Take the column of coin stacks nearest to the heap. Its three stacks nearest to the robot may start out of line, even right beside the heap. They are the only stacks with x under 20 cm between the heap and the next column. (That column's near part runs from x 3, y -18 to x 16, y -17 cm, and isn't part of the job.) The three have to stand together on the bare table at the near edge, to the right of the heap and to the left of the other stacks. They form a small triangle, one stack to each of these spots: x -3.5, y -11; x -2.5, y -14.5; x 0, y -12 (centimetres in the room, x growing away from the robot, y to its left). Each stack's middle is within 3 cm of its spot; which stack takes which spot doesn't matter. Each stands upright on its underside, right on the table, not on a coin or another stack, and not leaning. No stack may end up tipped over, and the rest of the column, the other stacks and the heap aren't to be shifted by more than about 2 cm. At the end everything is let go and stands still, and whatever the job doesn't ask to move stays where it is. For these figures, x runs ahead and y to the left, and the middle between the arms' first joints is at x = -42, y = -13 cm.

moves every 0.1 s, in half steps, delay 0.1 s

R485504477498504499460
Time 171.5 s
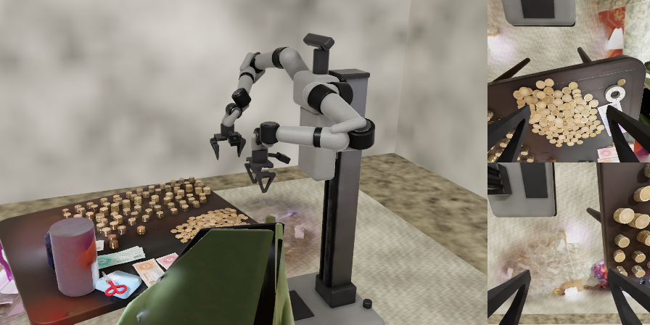C520 R483677742502600499406501465089e512590812 L513675657499600499535499406089e590614622

R468506459494510500460
R459508444492514499470
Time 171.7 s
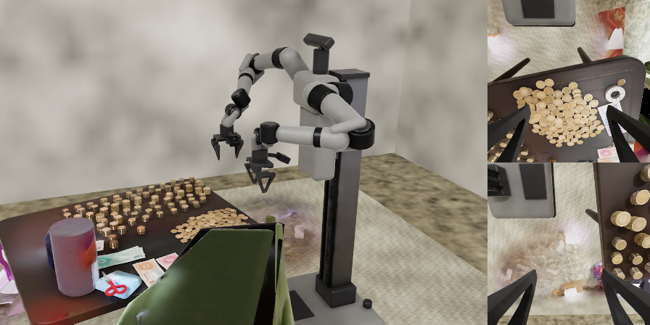C520 R481677739501600498406500466065e510592811 L513675657499600499535499406089e590614622

R463510444492514497490
R462510441492514497500e463532456
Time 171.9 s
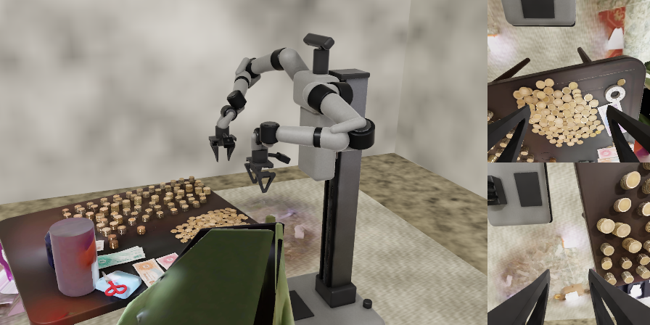C520 R477678733501600495404500471044e506596807 L513675657499600499535499406089e590614622

R477506464494508498500e479514471
R473504464494508500500
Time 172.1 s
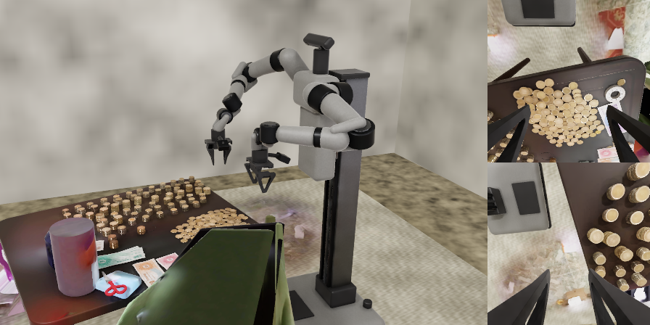C520 R474680727502600492403500474044e503600803 L513675657499600499535499406089e590614622

R462504454494512500500
R456508439492514499500
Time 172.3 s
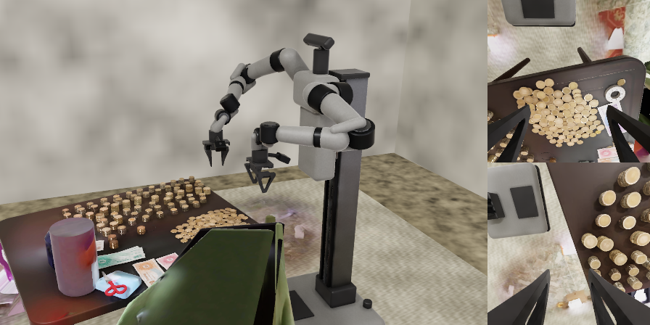C520 R472680725502600491403500476044e502601802 L513675657499600499535499406089e590614622

R482508461494508498500
R479508465494510498500
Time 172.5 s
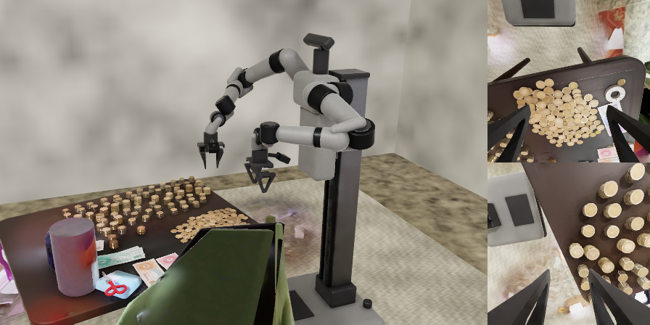C520 R467680718501599487402498480044e499605796 L513675657499600499535499406089e590614622

R465510457494514498500
R456510441492514499500
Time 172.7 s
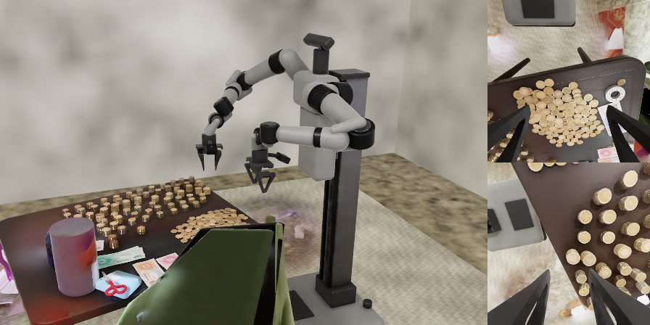C520 R464681714501599485401498484044e497608793 L513675657499600499535499406089e590614622

R478508460494508498500
R475508465494510498500
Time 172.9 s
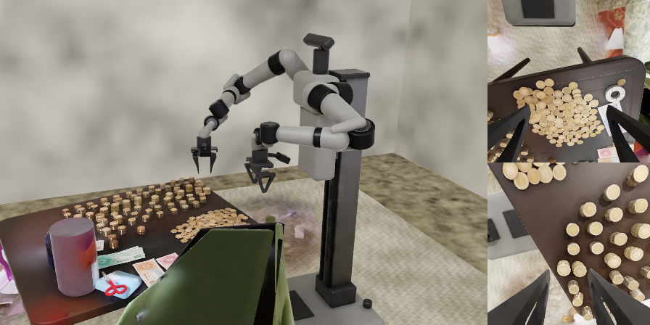C520 R461682710501599483401498487044e496611789 L513675657499600499535499406089e590614622

R461510456494514500500
R454512445493516502500
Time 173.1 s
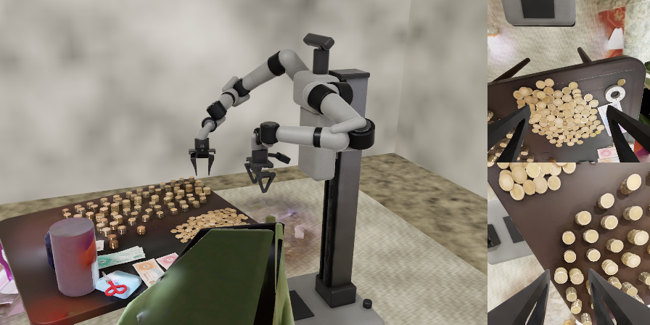C520 R458683705501598480400499491044e495614785 L513675657499600499535499406089e590614622

R478506462496508500500
R475508465496508500500
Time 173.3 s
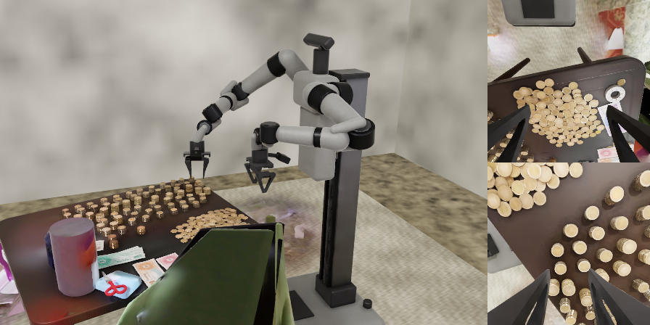C520 R454684699500598478400498495044e494616780 L513675657499600499535499406089e590614622

R460512458494512500500
R452514444492514499500
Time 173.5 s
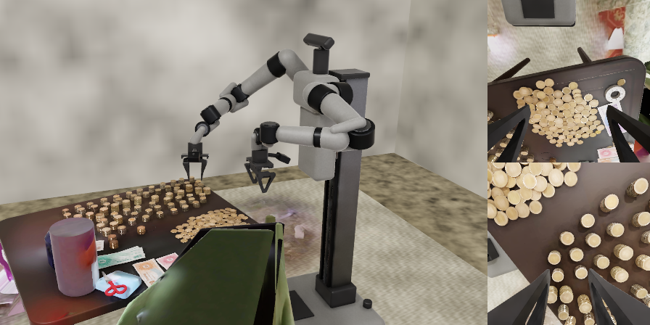C520 R451685696499597477400499498044e493618776 L513675657499600499535499406089e590614622

R477508459494508500500
R473508462494508500500
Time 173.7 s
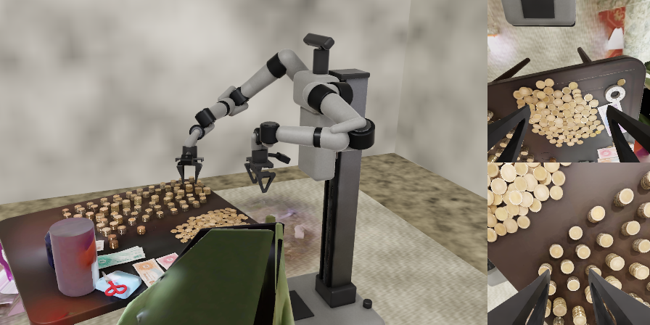C520 R448686690498597474400499502044e493620770 L513675657499600499535499406089e590614622

R463514456494512500500
R455516447493514502500
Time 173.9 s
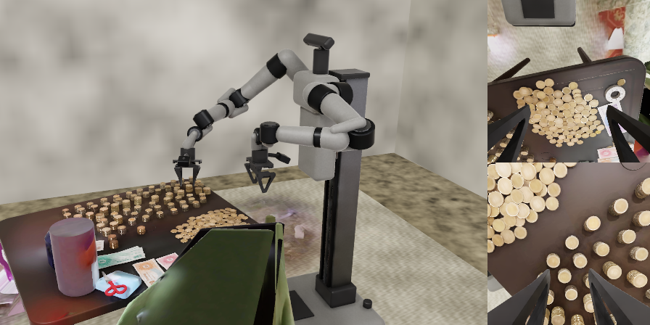C520 R444687687498596472400499506044e493621766 L513675657499600499535499406089e590614622

R479510458494506500500
R482512468494506498500
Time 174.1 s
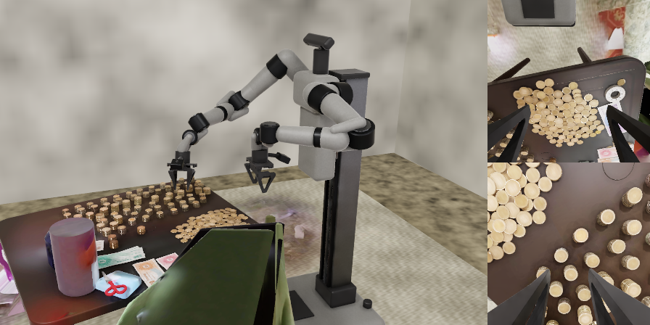C520 R441688681496595470400499509044e493623760 L513675657499600499535499406089e590614622

R474518473496508499500
R474520478496510500500
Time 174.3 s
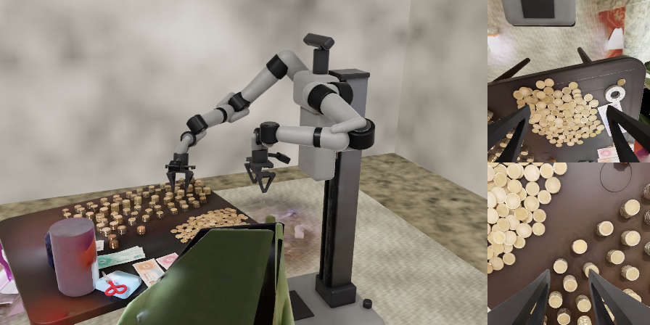C520 R439689678496595468401500511044e494623756 L513675657499600499535499406089e590614622

R486514474496506500500
R486510480498504499500
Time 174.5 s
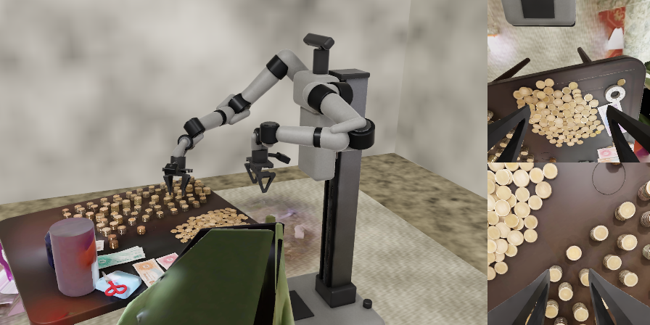C520 R437691675495594467401500514044e494624752 L513675657499600499535499406089e590614622

R488514493
R492514499498502499500
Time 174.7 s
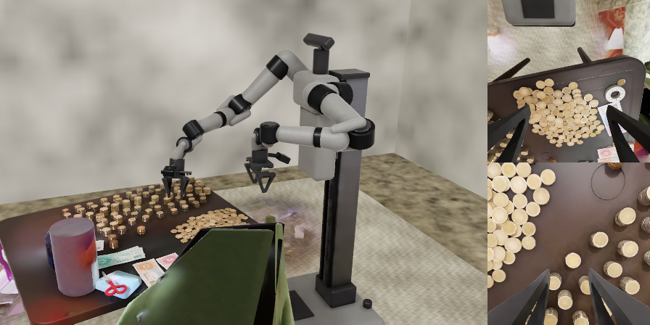C520 R436693673495594466401500515044e495624749 L513675657499600499535499406089e590614622

R493510502
R493514506
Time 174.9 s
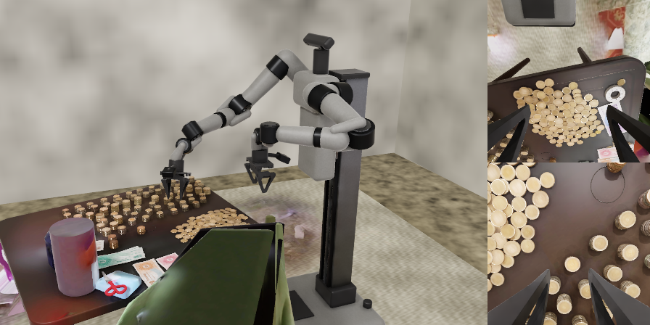C520 R436693672495594465401500515044e495624748 L513675657499600499535499406089e590614622

R495516507
R494512504
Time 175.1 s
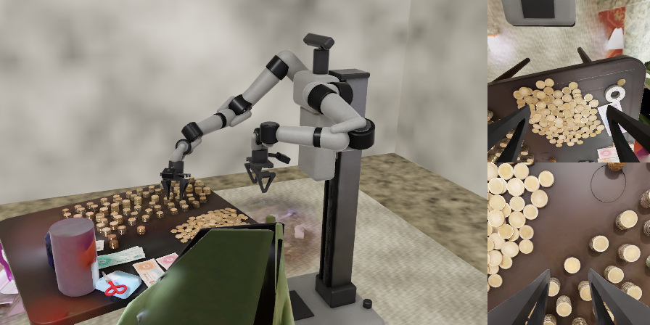C520 R436695672495594465401501515044e495624747 L513675657499600499535499406089e590614622

R494512504499504502500
R493510506
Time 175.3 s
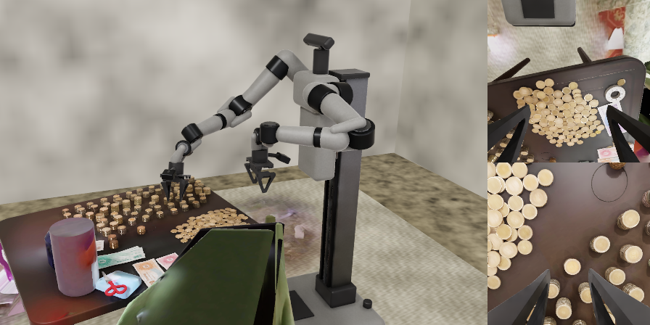C520 R435696672495594465401500515044e495624747 L513675657499600499535499406089e590614622

R497508508
R496502505
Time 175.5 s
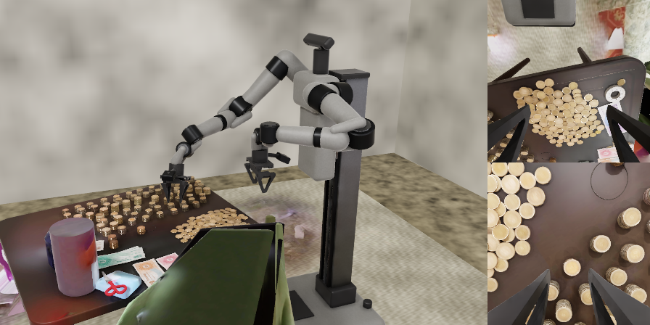C520 R435697672495594465401500516044e496625747 L513675657499600499535499406089e590614622

R493500506
R493500506
R494500504
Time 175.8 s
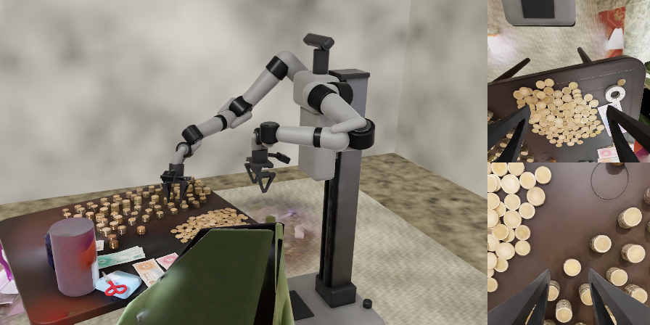C520 R435697672495594465401500516044e496625747 L513675657499600499535499406089e590614622

R496500505
R497498503
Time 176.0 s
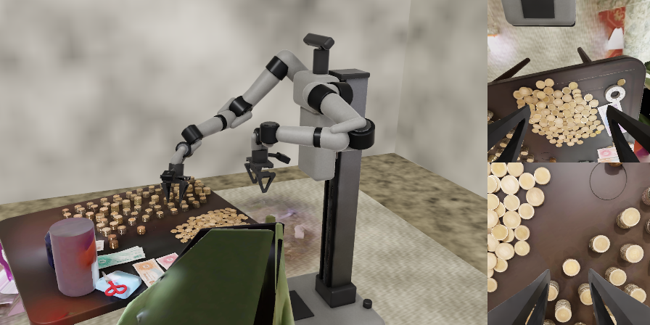C520 R435697672494594465401500516044e496625747 L513675657499600499535499406089e590614622

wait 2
R497512501
R495524502
R499532504
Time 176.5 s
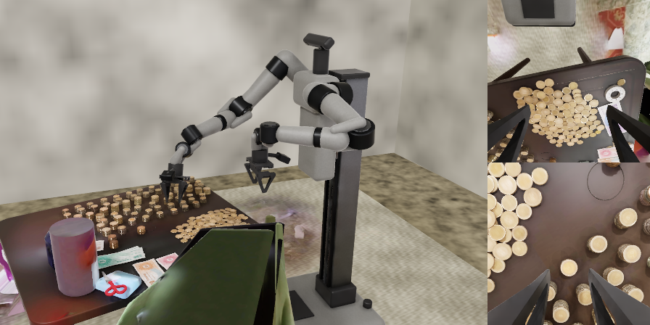C520 R434698673494593465401499516044e496625746 L513675657499600499535499406089e590614622

R504530500
R503516497
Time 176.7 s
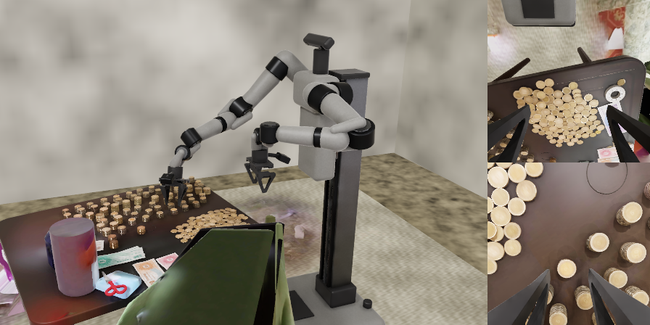C520 R434701673494594465401500517044e496626745 L513675657499600499535499406089e590614622

R503514497
R501514498
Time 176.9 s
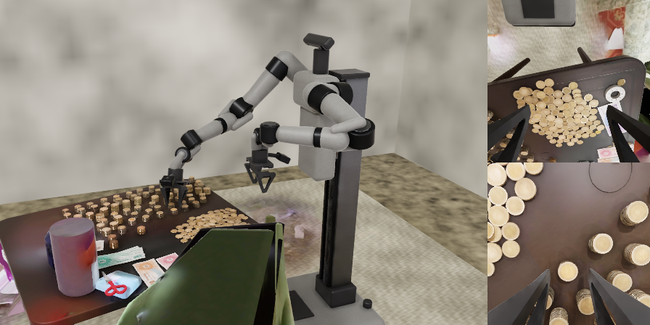C520 R434702673494594465401500517044e496626745 L513675657499600499535499406089e590614622

R502516501
R502512501
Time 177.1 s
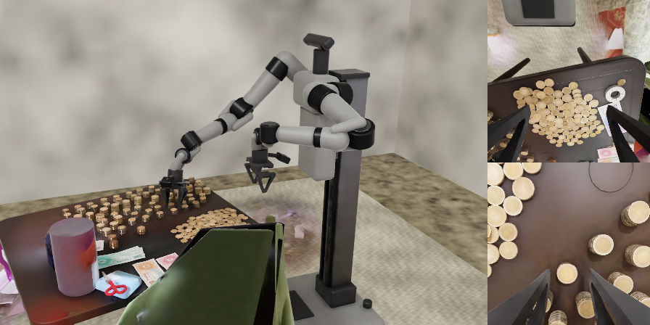C520 R434703673494593465401500516044e497626744 L513675657499600499535499406089e590614622

R502510501
R503510499
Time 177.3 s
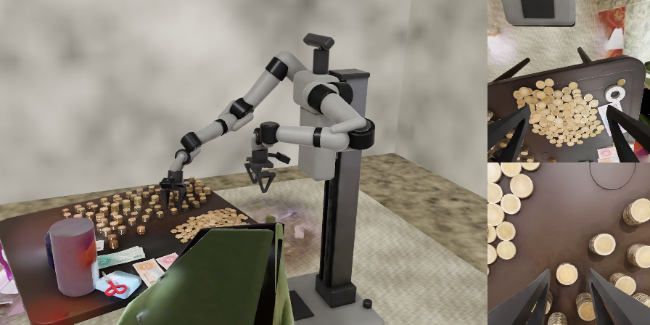C520 R434704673494594465401500517044e497627744 L513675657499600499535499406089e590614622

R503512499
R500514500
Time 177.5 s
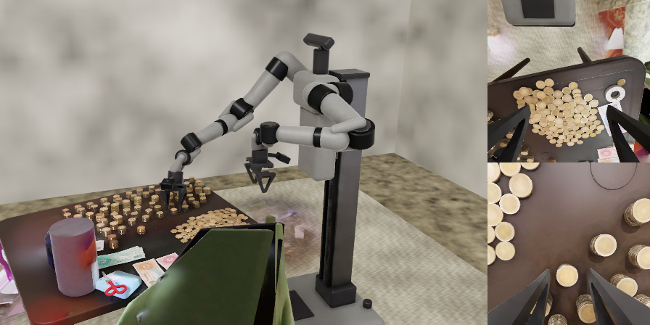C520 R434705673494593465401500516044e497627743 L513675657499600499535499406089e590614622

R501508498
R503504499
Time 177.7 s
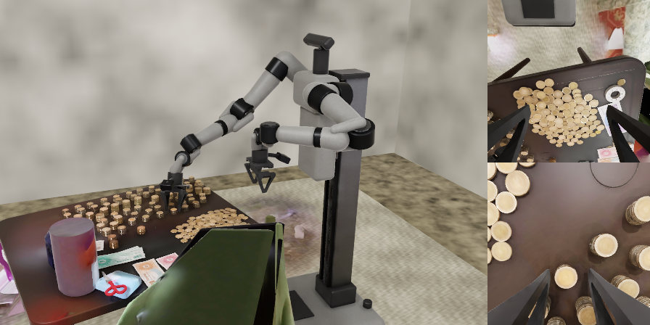C520 R434706673494593465401500517044e497627742 L513675657499600499535499406089e590614622

hold
hold
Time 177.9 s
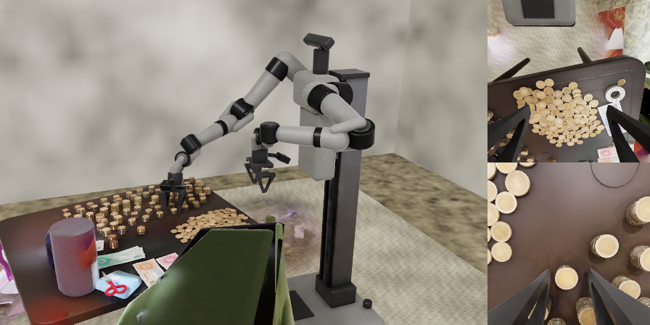C520 R434706673494594465401500517044e497627742 L513675657499600499535499406089e590614622

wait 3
R503502499503500499467
R503502499503500499467
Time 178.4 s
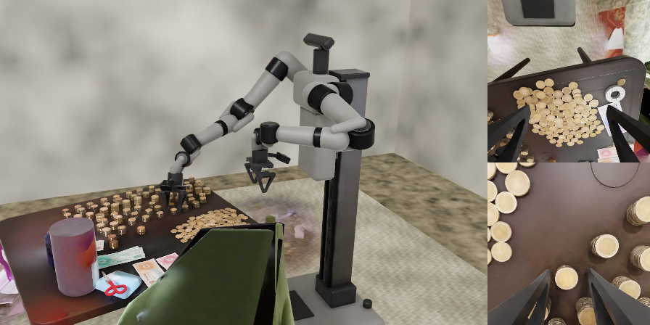C520 R434707673494594465401500517037e497627742 L513675657499600499535499406089e590614622

R501498498500500500481
R498496499500500500488
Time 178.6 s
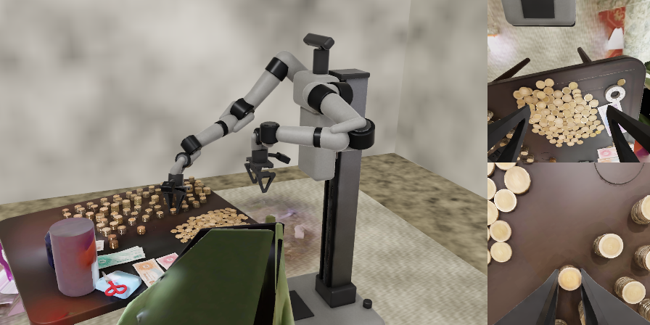C520 R434707673494594466401500517024e497626741 L513675657499600499535499406089e590614622

R501496498500500500488
R500498500500500500488
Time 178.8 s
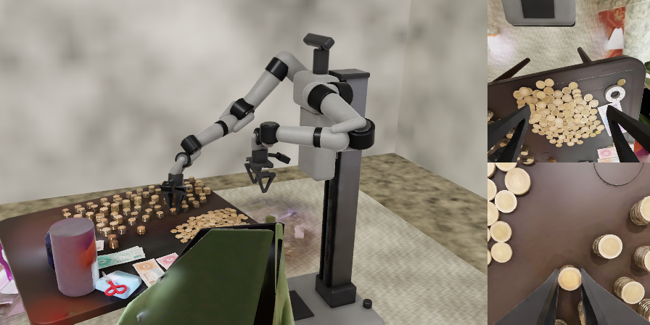C520 R434707673494594466401500517024e497626741 L513675657499600499535499406089e590614622

R500492500
R499484497
R501476498
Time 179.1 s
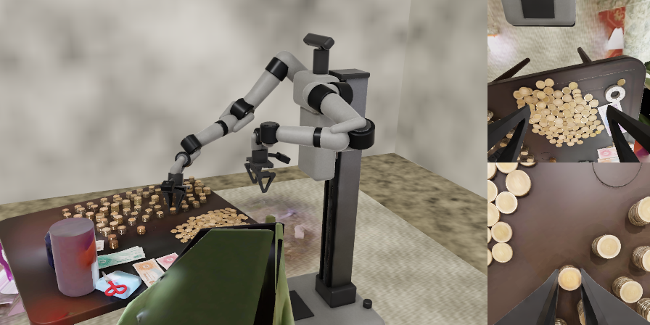C520 R434706673494594466401500517024e497626742 L513675657499600499535499406089e590614622

R500470500
R512466502500496500490
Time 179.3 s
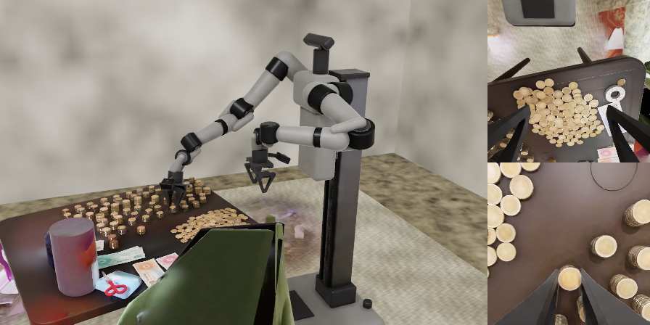C520 R434704673494594466401500517024e497626743 L513675657499600499535499406089e590614622

R526466505500492500490
R550480508501480498490
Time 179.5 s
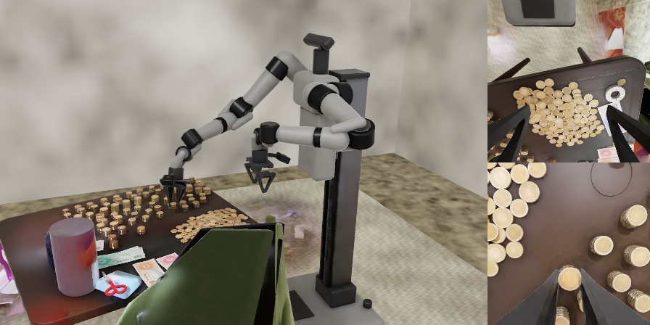C520 R436700672494594465401499515024e496626746 L513675657499600499535499406089e590614622

R565494515501472498490
R547502517501480498490
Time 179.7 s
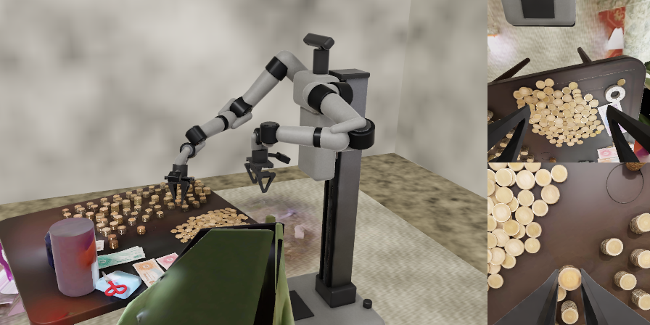C520 R441697672497593464400499506024e496627751 L513675657499600499535499406089e590614622

R546506521501482498490
R563508519503474499490
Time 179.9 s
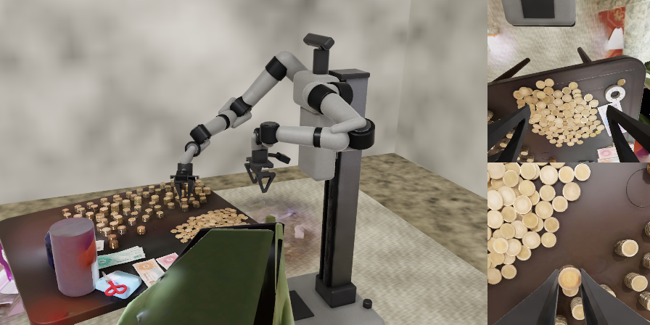C520 R445697674499593464400498499024e495627757 L513675657499600499535499406089e590614622

R561508514501476496490
R555504518501476496490
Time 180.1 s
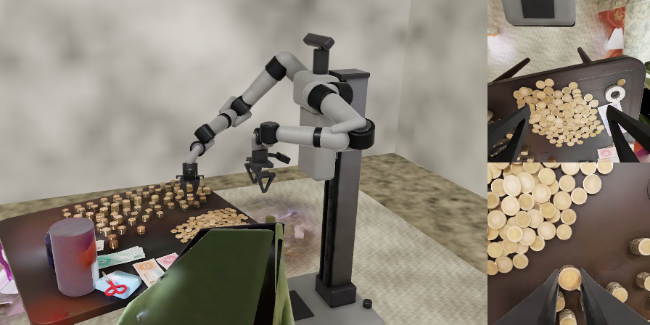C520 R450697675501594466400498492024e495627760 L513675657499600499535499406089e590614622

R564502524501472498490
R554504522501478498490
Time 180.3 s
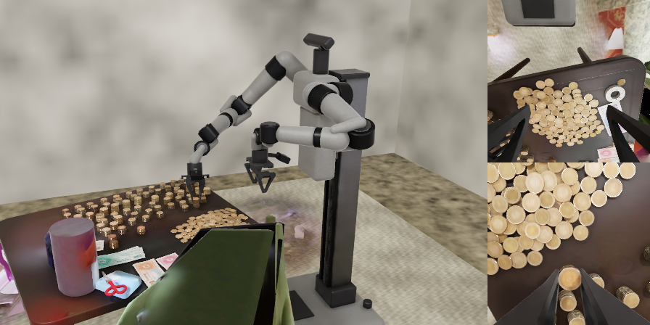C520 R457698677506594466402499481024e495627765 L513675657499600499535499406089e590614622

R550502525501478498490
R560500528500470500490
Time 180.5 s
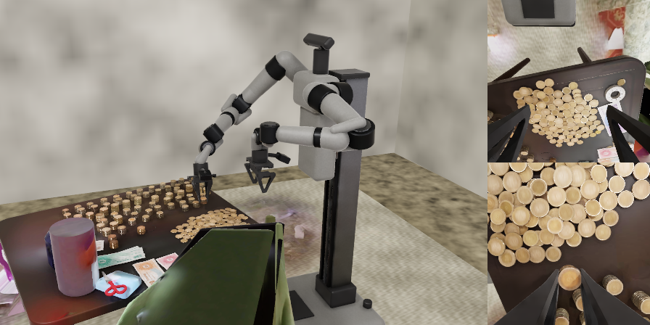C520 R462698678508594467403500475024e495627768 L513675657499600499535499406089e590614622

R554502526501476498490
R548504533501478498490
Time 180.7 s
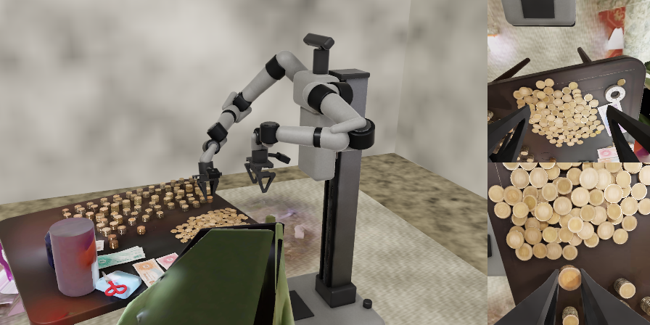C520 R469698681512594467407499463024e495625773 L513675657499600499535499406089e590614622

R548500533500474500490
R548504531503476499490
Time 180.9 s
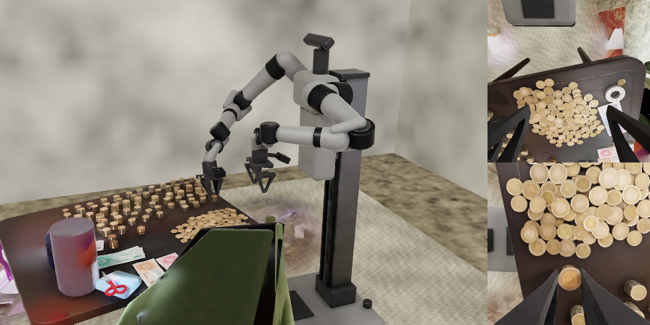C520 R473698684515594468410499456024e496624777 L513675657499600499535499406089e590614622

R531514526502482501490
R518518520501486503490
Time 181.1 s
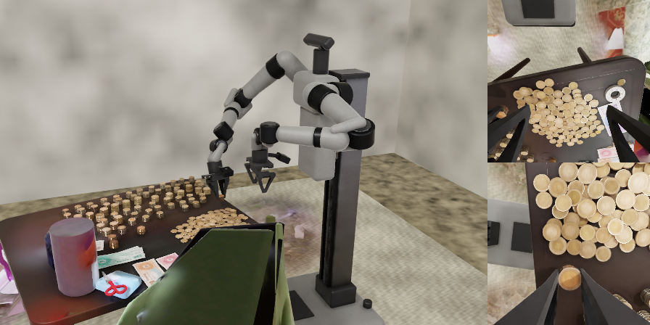C520 R478699686518594470414500449024e496623779 L513675657499600499535499406089e590614622

R520520516500488500490
R519518511500490500490
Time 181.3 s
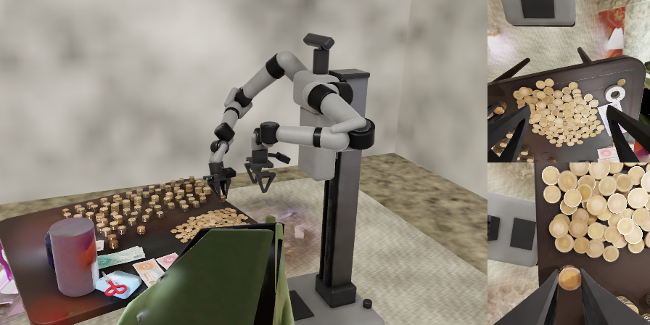C520 R480700688519594471416500445024e496622781 L513675657499600499535499406089e590614622

R514514509500494500490
R511516506
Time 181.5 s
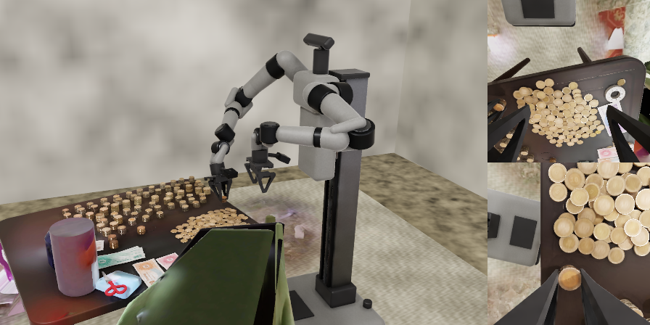C520 R481702689520594471418500443024e497622781 L513675657499600499535499406089e590614622

R506514502
R504516501
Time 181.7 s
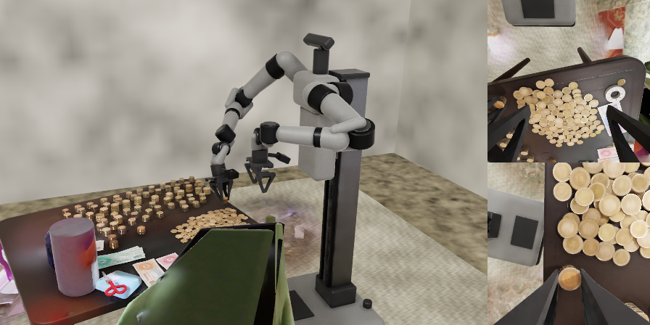C520 R481702689520594471418500442024e497623782 L513675657499600499535499406089e590614622

R501518503
R501518503
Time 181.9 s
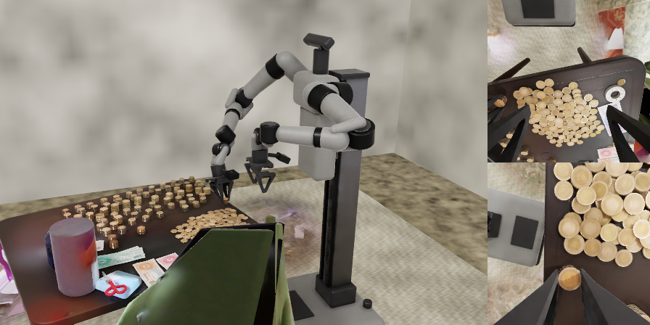C520 R482704690520594471418500442024e497623782 L513675657499600499535499406089e590614622

R504516500
R503514499
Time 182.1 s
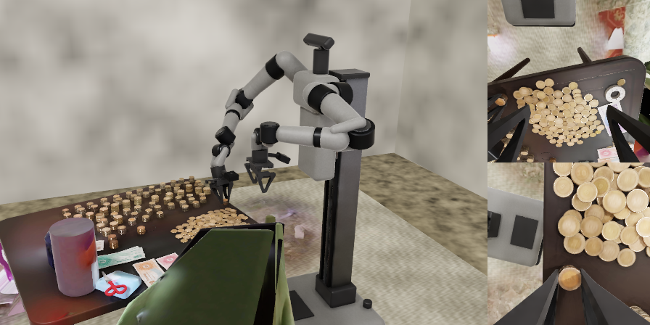C520 R482705690520594471418500442024e497624782 L513675657499600499535499406089e590614622

R502512501
R502508501
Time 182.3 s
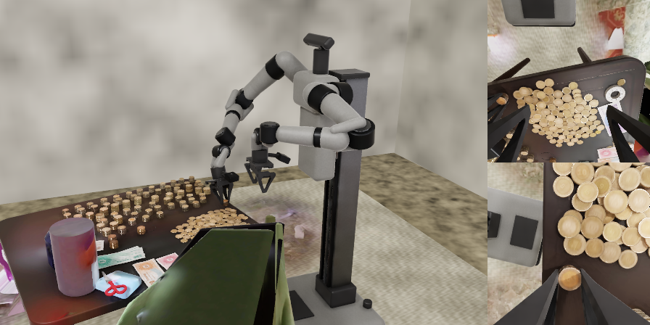C520 R482706690521594471418500442024e497624781 L513675657499600499535499406089e590614622

R502506501
R502506501
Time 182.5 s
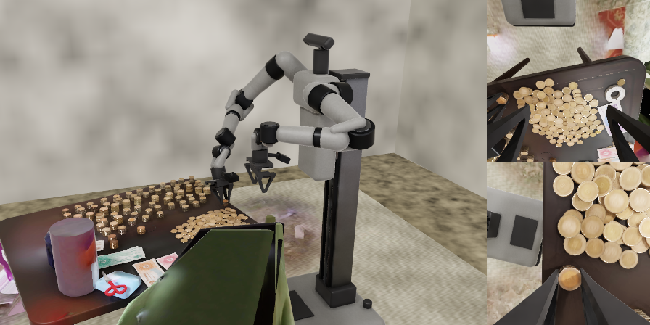C520 R482706690520594471418500442024e497624781 L513675657499600499535499406089e590614622

R502506501
R502506501
R502504501
hold
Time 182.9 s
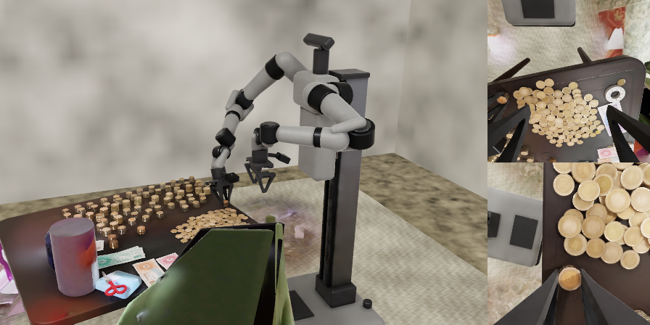C520 R482706690520594471418500442024e497625781 L513675657499600499535499406089e590614622

hold
hold
R500500500500500500517
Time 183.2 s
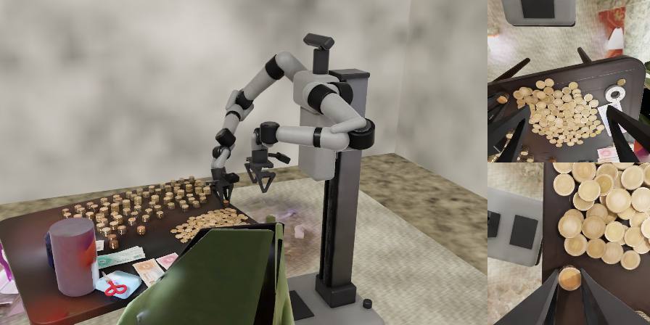C520 R482706690520594471418500442024e498625781 L513675657499600499535499406089e590614622

R500500500500500500517
R500500500500500500513
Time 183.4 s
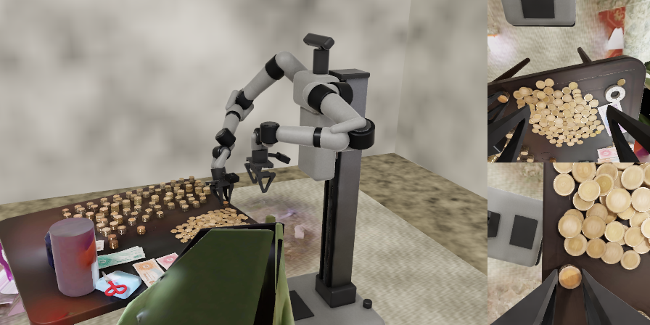C520 R482706690520594471418500442027e498625781 L513675657499600499535499406089e590614622

hold
hold
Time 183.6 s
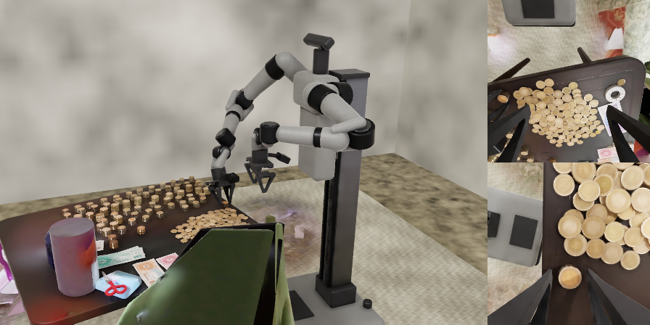C520 R482706690520594471419500442039e497624781 L513675657499600499535499406089e590614622

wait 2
R500494500
R500486500
R500476500
R501466498
R499456504502500501500
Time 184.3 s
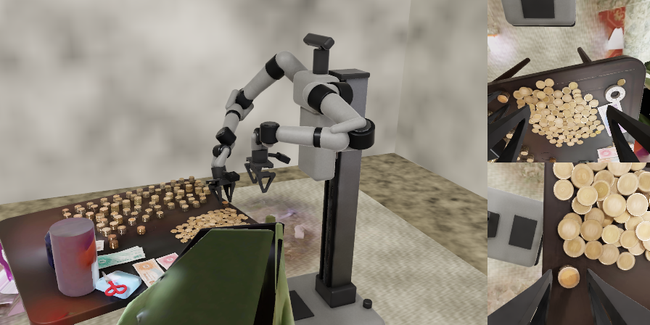C520 R482704689520594471419499442039e497624782 L513675657499600499535499406089e590614622

R497448503504498501500
R469456503511490506500
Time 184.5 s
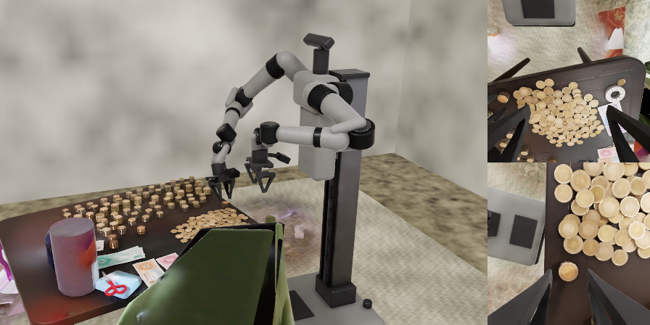C520 R482701689519594471419499442039e497622782 L513675657499600499535499406089e590614622

R441470504517484513500
R446484501514488514500
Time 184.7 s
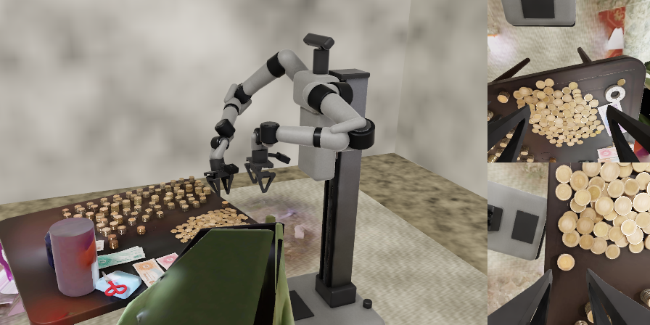C520 R478697690518596477421500438039e495618781 L513675657499600499535499406089e590614622

R450488497512486513500
R443496498517482513500
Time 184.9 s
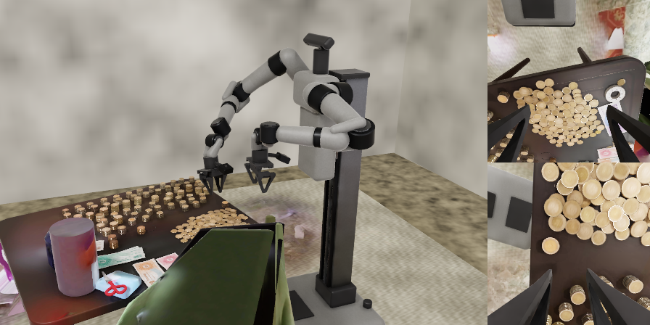C520 R472695690514597482424498435039e494615778 L513675657499600499535499406089e590614622

R442496502515486512500
R450490497510488512500
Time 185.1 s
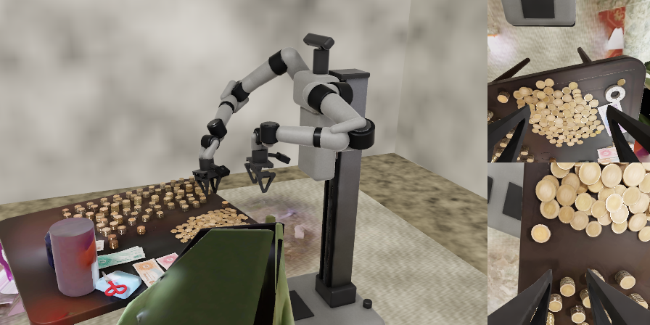C520 R466696691510599488428499431039e493614774 L513675657499600499535499406089e590614622

R458496497511488510500
R460498500511490510500
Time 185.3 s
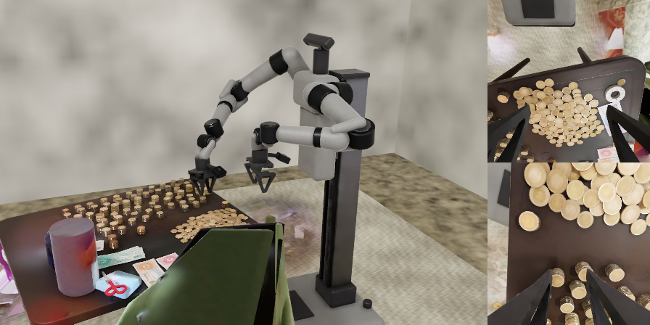C520 R462696691507599492431499427039e492613771 L513675657499600499535499406089e590614622

R468498499508492507500
R477496498507494505500
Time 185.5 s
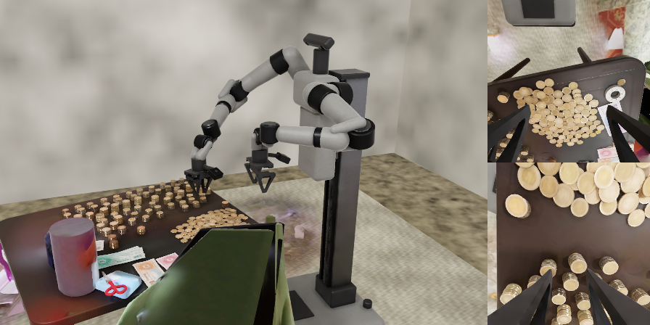C520 R458696691503600495434499425039e492612769 L513675657499600499535499406089e590614622

R483502500505496504500
R490504498
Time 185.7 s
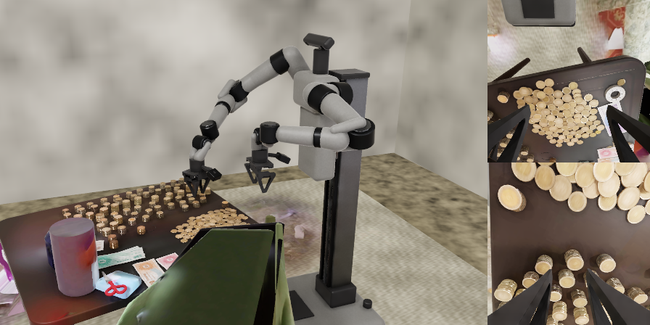C520 R456697691502600497435499424039e492612768 L513675657499600499535499406089e590614622

R494506500
R494508500502500501500
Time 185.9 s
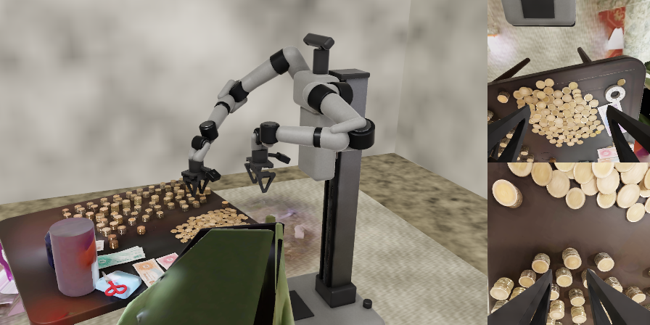C520 R455697691501600498436499423039e492612767 L513675657499600499535499406089e590614622

R496510500
R498508499502498501500
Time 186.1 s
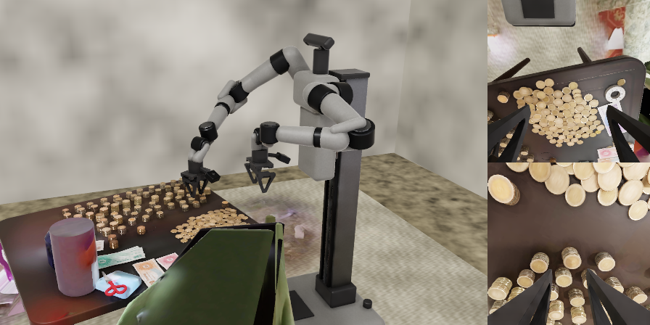C520 R454698691501600499436500423039e492613766 L513675657499600499535499406089e590614622

R496506499
R496504499
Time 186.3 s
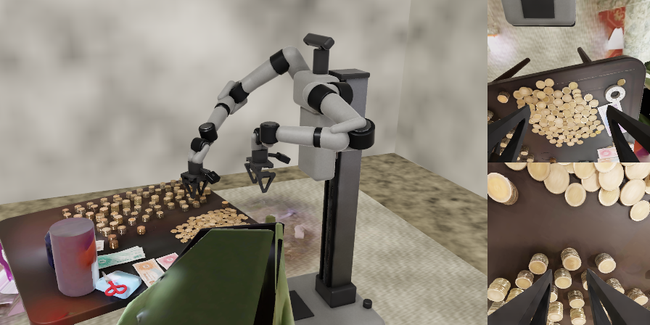C520 R454699691501600499436500423039e492613765 L513675657499600499535499406089e590614622

hold
hold
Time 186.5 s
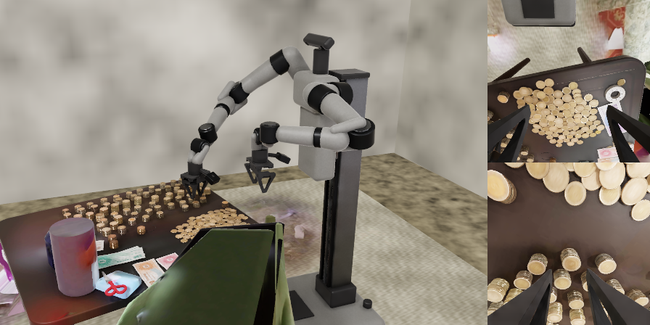C520 R454699691501600500437500423039e492613765 L513675657499600499535499406089e590614622

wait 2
R499512497
R500522496
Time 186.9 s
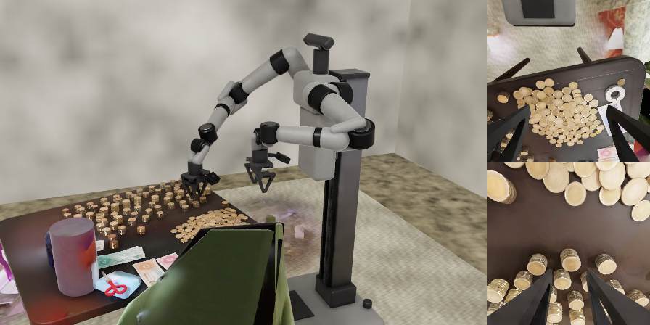C520 R454700691500600500437500423039e492614765 L513675657499600499535499406089e590614622

R501518496
R500514496
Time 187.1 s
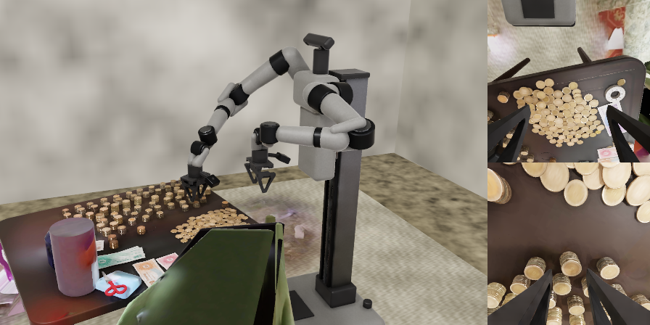C520 R454702691501600500437501423039e492615764 L513675657499600499535499406089e590614622

R497512497
R499514497
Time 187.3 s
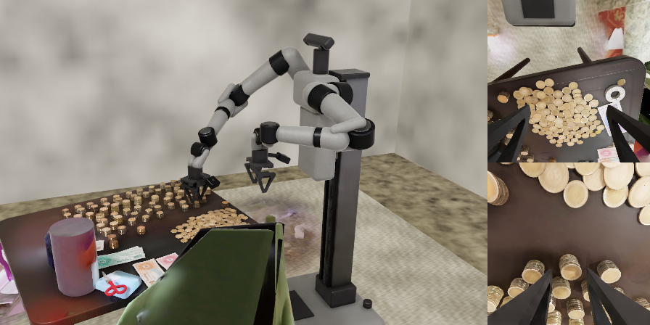C520 R454703690501600500437501422039e493615763 L513675657499600499535499406089e590614622

R501508498
R499506497
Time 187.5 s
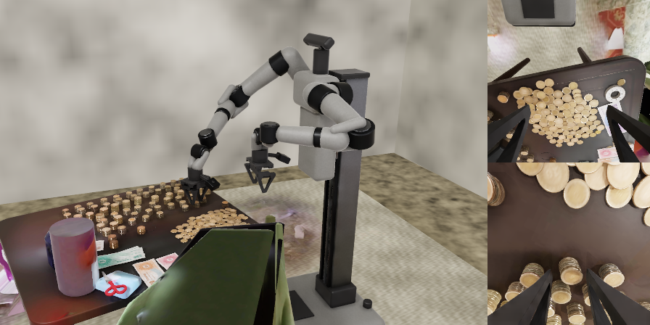C520 R454705691501600500437501423039e493616763 L513675657499600499535499406089e590614622

R497506497
R497510497
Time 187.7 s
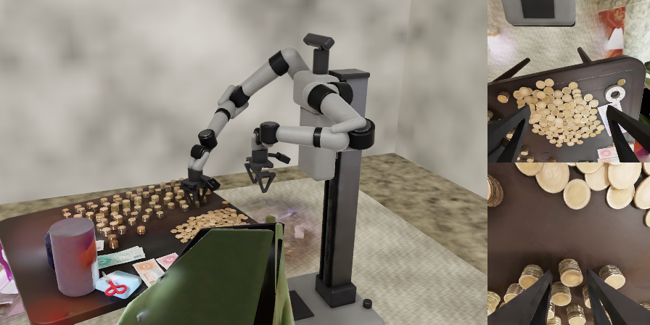C520 R454706691501600500437501422039e493617763 L513675657499600499535499406089e590614622

R497508497
R499504497
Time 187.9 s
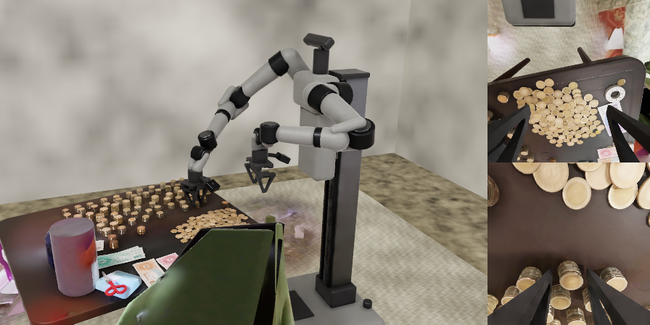C520 R454707690501600500437501422039e493617762 L513675657499600499535499406089e590614622

hold
hold
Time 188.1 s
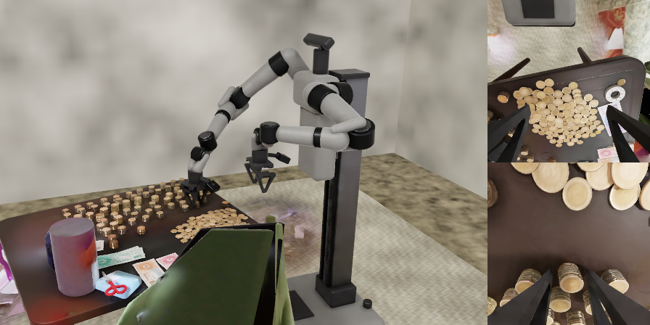C520 R454707690501600500437501423039e493618762 L513675657499600499535499406089e590614622

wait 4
R500500500500500500472
R500500500500500500472
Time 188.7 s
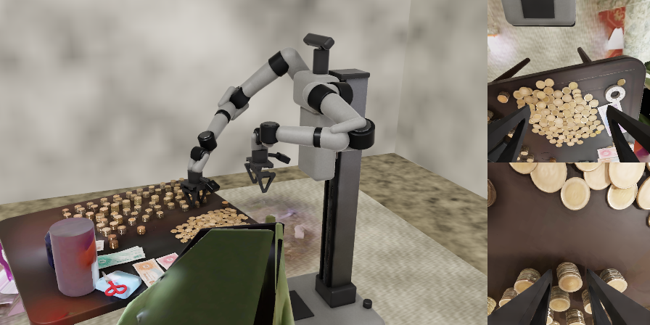C520 R454707690501600500437500423033e493618762 L513675657499600499535499406089e590614622

R500500500500500500484
R500500500500500500488
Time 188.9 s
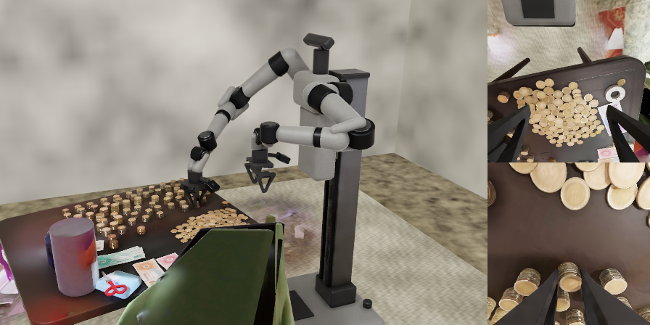C520 R454707690501600500437500423024e493618762 L513675657499600499535499406089e590614622

R500500500500500500488
R500500500500500500488
R500494500
R500486500
R500476500
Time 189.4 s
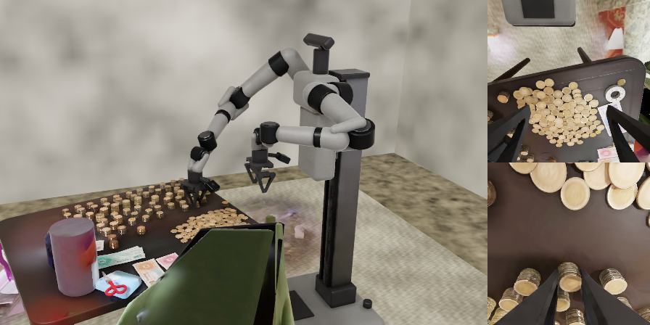C520 R454707690501600500437500423024e493618762 L513675657499600499535499406089e590614622

R500466500
R515462501500498500490
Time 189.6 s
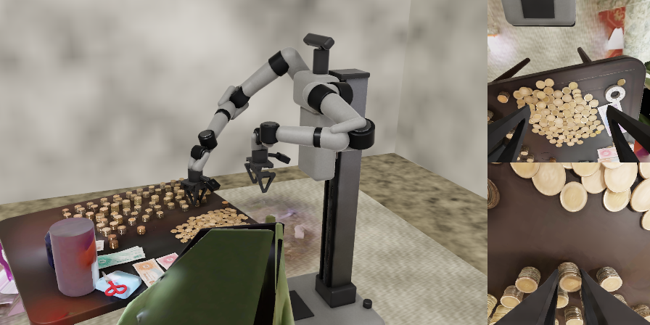C520 R454706690500600499437500422024e493617762 L513675657499600499535499406089e590614622

R532464501
R558480500501490498490
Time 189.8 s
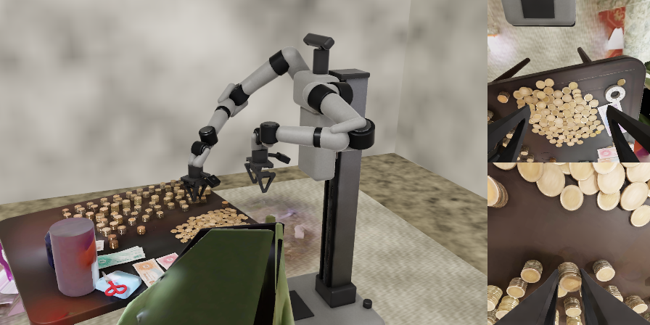C520 R455701689499600498438498422024e492615765 L513675657499600499535499406089e590614622

R568492500503488499490
R561498501503490499490
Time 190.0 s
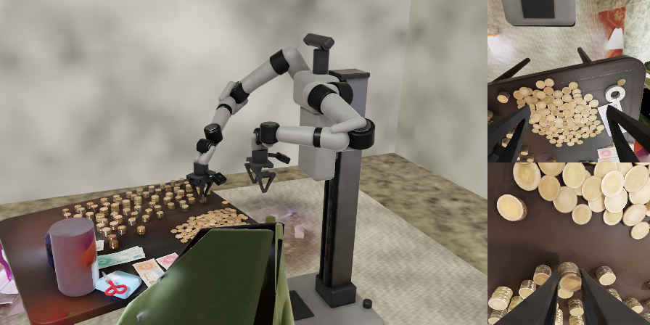C520 R461700689499600499441499419024e492613766 L513675657499600499535499406089e590614622

R543508499501492498490
R530516500500494500490
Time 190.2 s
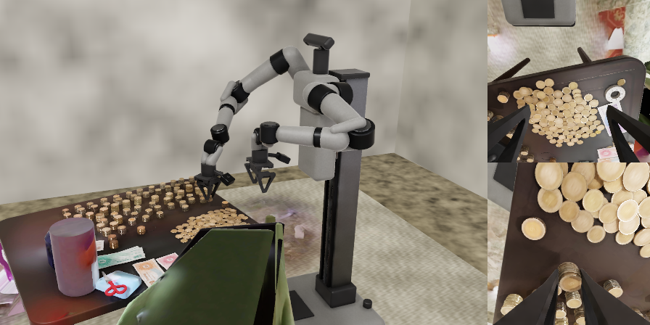C520 R467700688500600499444499417024e493613767 L513675657499600499535499406089e590614622

R526522503501494498490
R527520501501494498490
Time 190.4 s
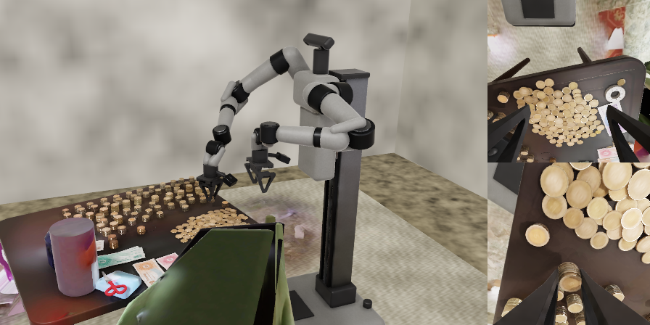C520 R468701688500600499445499416024e493613768 L513675657499600499535499406089e590614622

R517512500
R511512500
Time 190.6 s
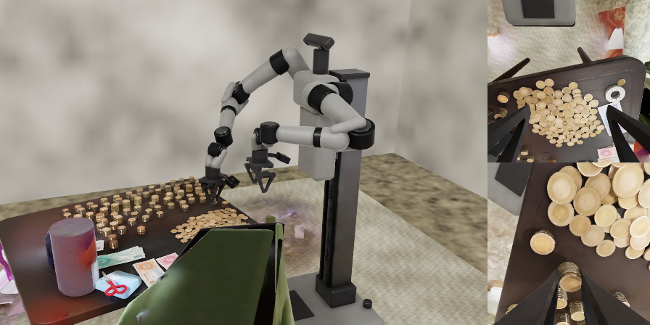C520 R471703689500600500446500416024e493614768 L513675657499600499535499406089e590614622

R507512498
R506514500
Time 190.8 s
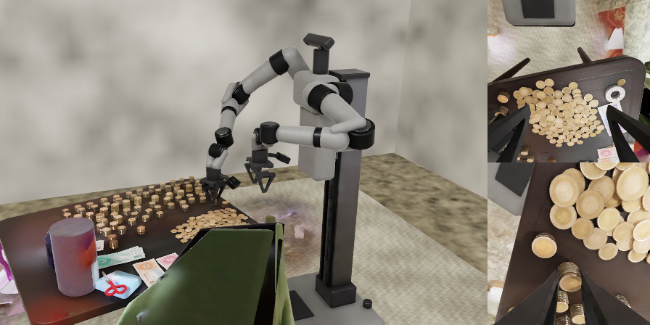C520 R471704689500600499447500415024e493615768 L513675657499600499535499406089e590614622

R504514501
R500514504
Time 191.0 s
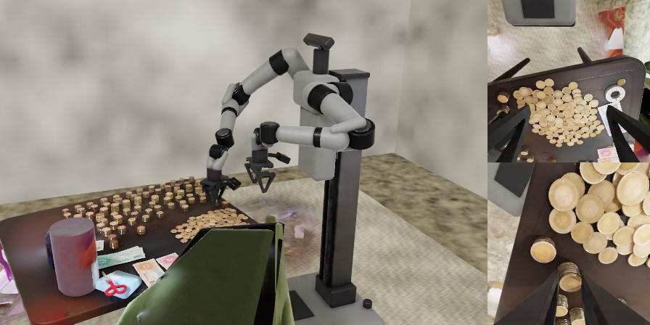C520 R472705689500600499447499415024e493616767 L513675657499600499535499406089e590614622

R503514503
R504514501
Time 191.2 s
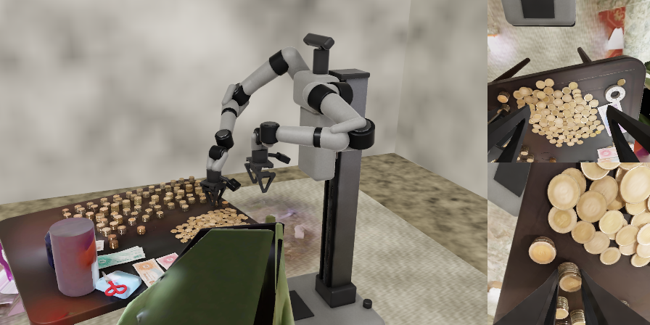C520 R471706689500600499446499416024e493616767 L513675657499600499535499406089e590614622

R504512501
R504506501
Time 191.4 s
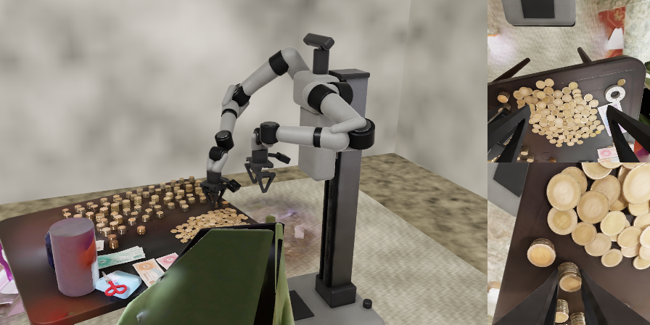C520 R471707689500600499446499416024e494617767 L513675657499600499535499406089e590614622

R504504501
R504504501
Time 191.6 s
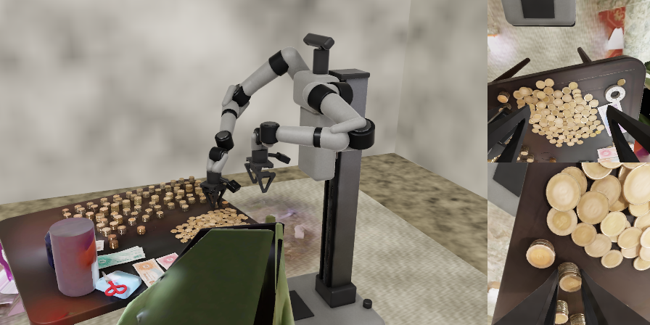C520 R471707689500600499446499416024e494617767 L513675657499600499535499406089e590614622

R504504501
R503504503
R503504503
R503504503
R503504503
R503502503500500500521
R503502503500500500521
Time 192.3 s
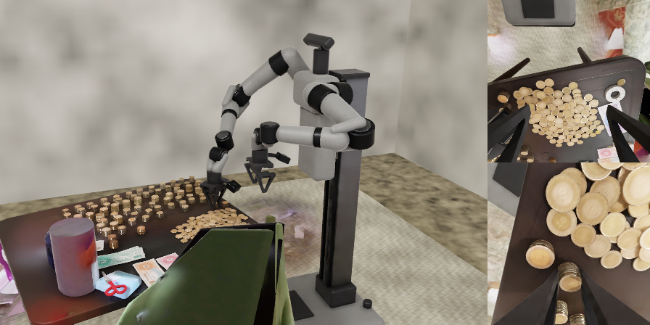C520 R471707689500600499447499415026e494617767 L513675657499600499535499406089e590614622

R502502501500500500516
R497496497
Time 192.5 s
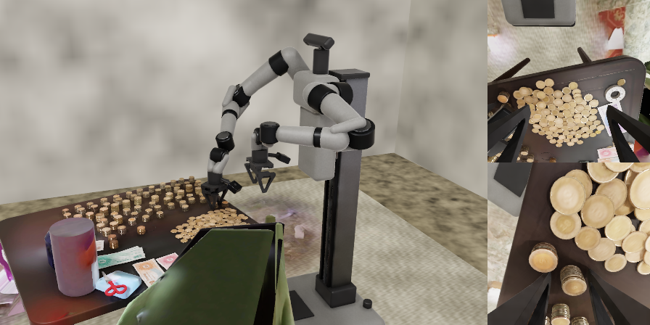C520 R472708689500600499447500415043e494617767 L513675657499600499535499406089e590614622

R499496497
hold
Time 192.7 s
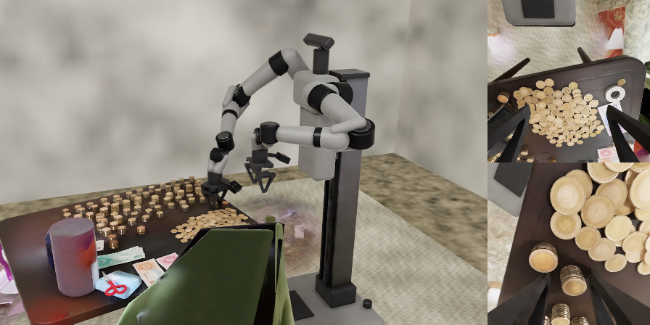C520 R472708689500600499447500415044e494617767 L513675657499600499535499406089e590614622

hold
R499492497
R499484497
R501476498
R496468500
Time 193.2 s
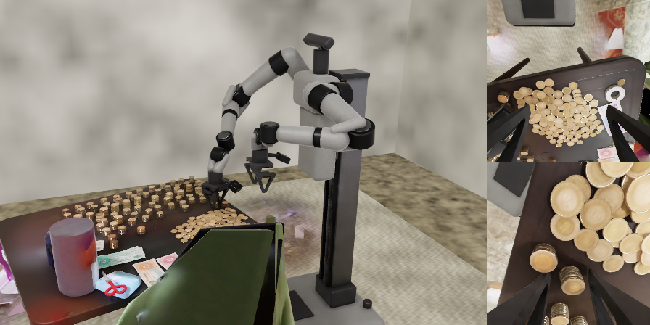C520 R473707688500600499448499415044e494616767 L513675657499600499535499406089e590614622

R497458503
R495450502
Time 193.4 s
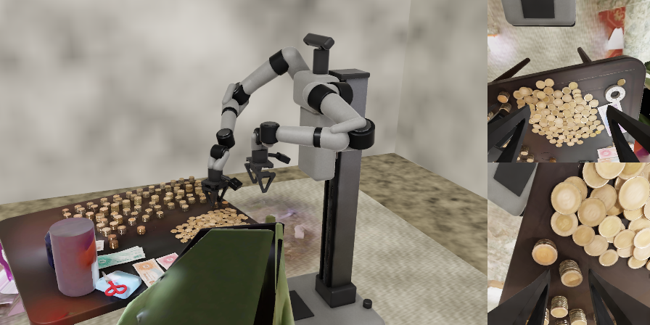C520 R472704688500600499448499415044e493615768 L513675657499600499535499406089e590614622

R468452495501514498500
R443462487501526498500
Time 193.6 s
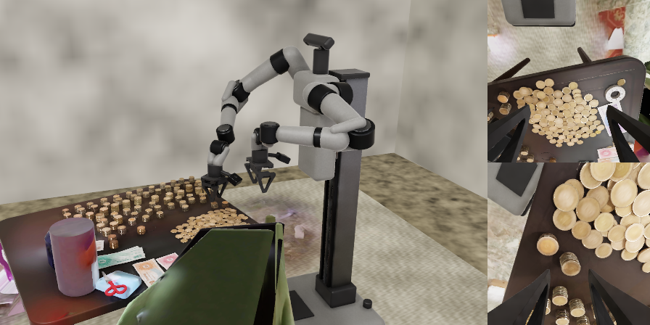C520 R471699688500600499447499415044e493613768 L513675657499600499535499406089e590614622

R453480493502522501500
R460492487501520498500
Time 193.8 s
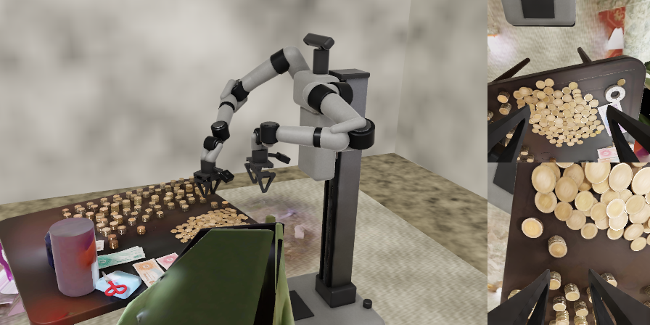C520 R465696687499600499439498421044e492612767 L513675657499600499535499406089e590614622

R449498483501524496500
R438498483501526498500
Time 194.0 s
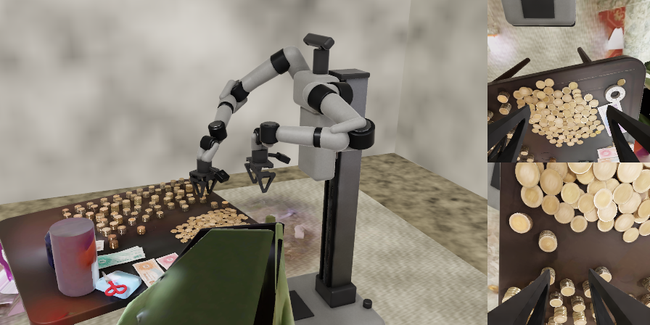C520 R460695686499600499434499425044e492612764 L513675657499600499535499406089e590614622

R452504486501522498500
R465506485501518498500
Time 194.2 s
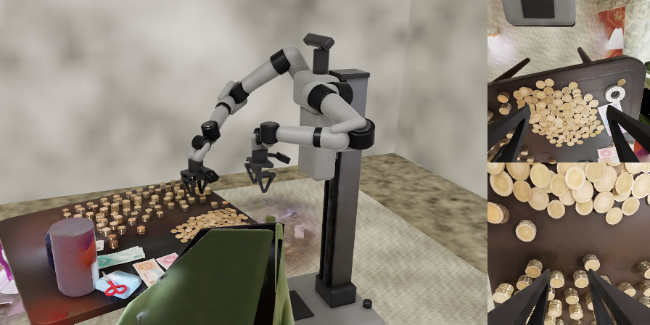C520 R454695684499600499428499431044e492613760 L513675657499600499535499406089e590614622

R467504490501514498500
R474502490501512498500
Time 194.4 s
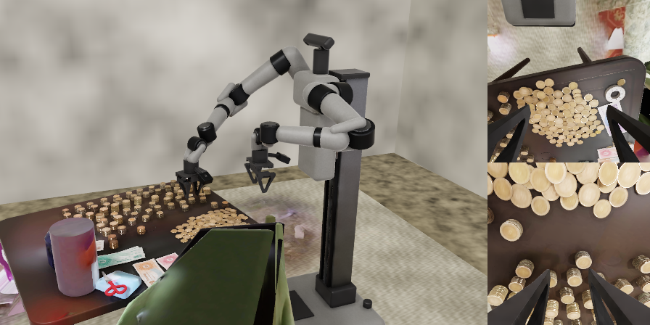C520 R450695683499600499424499436044e492614757 L513675657499600499535499406089e590614622

R481504493501510498500
R491504495
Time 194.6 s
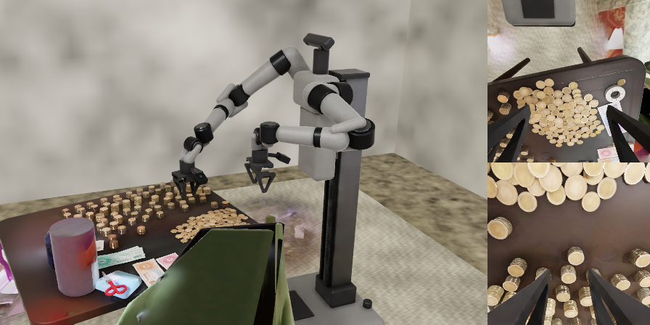C520 R447695683499600499421499438044e492614755 L513675657499600499535499406089e590614622

R496508499
R497512501501502498500
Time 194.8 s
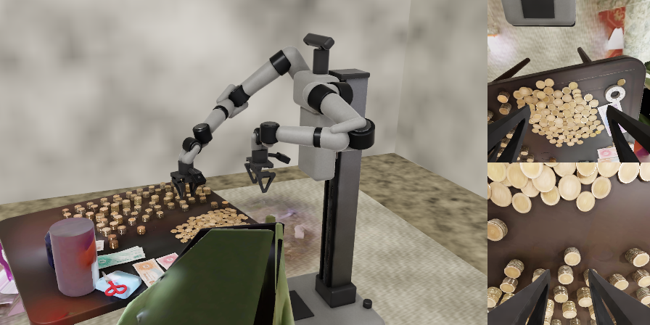C520 R446696682499600499420499440044e493615753 L513675657499600499535499406089e590614622

R497514501
R496512499
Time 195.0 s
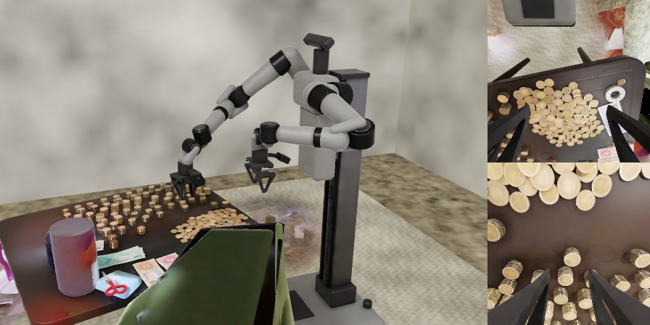C520 R446697682500600499420500440044e493615752 L513675657499600499535499406089e590614622

R497510497500502500500
R496510499
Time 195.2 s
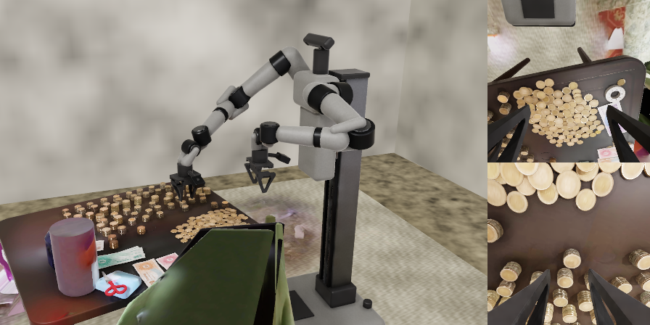C520 R445698682500600500420500441044e493616752 L513675657499600499535499406089e590614622

R496510499
R496506500
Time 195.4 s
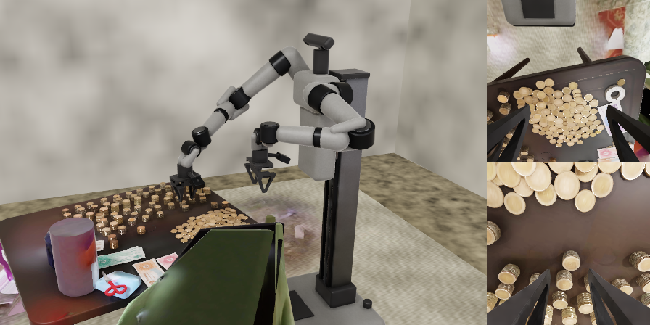C520 R445699682500600499419500441044e493616751 L513675657499600499535499406089e590614622

hold
hold
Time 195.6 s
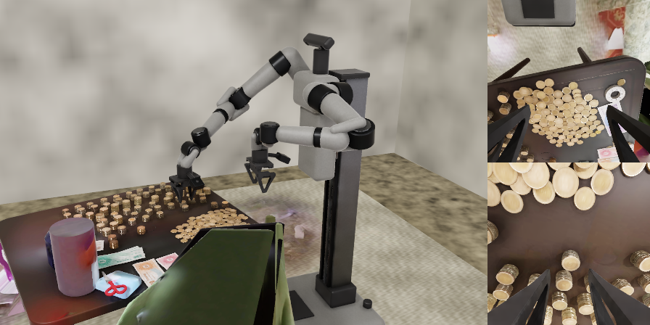C520 R445699682500600500419500441044e493616751 L513675657499600499535499406089e590614622

hold
hold
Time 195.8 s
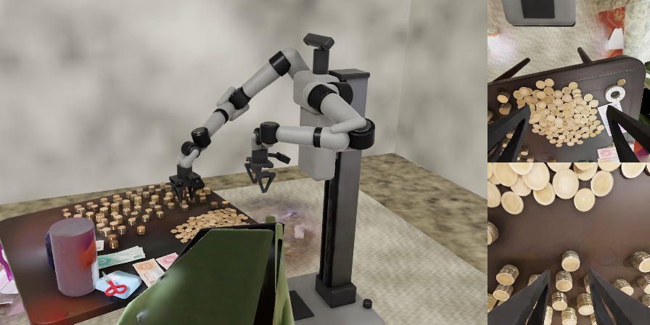C520 R445699682500600499419500441044e494616750 L513675657499600499535499406089e590614622

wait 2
R498512499
R499522497
R503520499
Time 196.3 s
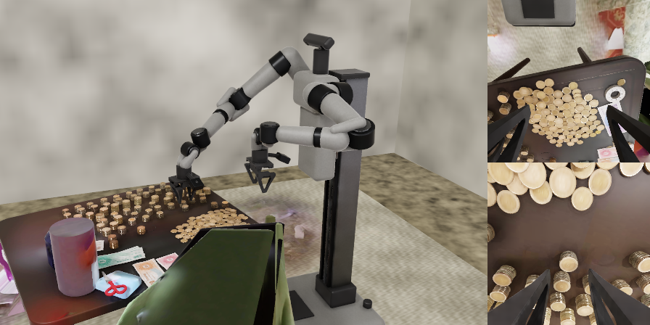C520 R444701682500600499419499441044e494617750 L513675657499600499535499406089e590614622

R503516497
R499512497
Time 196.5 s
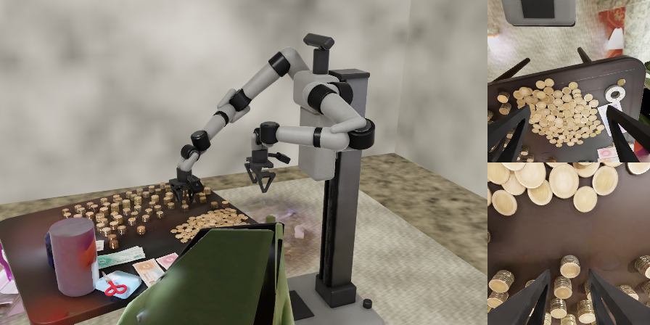C520 R445703682500600500419500441044e494618749 L513675657499600499535499406089e590614622

R500514500
R502512501
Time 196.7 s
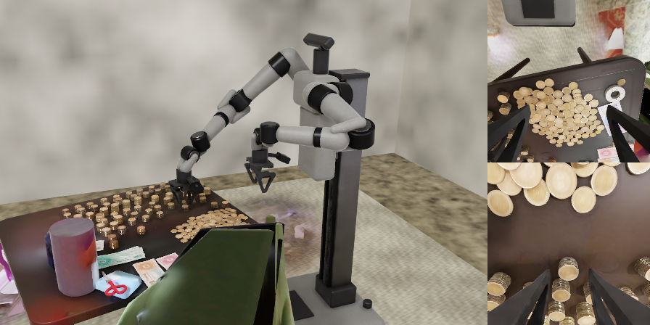C520 R444704681500600499419500441044e494619748 L513675657499600499535499406089e590614622

R503510499
R501508498
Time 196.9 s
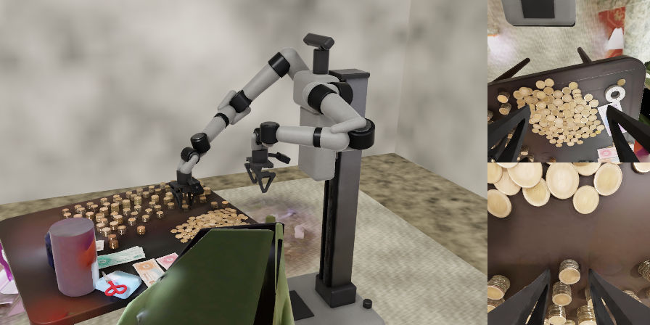C520 R444705682500600499419500441044e495619748 L513675657499600499535499406089e590614622

R500510500
R500510500
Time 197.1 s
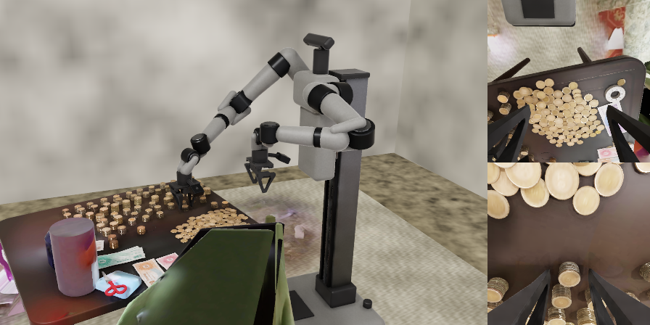C520 R444706681500600499419500441044e495620747 L513675657499600499535499406089e590614622

R500508500
hold
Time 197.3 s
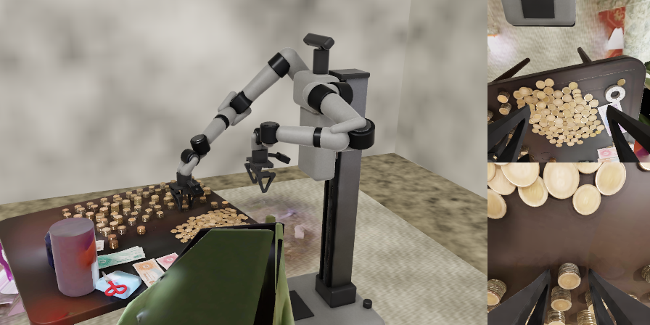C520 R444707682500600499419500441044e495620747 L513675657499600499535499406089e590614622

hold
hold
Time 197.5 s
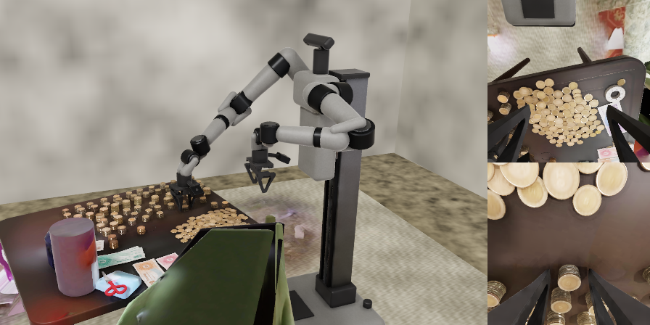C520 R444707681500600499419500441044e495620747 L513675657499600499535499406089e590614622

hold
R500498500500502500468
R500500500500502500468
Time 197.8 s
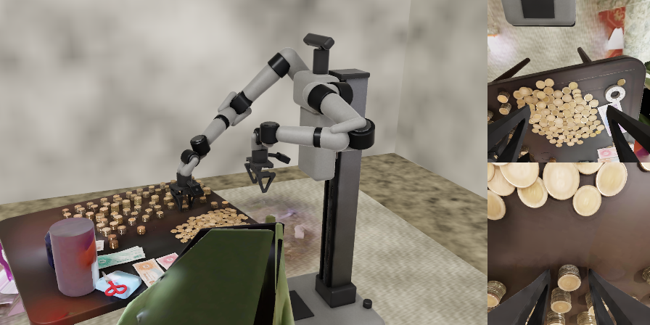C520 R444707681500600499419500441044e495620747 L513675657499600499535499406089e590614622

R501500498500500500481
R500500500500500500489
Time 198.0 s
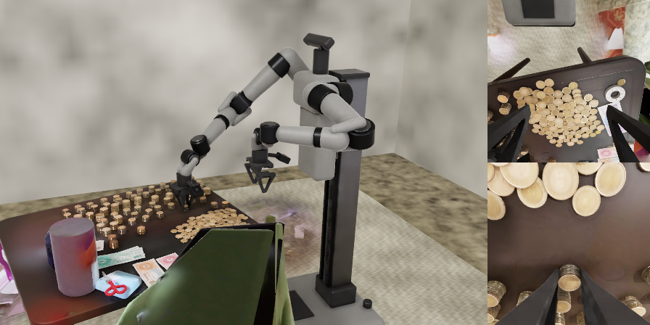C520 R444707681500600499419500441023e495620747 L513675657499600499535499406089e590614622

R500500500500502500489
R499500502500502500489
R500494500
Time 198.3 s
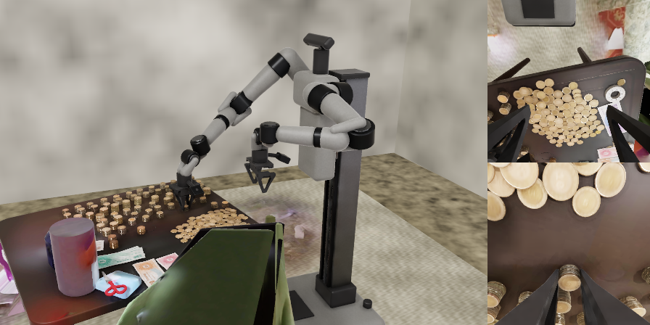C520 R444707681500600499419500442023e495620747 L513675657499600499535499406089e590614622

R501486498
R501476498
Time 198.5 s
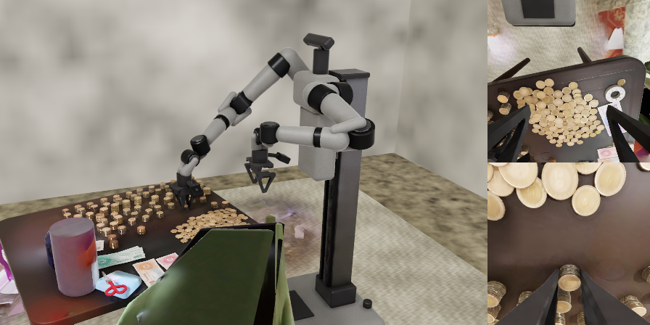C520 R444707681500600499419500442023e495620747 L513675657499600499535499406089e590614622

R501470498
R511466506
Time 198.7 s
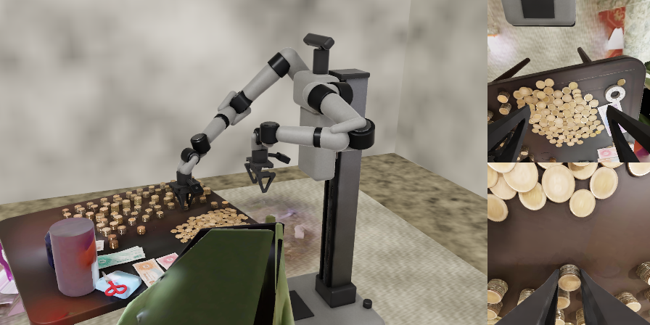C520 R444705681500600498419499442023e495619748 L513675657499600499535499406089e590614622

R521466512503502499490
R542474526503508499490
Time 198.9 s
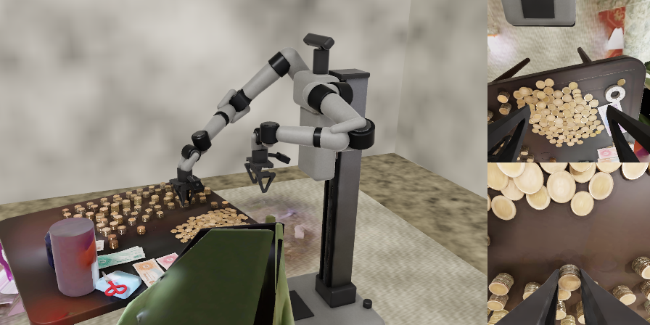C520 R445702681499600498418499442023e494618749 L513675657499600499535499406089e590614622

R555484535501514498490
R541496528501510498490
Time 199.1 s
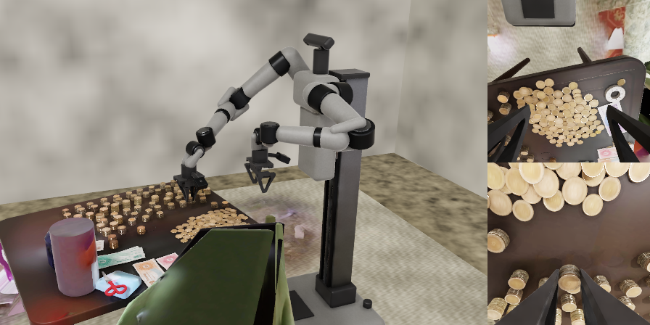C520 R450699683500600499416499445023e493617755 L513675657499600499535499406089e590614622

R536500530500510500490
R554500533500514500490
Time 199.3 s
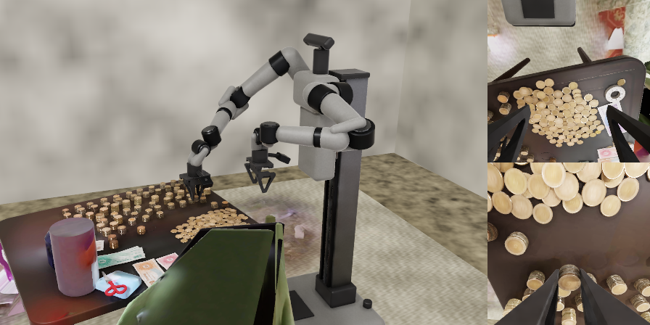C520 R454698686500600499414499448023e493617759 L513675657499600499535499406089e590614622

R568504536501514496490
R568506536501514496490
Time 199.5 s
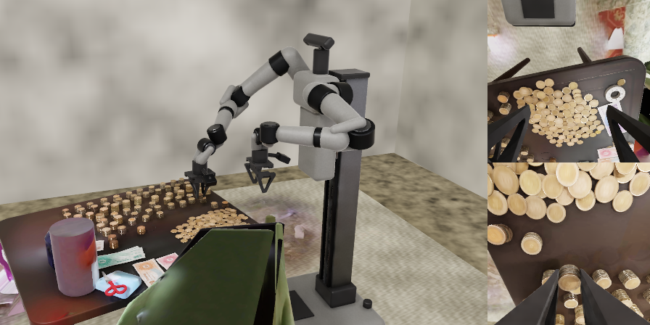C520 R460698689499600499412499453023e493617763 L513675657499600499535499406089e590614622

R563506538501514498490
R560508533501512498490
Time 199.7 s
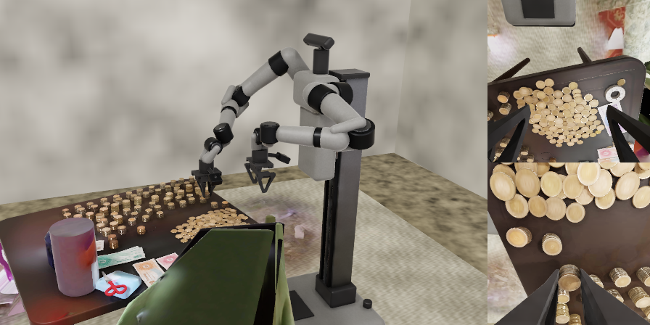C520 R466698692499600499410499457023e493618766 L513675657499600499535499406089e590614622

R539506523501508498490
R528516517501506498490
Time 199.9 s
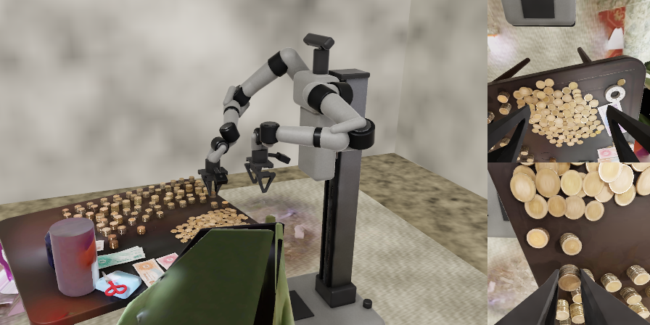C520 R470699694499600499408499461023e494619769 L513675657499600499535499406089e590614622

R523524513
R529528513501504496490
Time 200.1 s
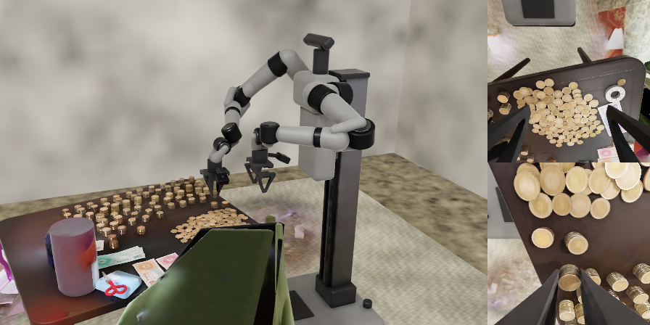C520 R472700695498600499407498463023e494620770 L513675657499600499535499406089e590614622

R526522512
R517512506
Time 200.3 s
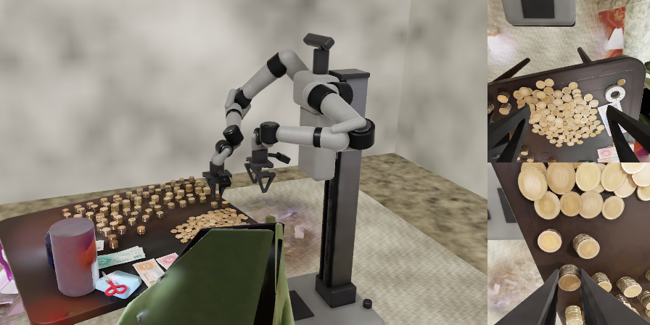C520 R474702697499600499407499464023e495622771 L513675657499600499535499406089e590614622

R511512504
R508514503
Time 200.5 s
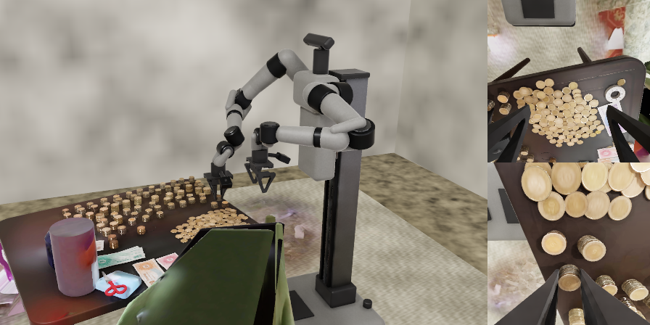C520 R475703697499600499407499464023e495622771 L513675657499600499535499406089e590614622

R506516502
R503514503
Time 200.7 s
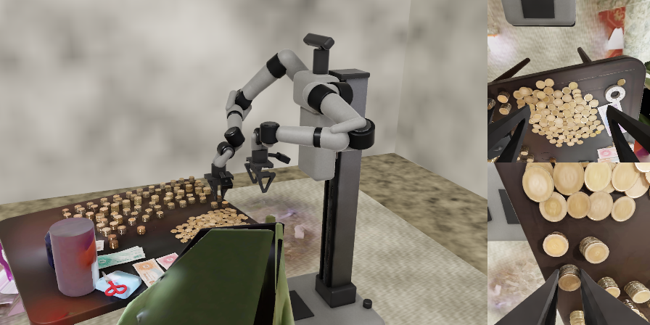C520 R475705697500600499406499465023e495623771 L513675657499600499535499406089e590614622

R504514501
R503512499
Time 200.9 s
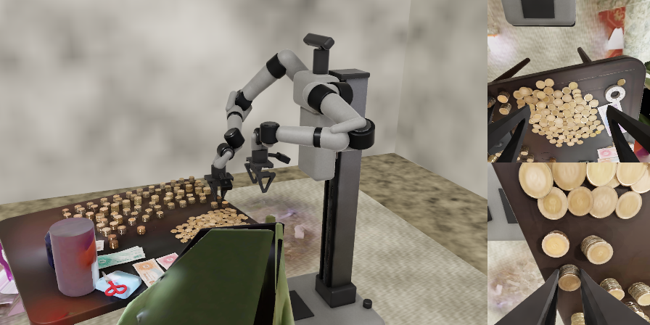C520 R475706698500600499406500465023e496624771 L513675657499600499535499406089e590614622

R503512499
R502506501
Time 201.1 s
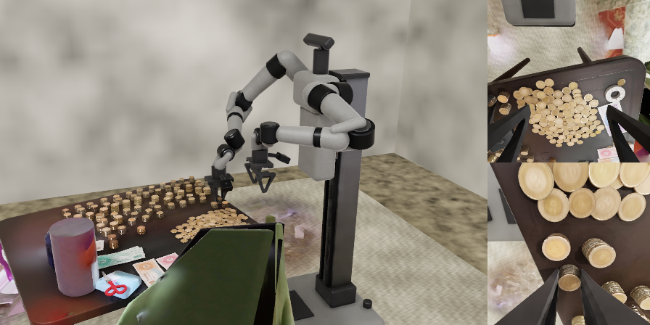C520 R475707698500600499406500465023e496624771 L513675657499600499535499406089e590614622

hold
hold
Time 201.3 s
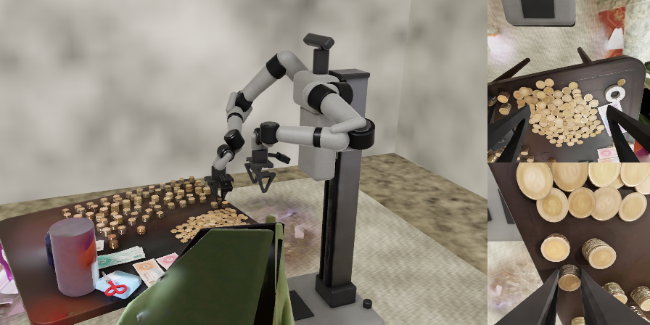C520 R475707698500600499406500465023e496625771 L513675657499600499535499406089e590614622

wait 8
R502502501500502500520
R502502501500502500520
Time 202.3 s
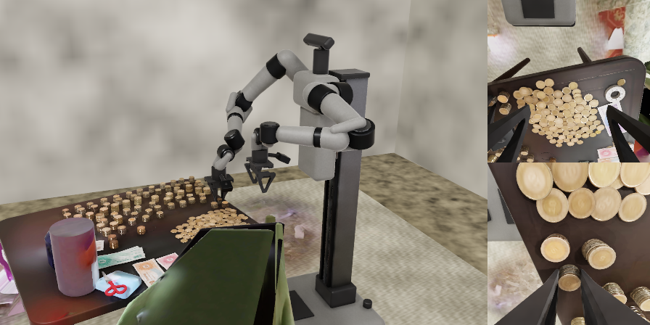C520 R475707698500600499406500465025e496625771 L513675657499600499535499406089e590614622

R502502501501500498515
R496498499
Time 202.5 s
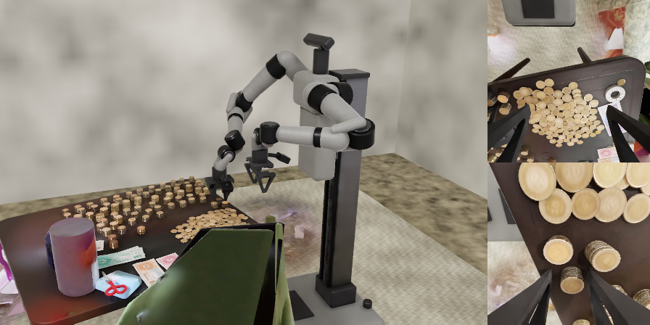C520 R476708698500600499406500465041e496625771 L513675657499600499535499406089e590614622

R496496499
R498496499
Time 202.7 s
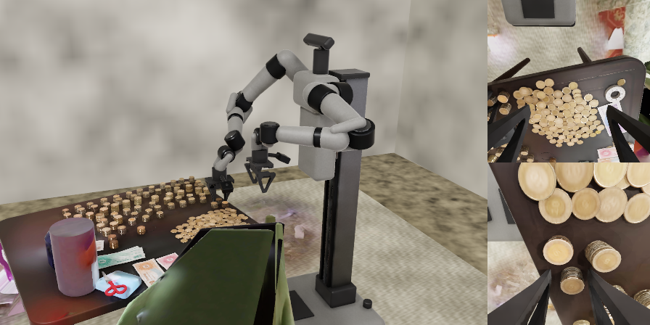C520 R476708698500600499406500465042e496625771 L513675657499600499535499406089e590614622

R498496499
R498490499
R498484499
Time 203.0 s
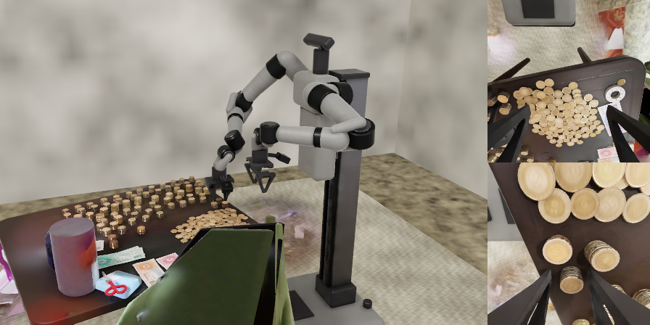C520 R476708698500600500406500465042e496625771 L513675657499600499535499406089e590614622

R498474499
R503466499
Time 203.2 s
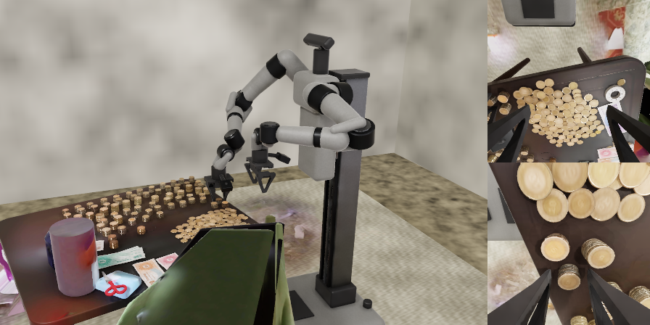C520 R475706697500600499407500464042e496624771 L513675657499600499535499406089e590614622

R499454502
R499446502
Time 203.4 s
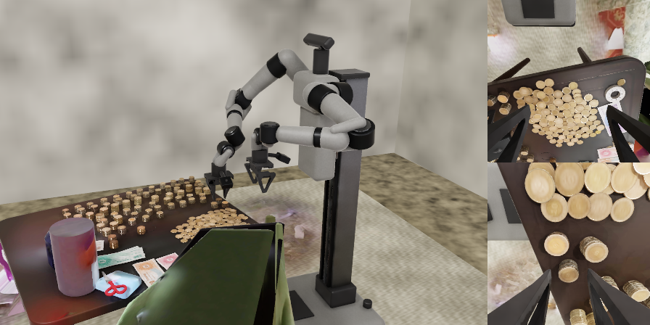C520 R475702697500600499407500464042e495622771 L513675657499600499535499406089e590614622

R499426502
R499408502
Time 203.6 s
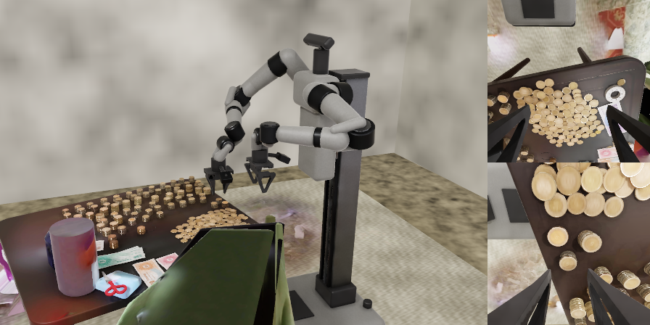C520 R476696697500600499407500464042e494618772 L513675657499600499535499406089e590614622

R497438501
R497478503
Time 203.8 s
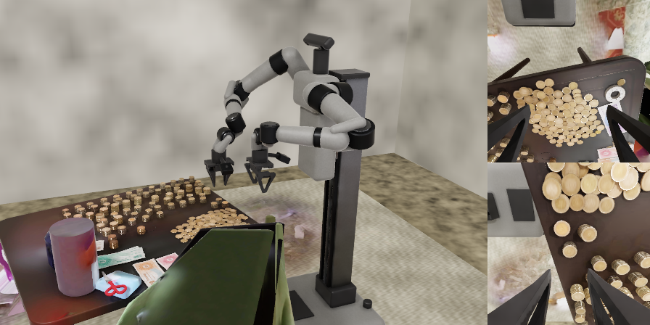C520 R475688697500600499407500464042e493613772 L513675657499600499535499406089e590614622

R504502506
R504504506
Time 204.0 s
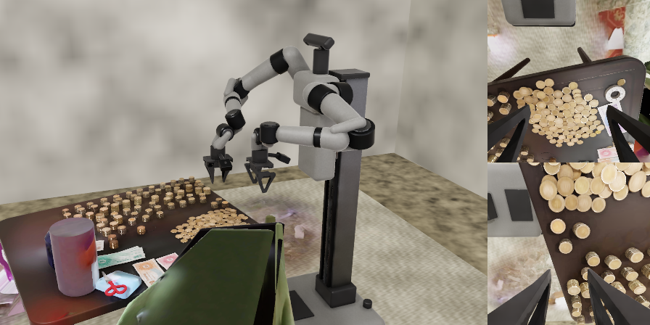C520 R475686697499600499407499464042e493611773 L513675657499600499535499406089e590614622

R505504504
R505504504
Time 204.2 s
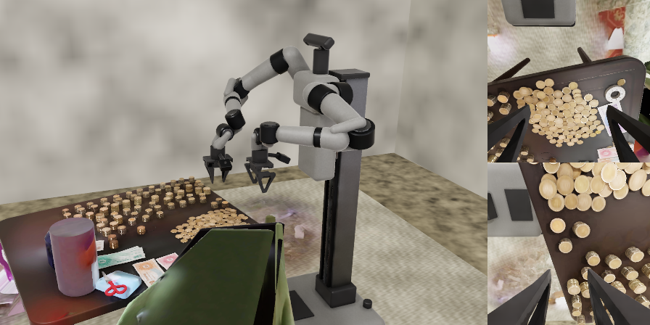C520 R474686697499600499407499464042e493611773 L513675657499600499535499406089e590614622

R505504504
R503504503
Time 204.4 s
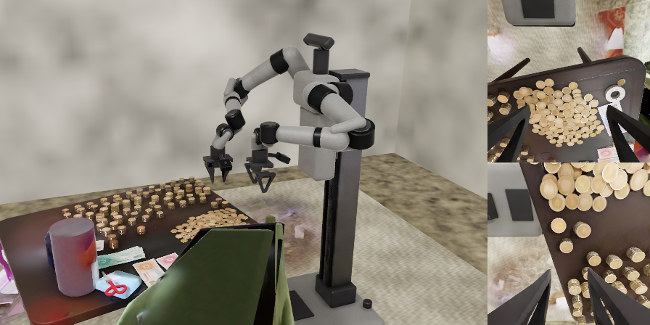C520 R475686697500600499407499464042e493611773 L513675657499600499535499406089e590614622

hold
hold
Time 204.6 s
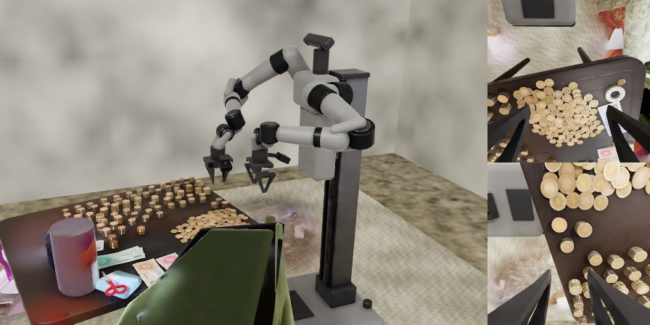C520 R475687697500600499406500465042e493612773 L513675657499600499535499406089e590614622

hold
hold
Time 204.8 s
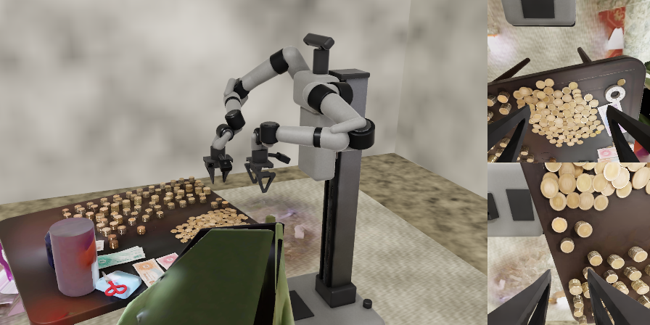C520 R475687697500600499406500465042e493612773 L513675657499600499535499406089e590614622

hold
hold
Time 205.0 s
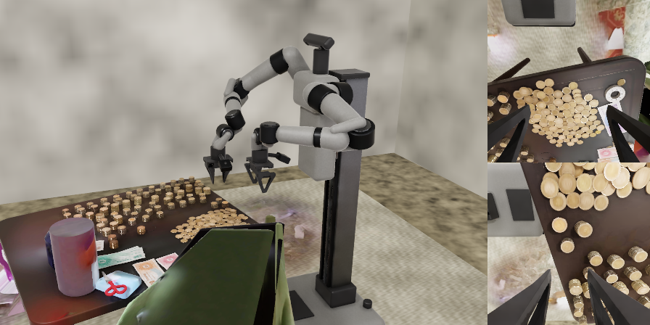C520 R475687697500600499406500465042e493612773 L513675657499600499535499406089e590614622

hold
hold
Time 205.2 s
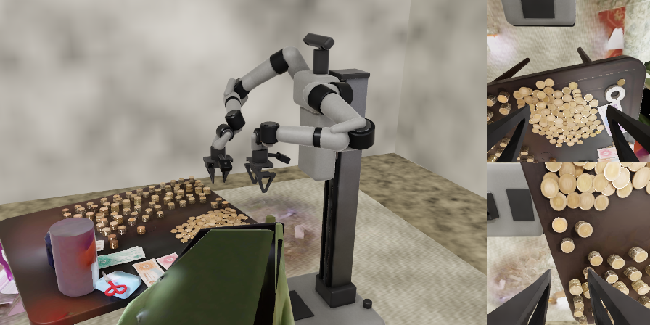C520 R475687697500600499406500465042e493612773 L513675657499600499535499406089e590614622

hold
hold
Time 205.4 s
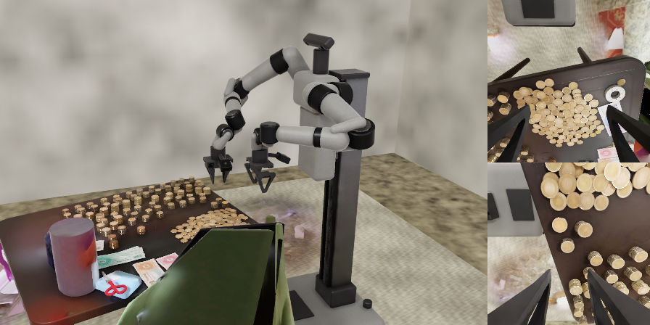C520 R475687697500600499406500465042e493612773 L513675657499600499535499406089e590614622

hold
hold
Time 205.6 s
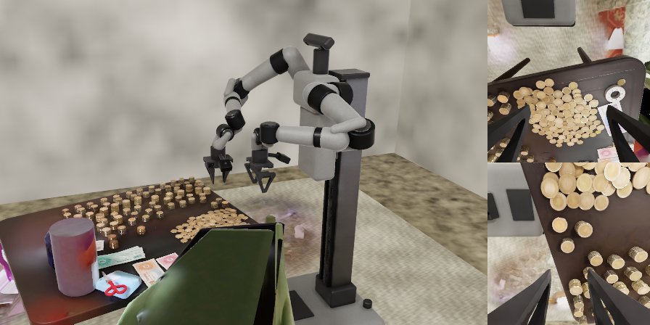C520 R475687697500600499406500465042e493612773 L513675657499600499535499406089e590614622

done
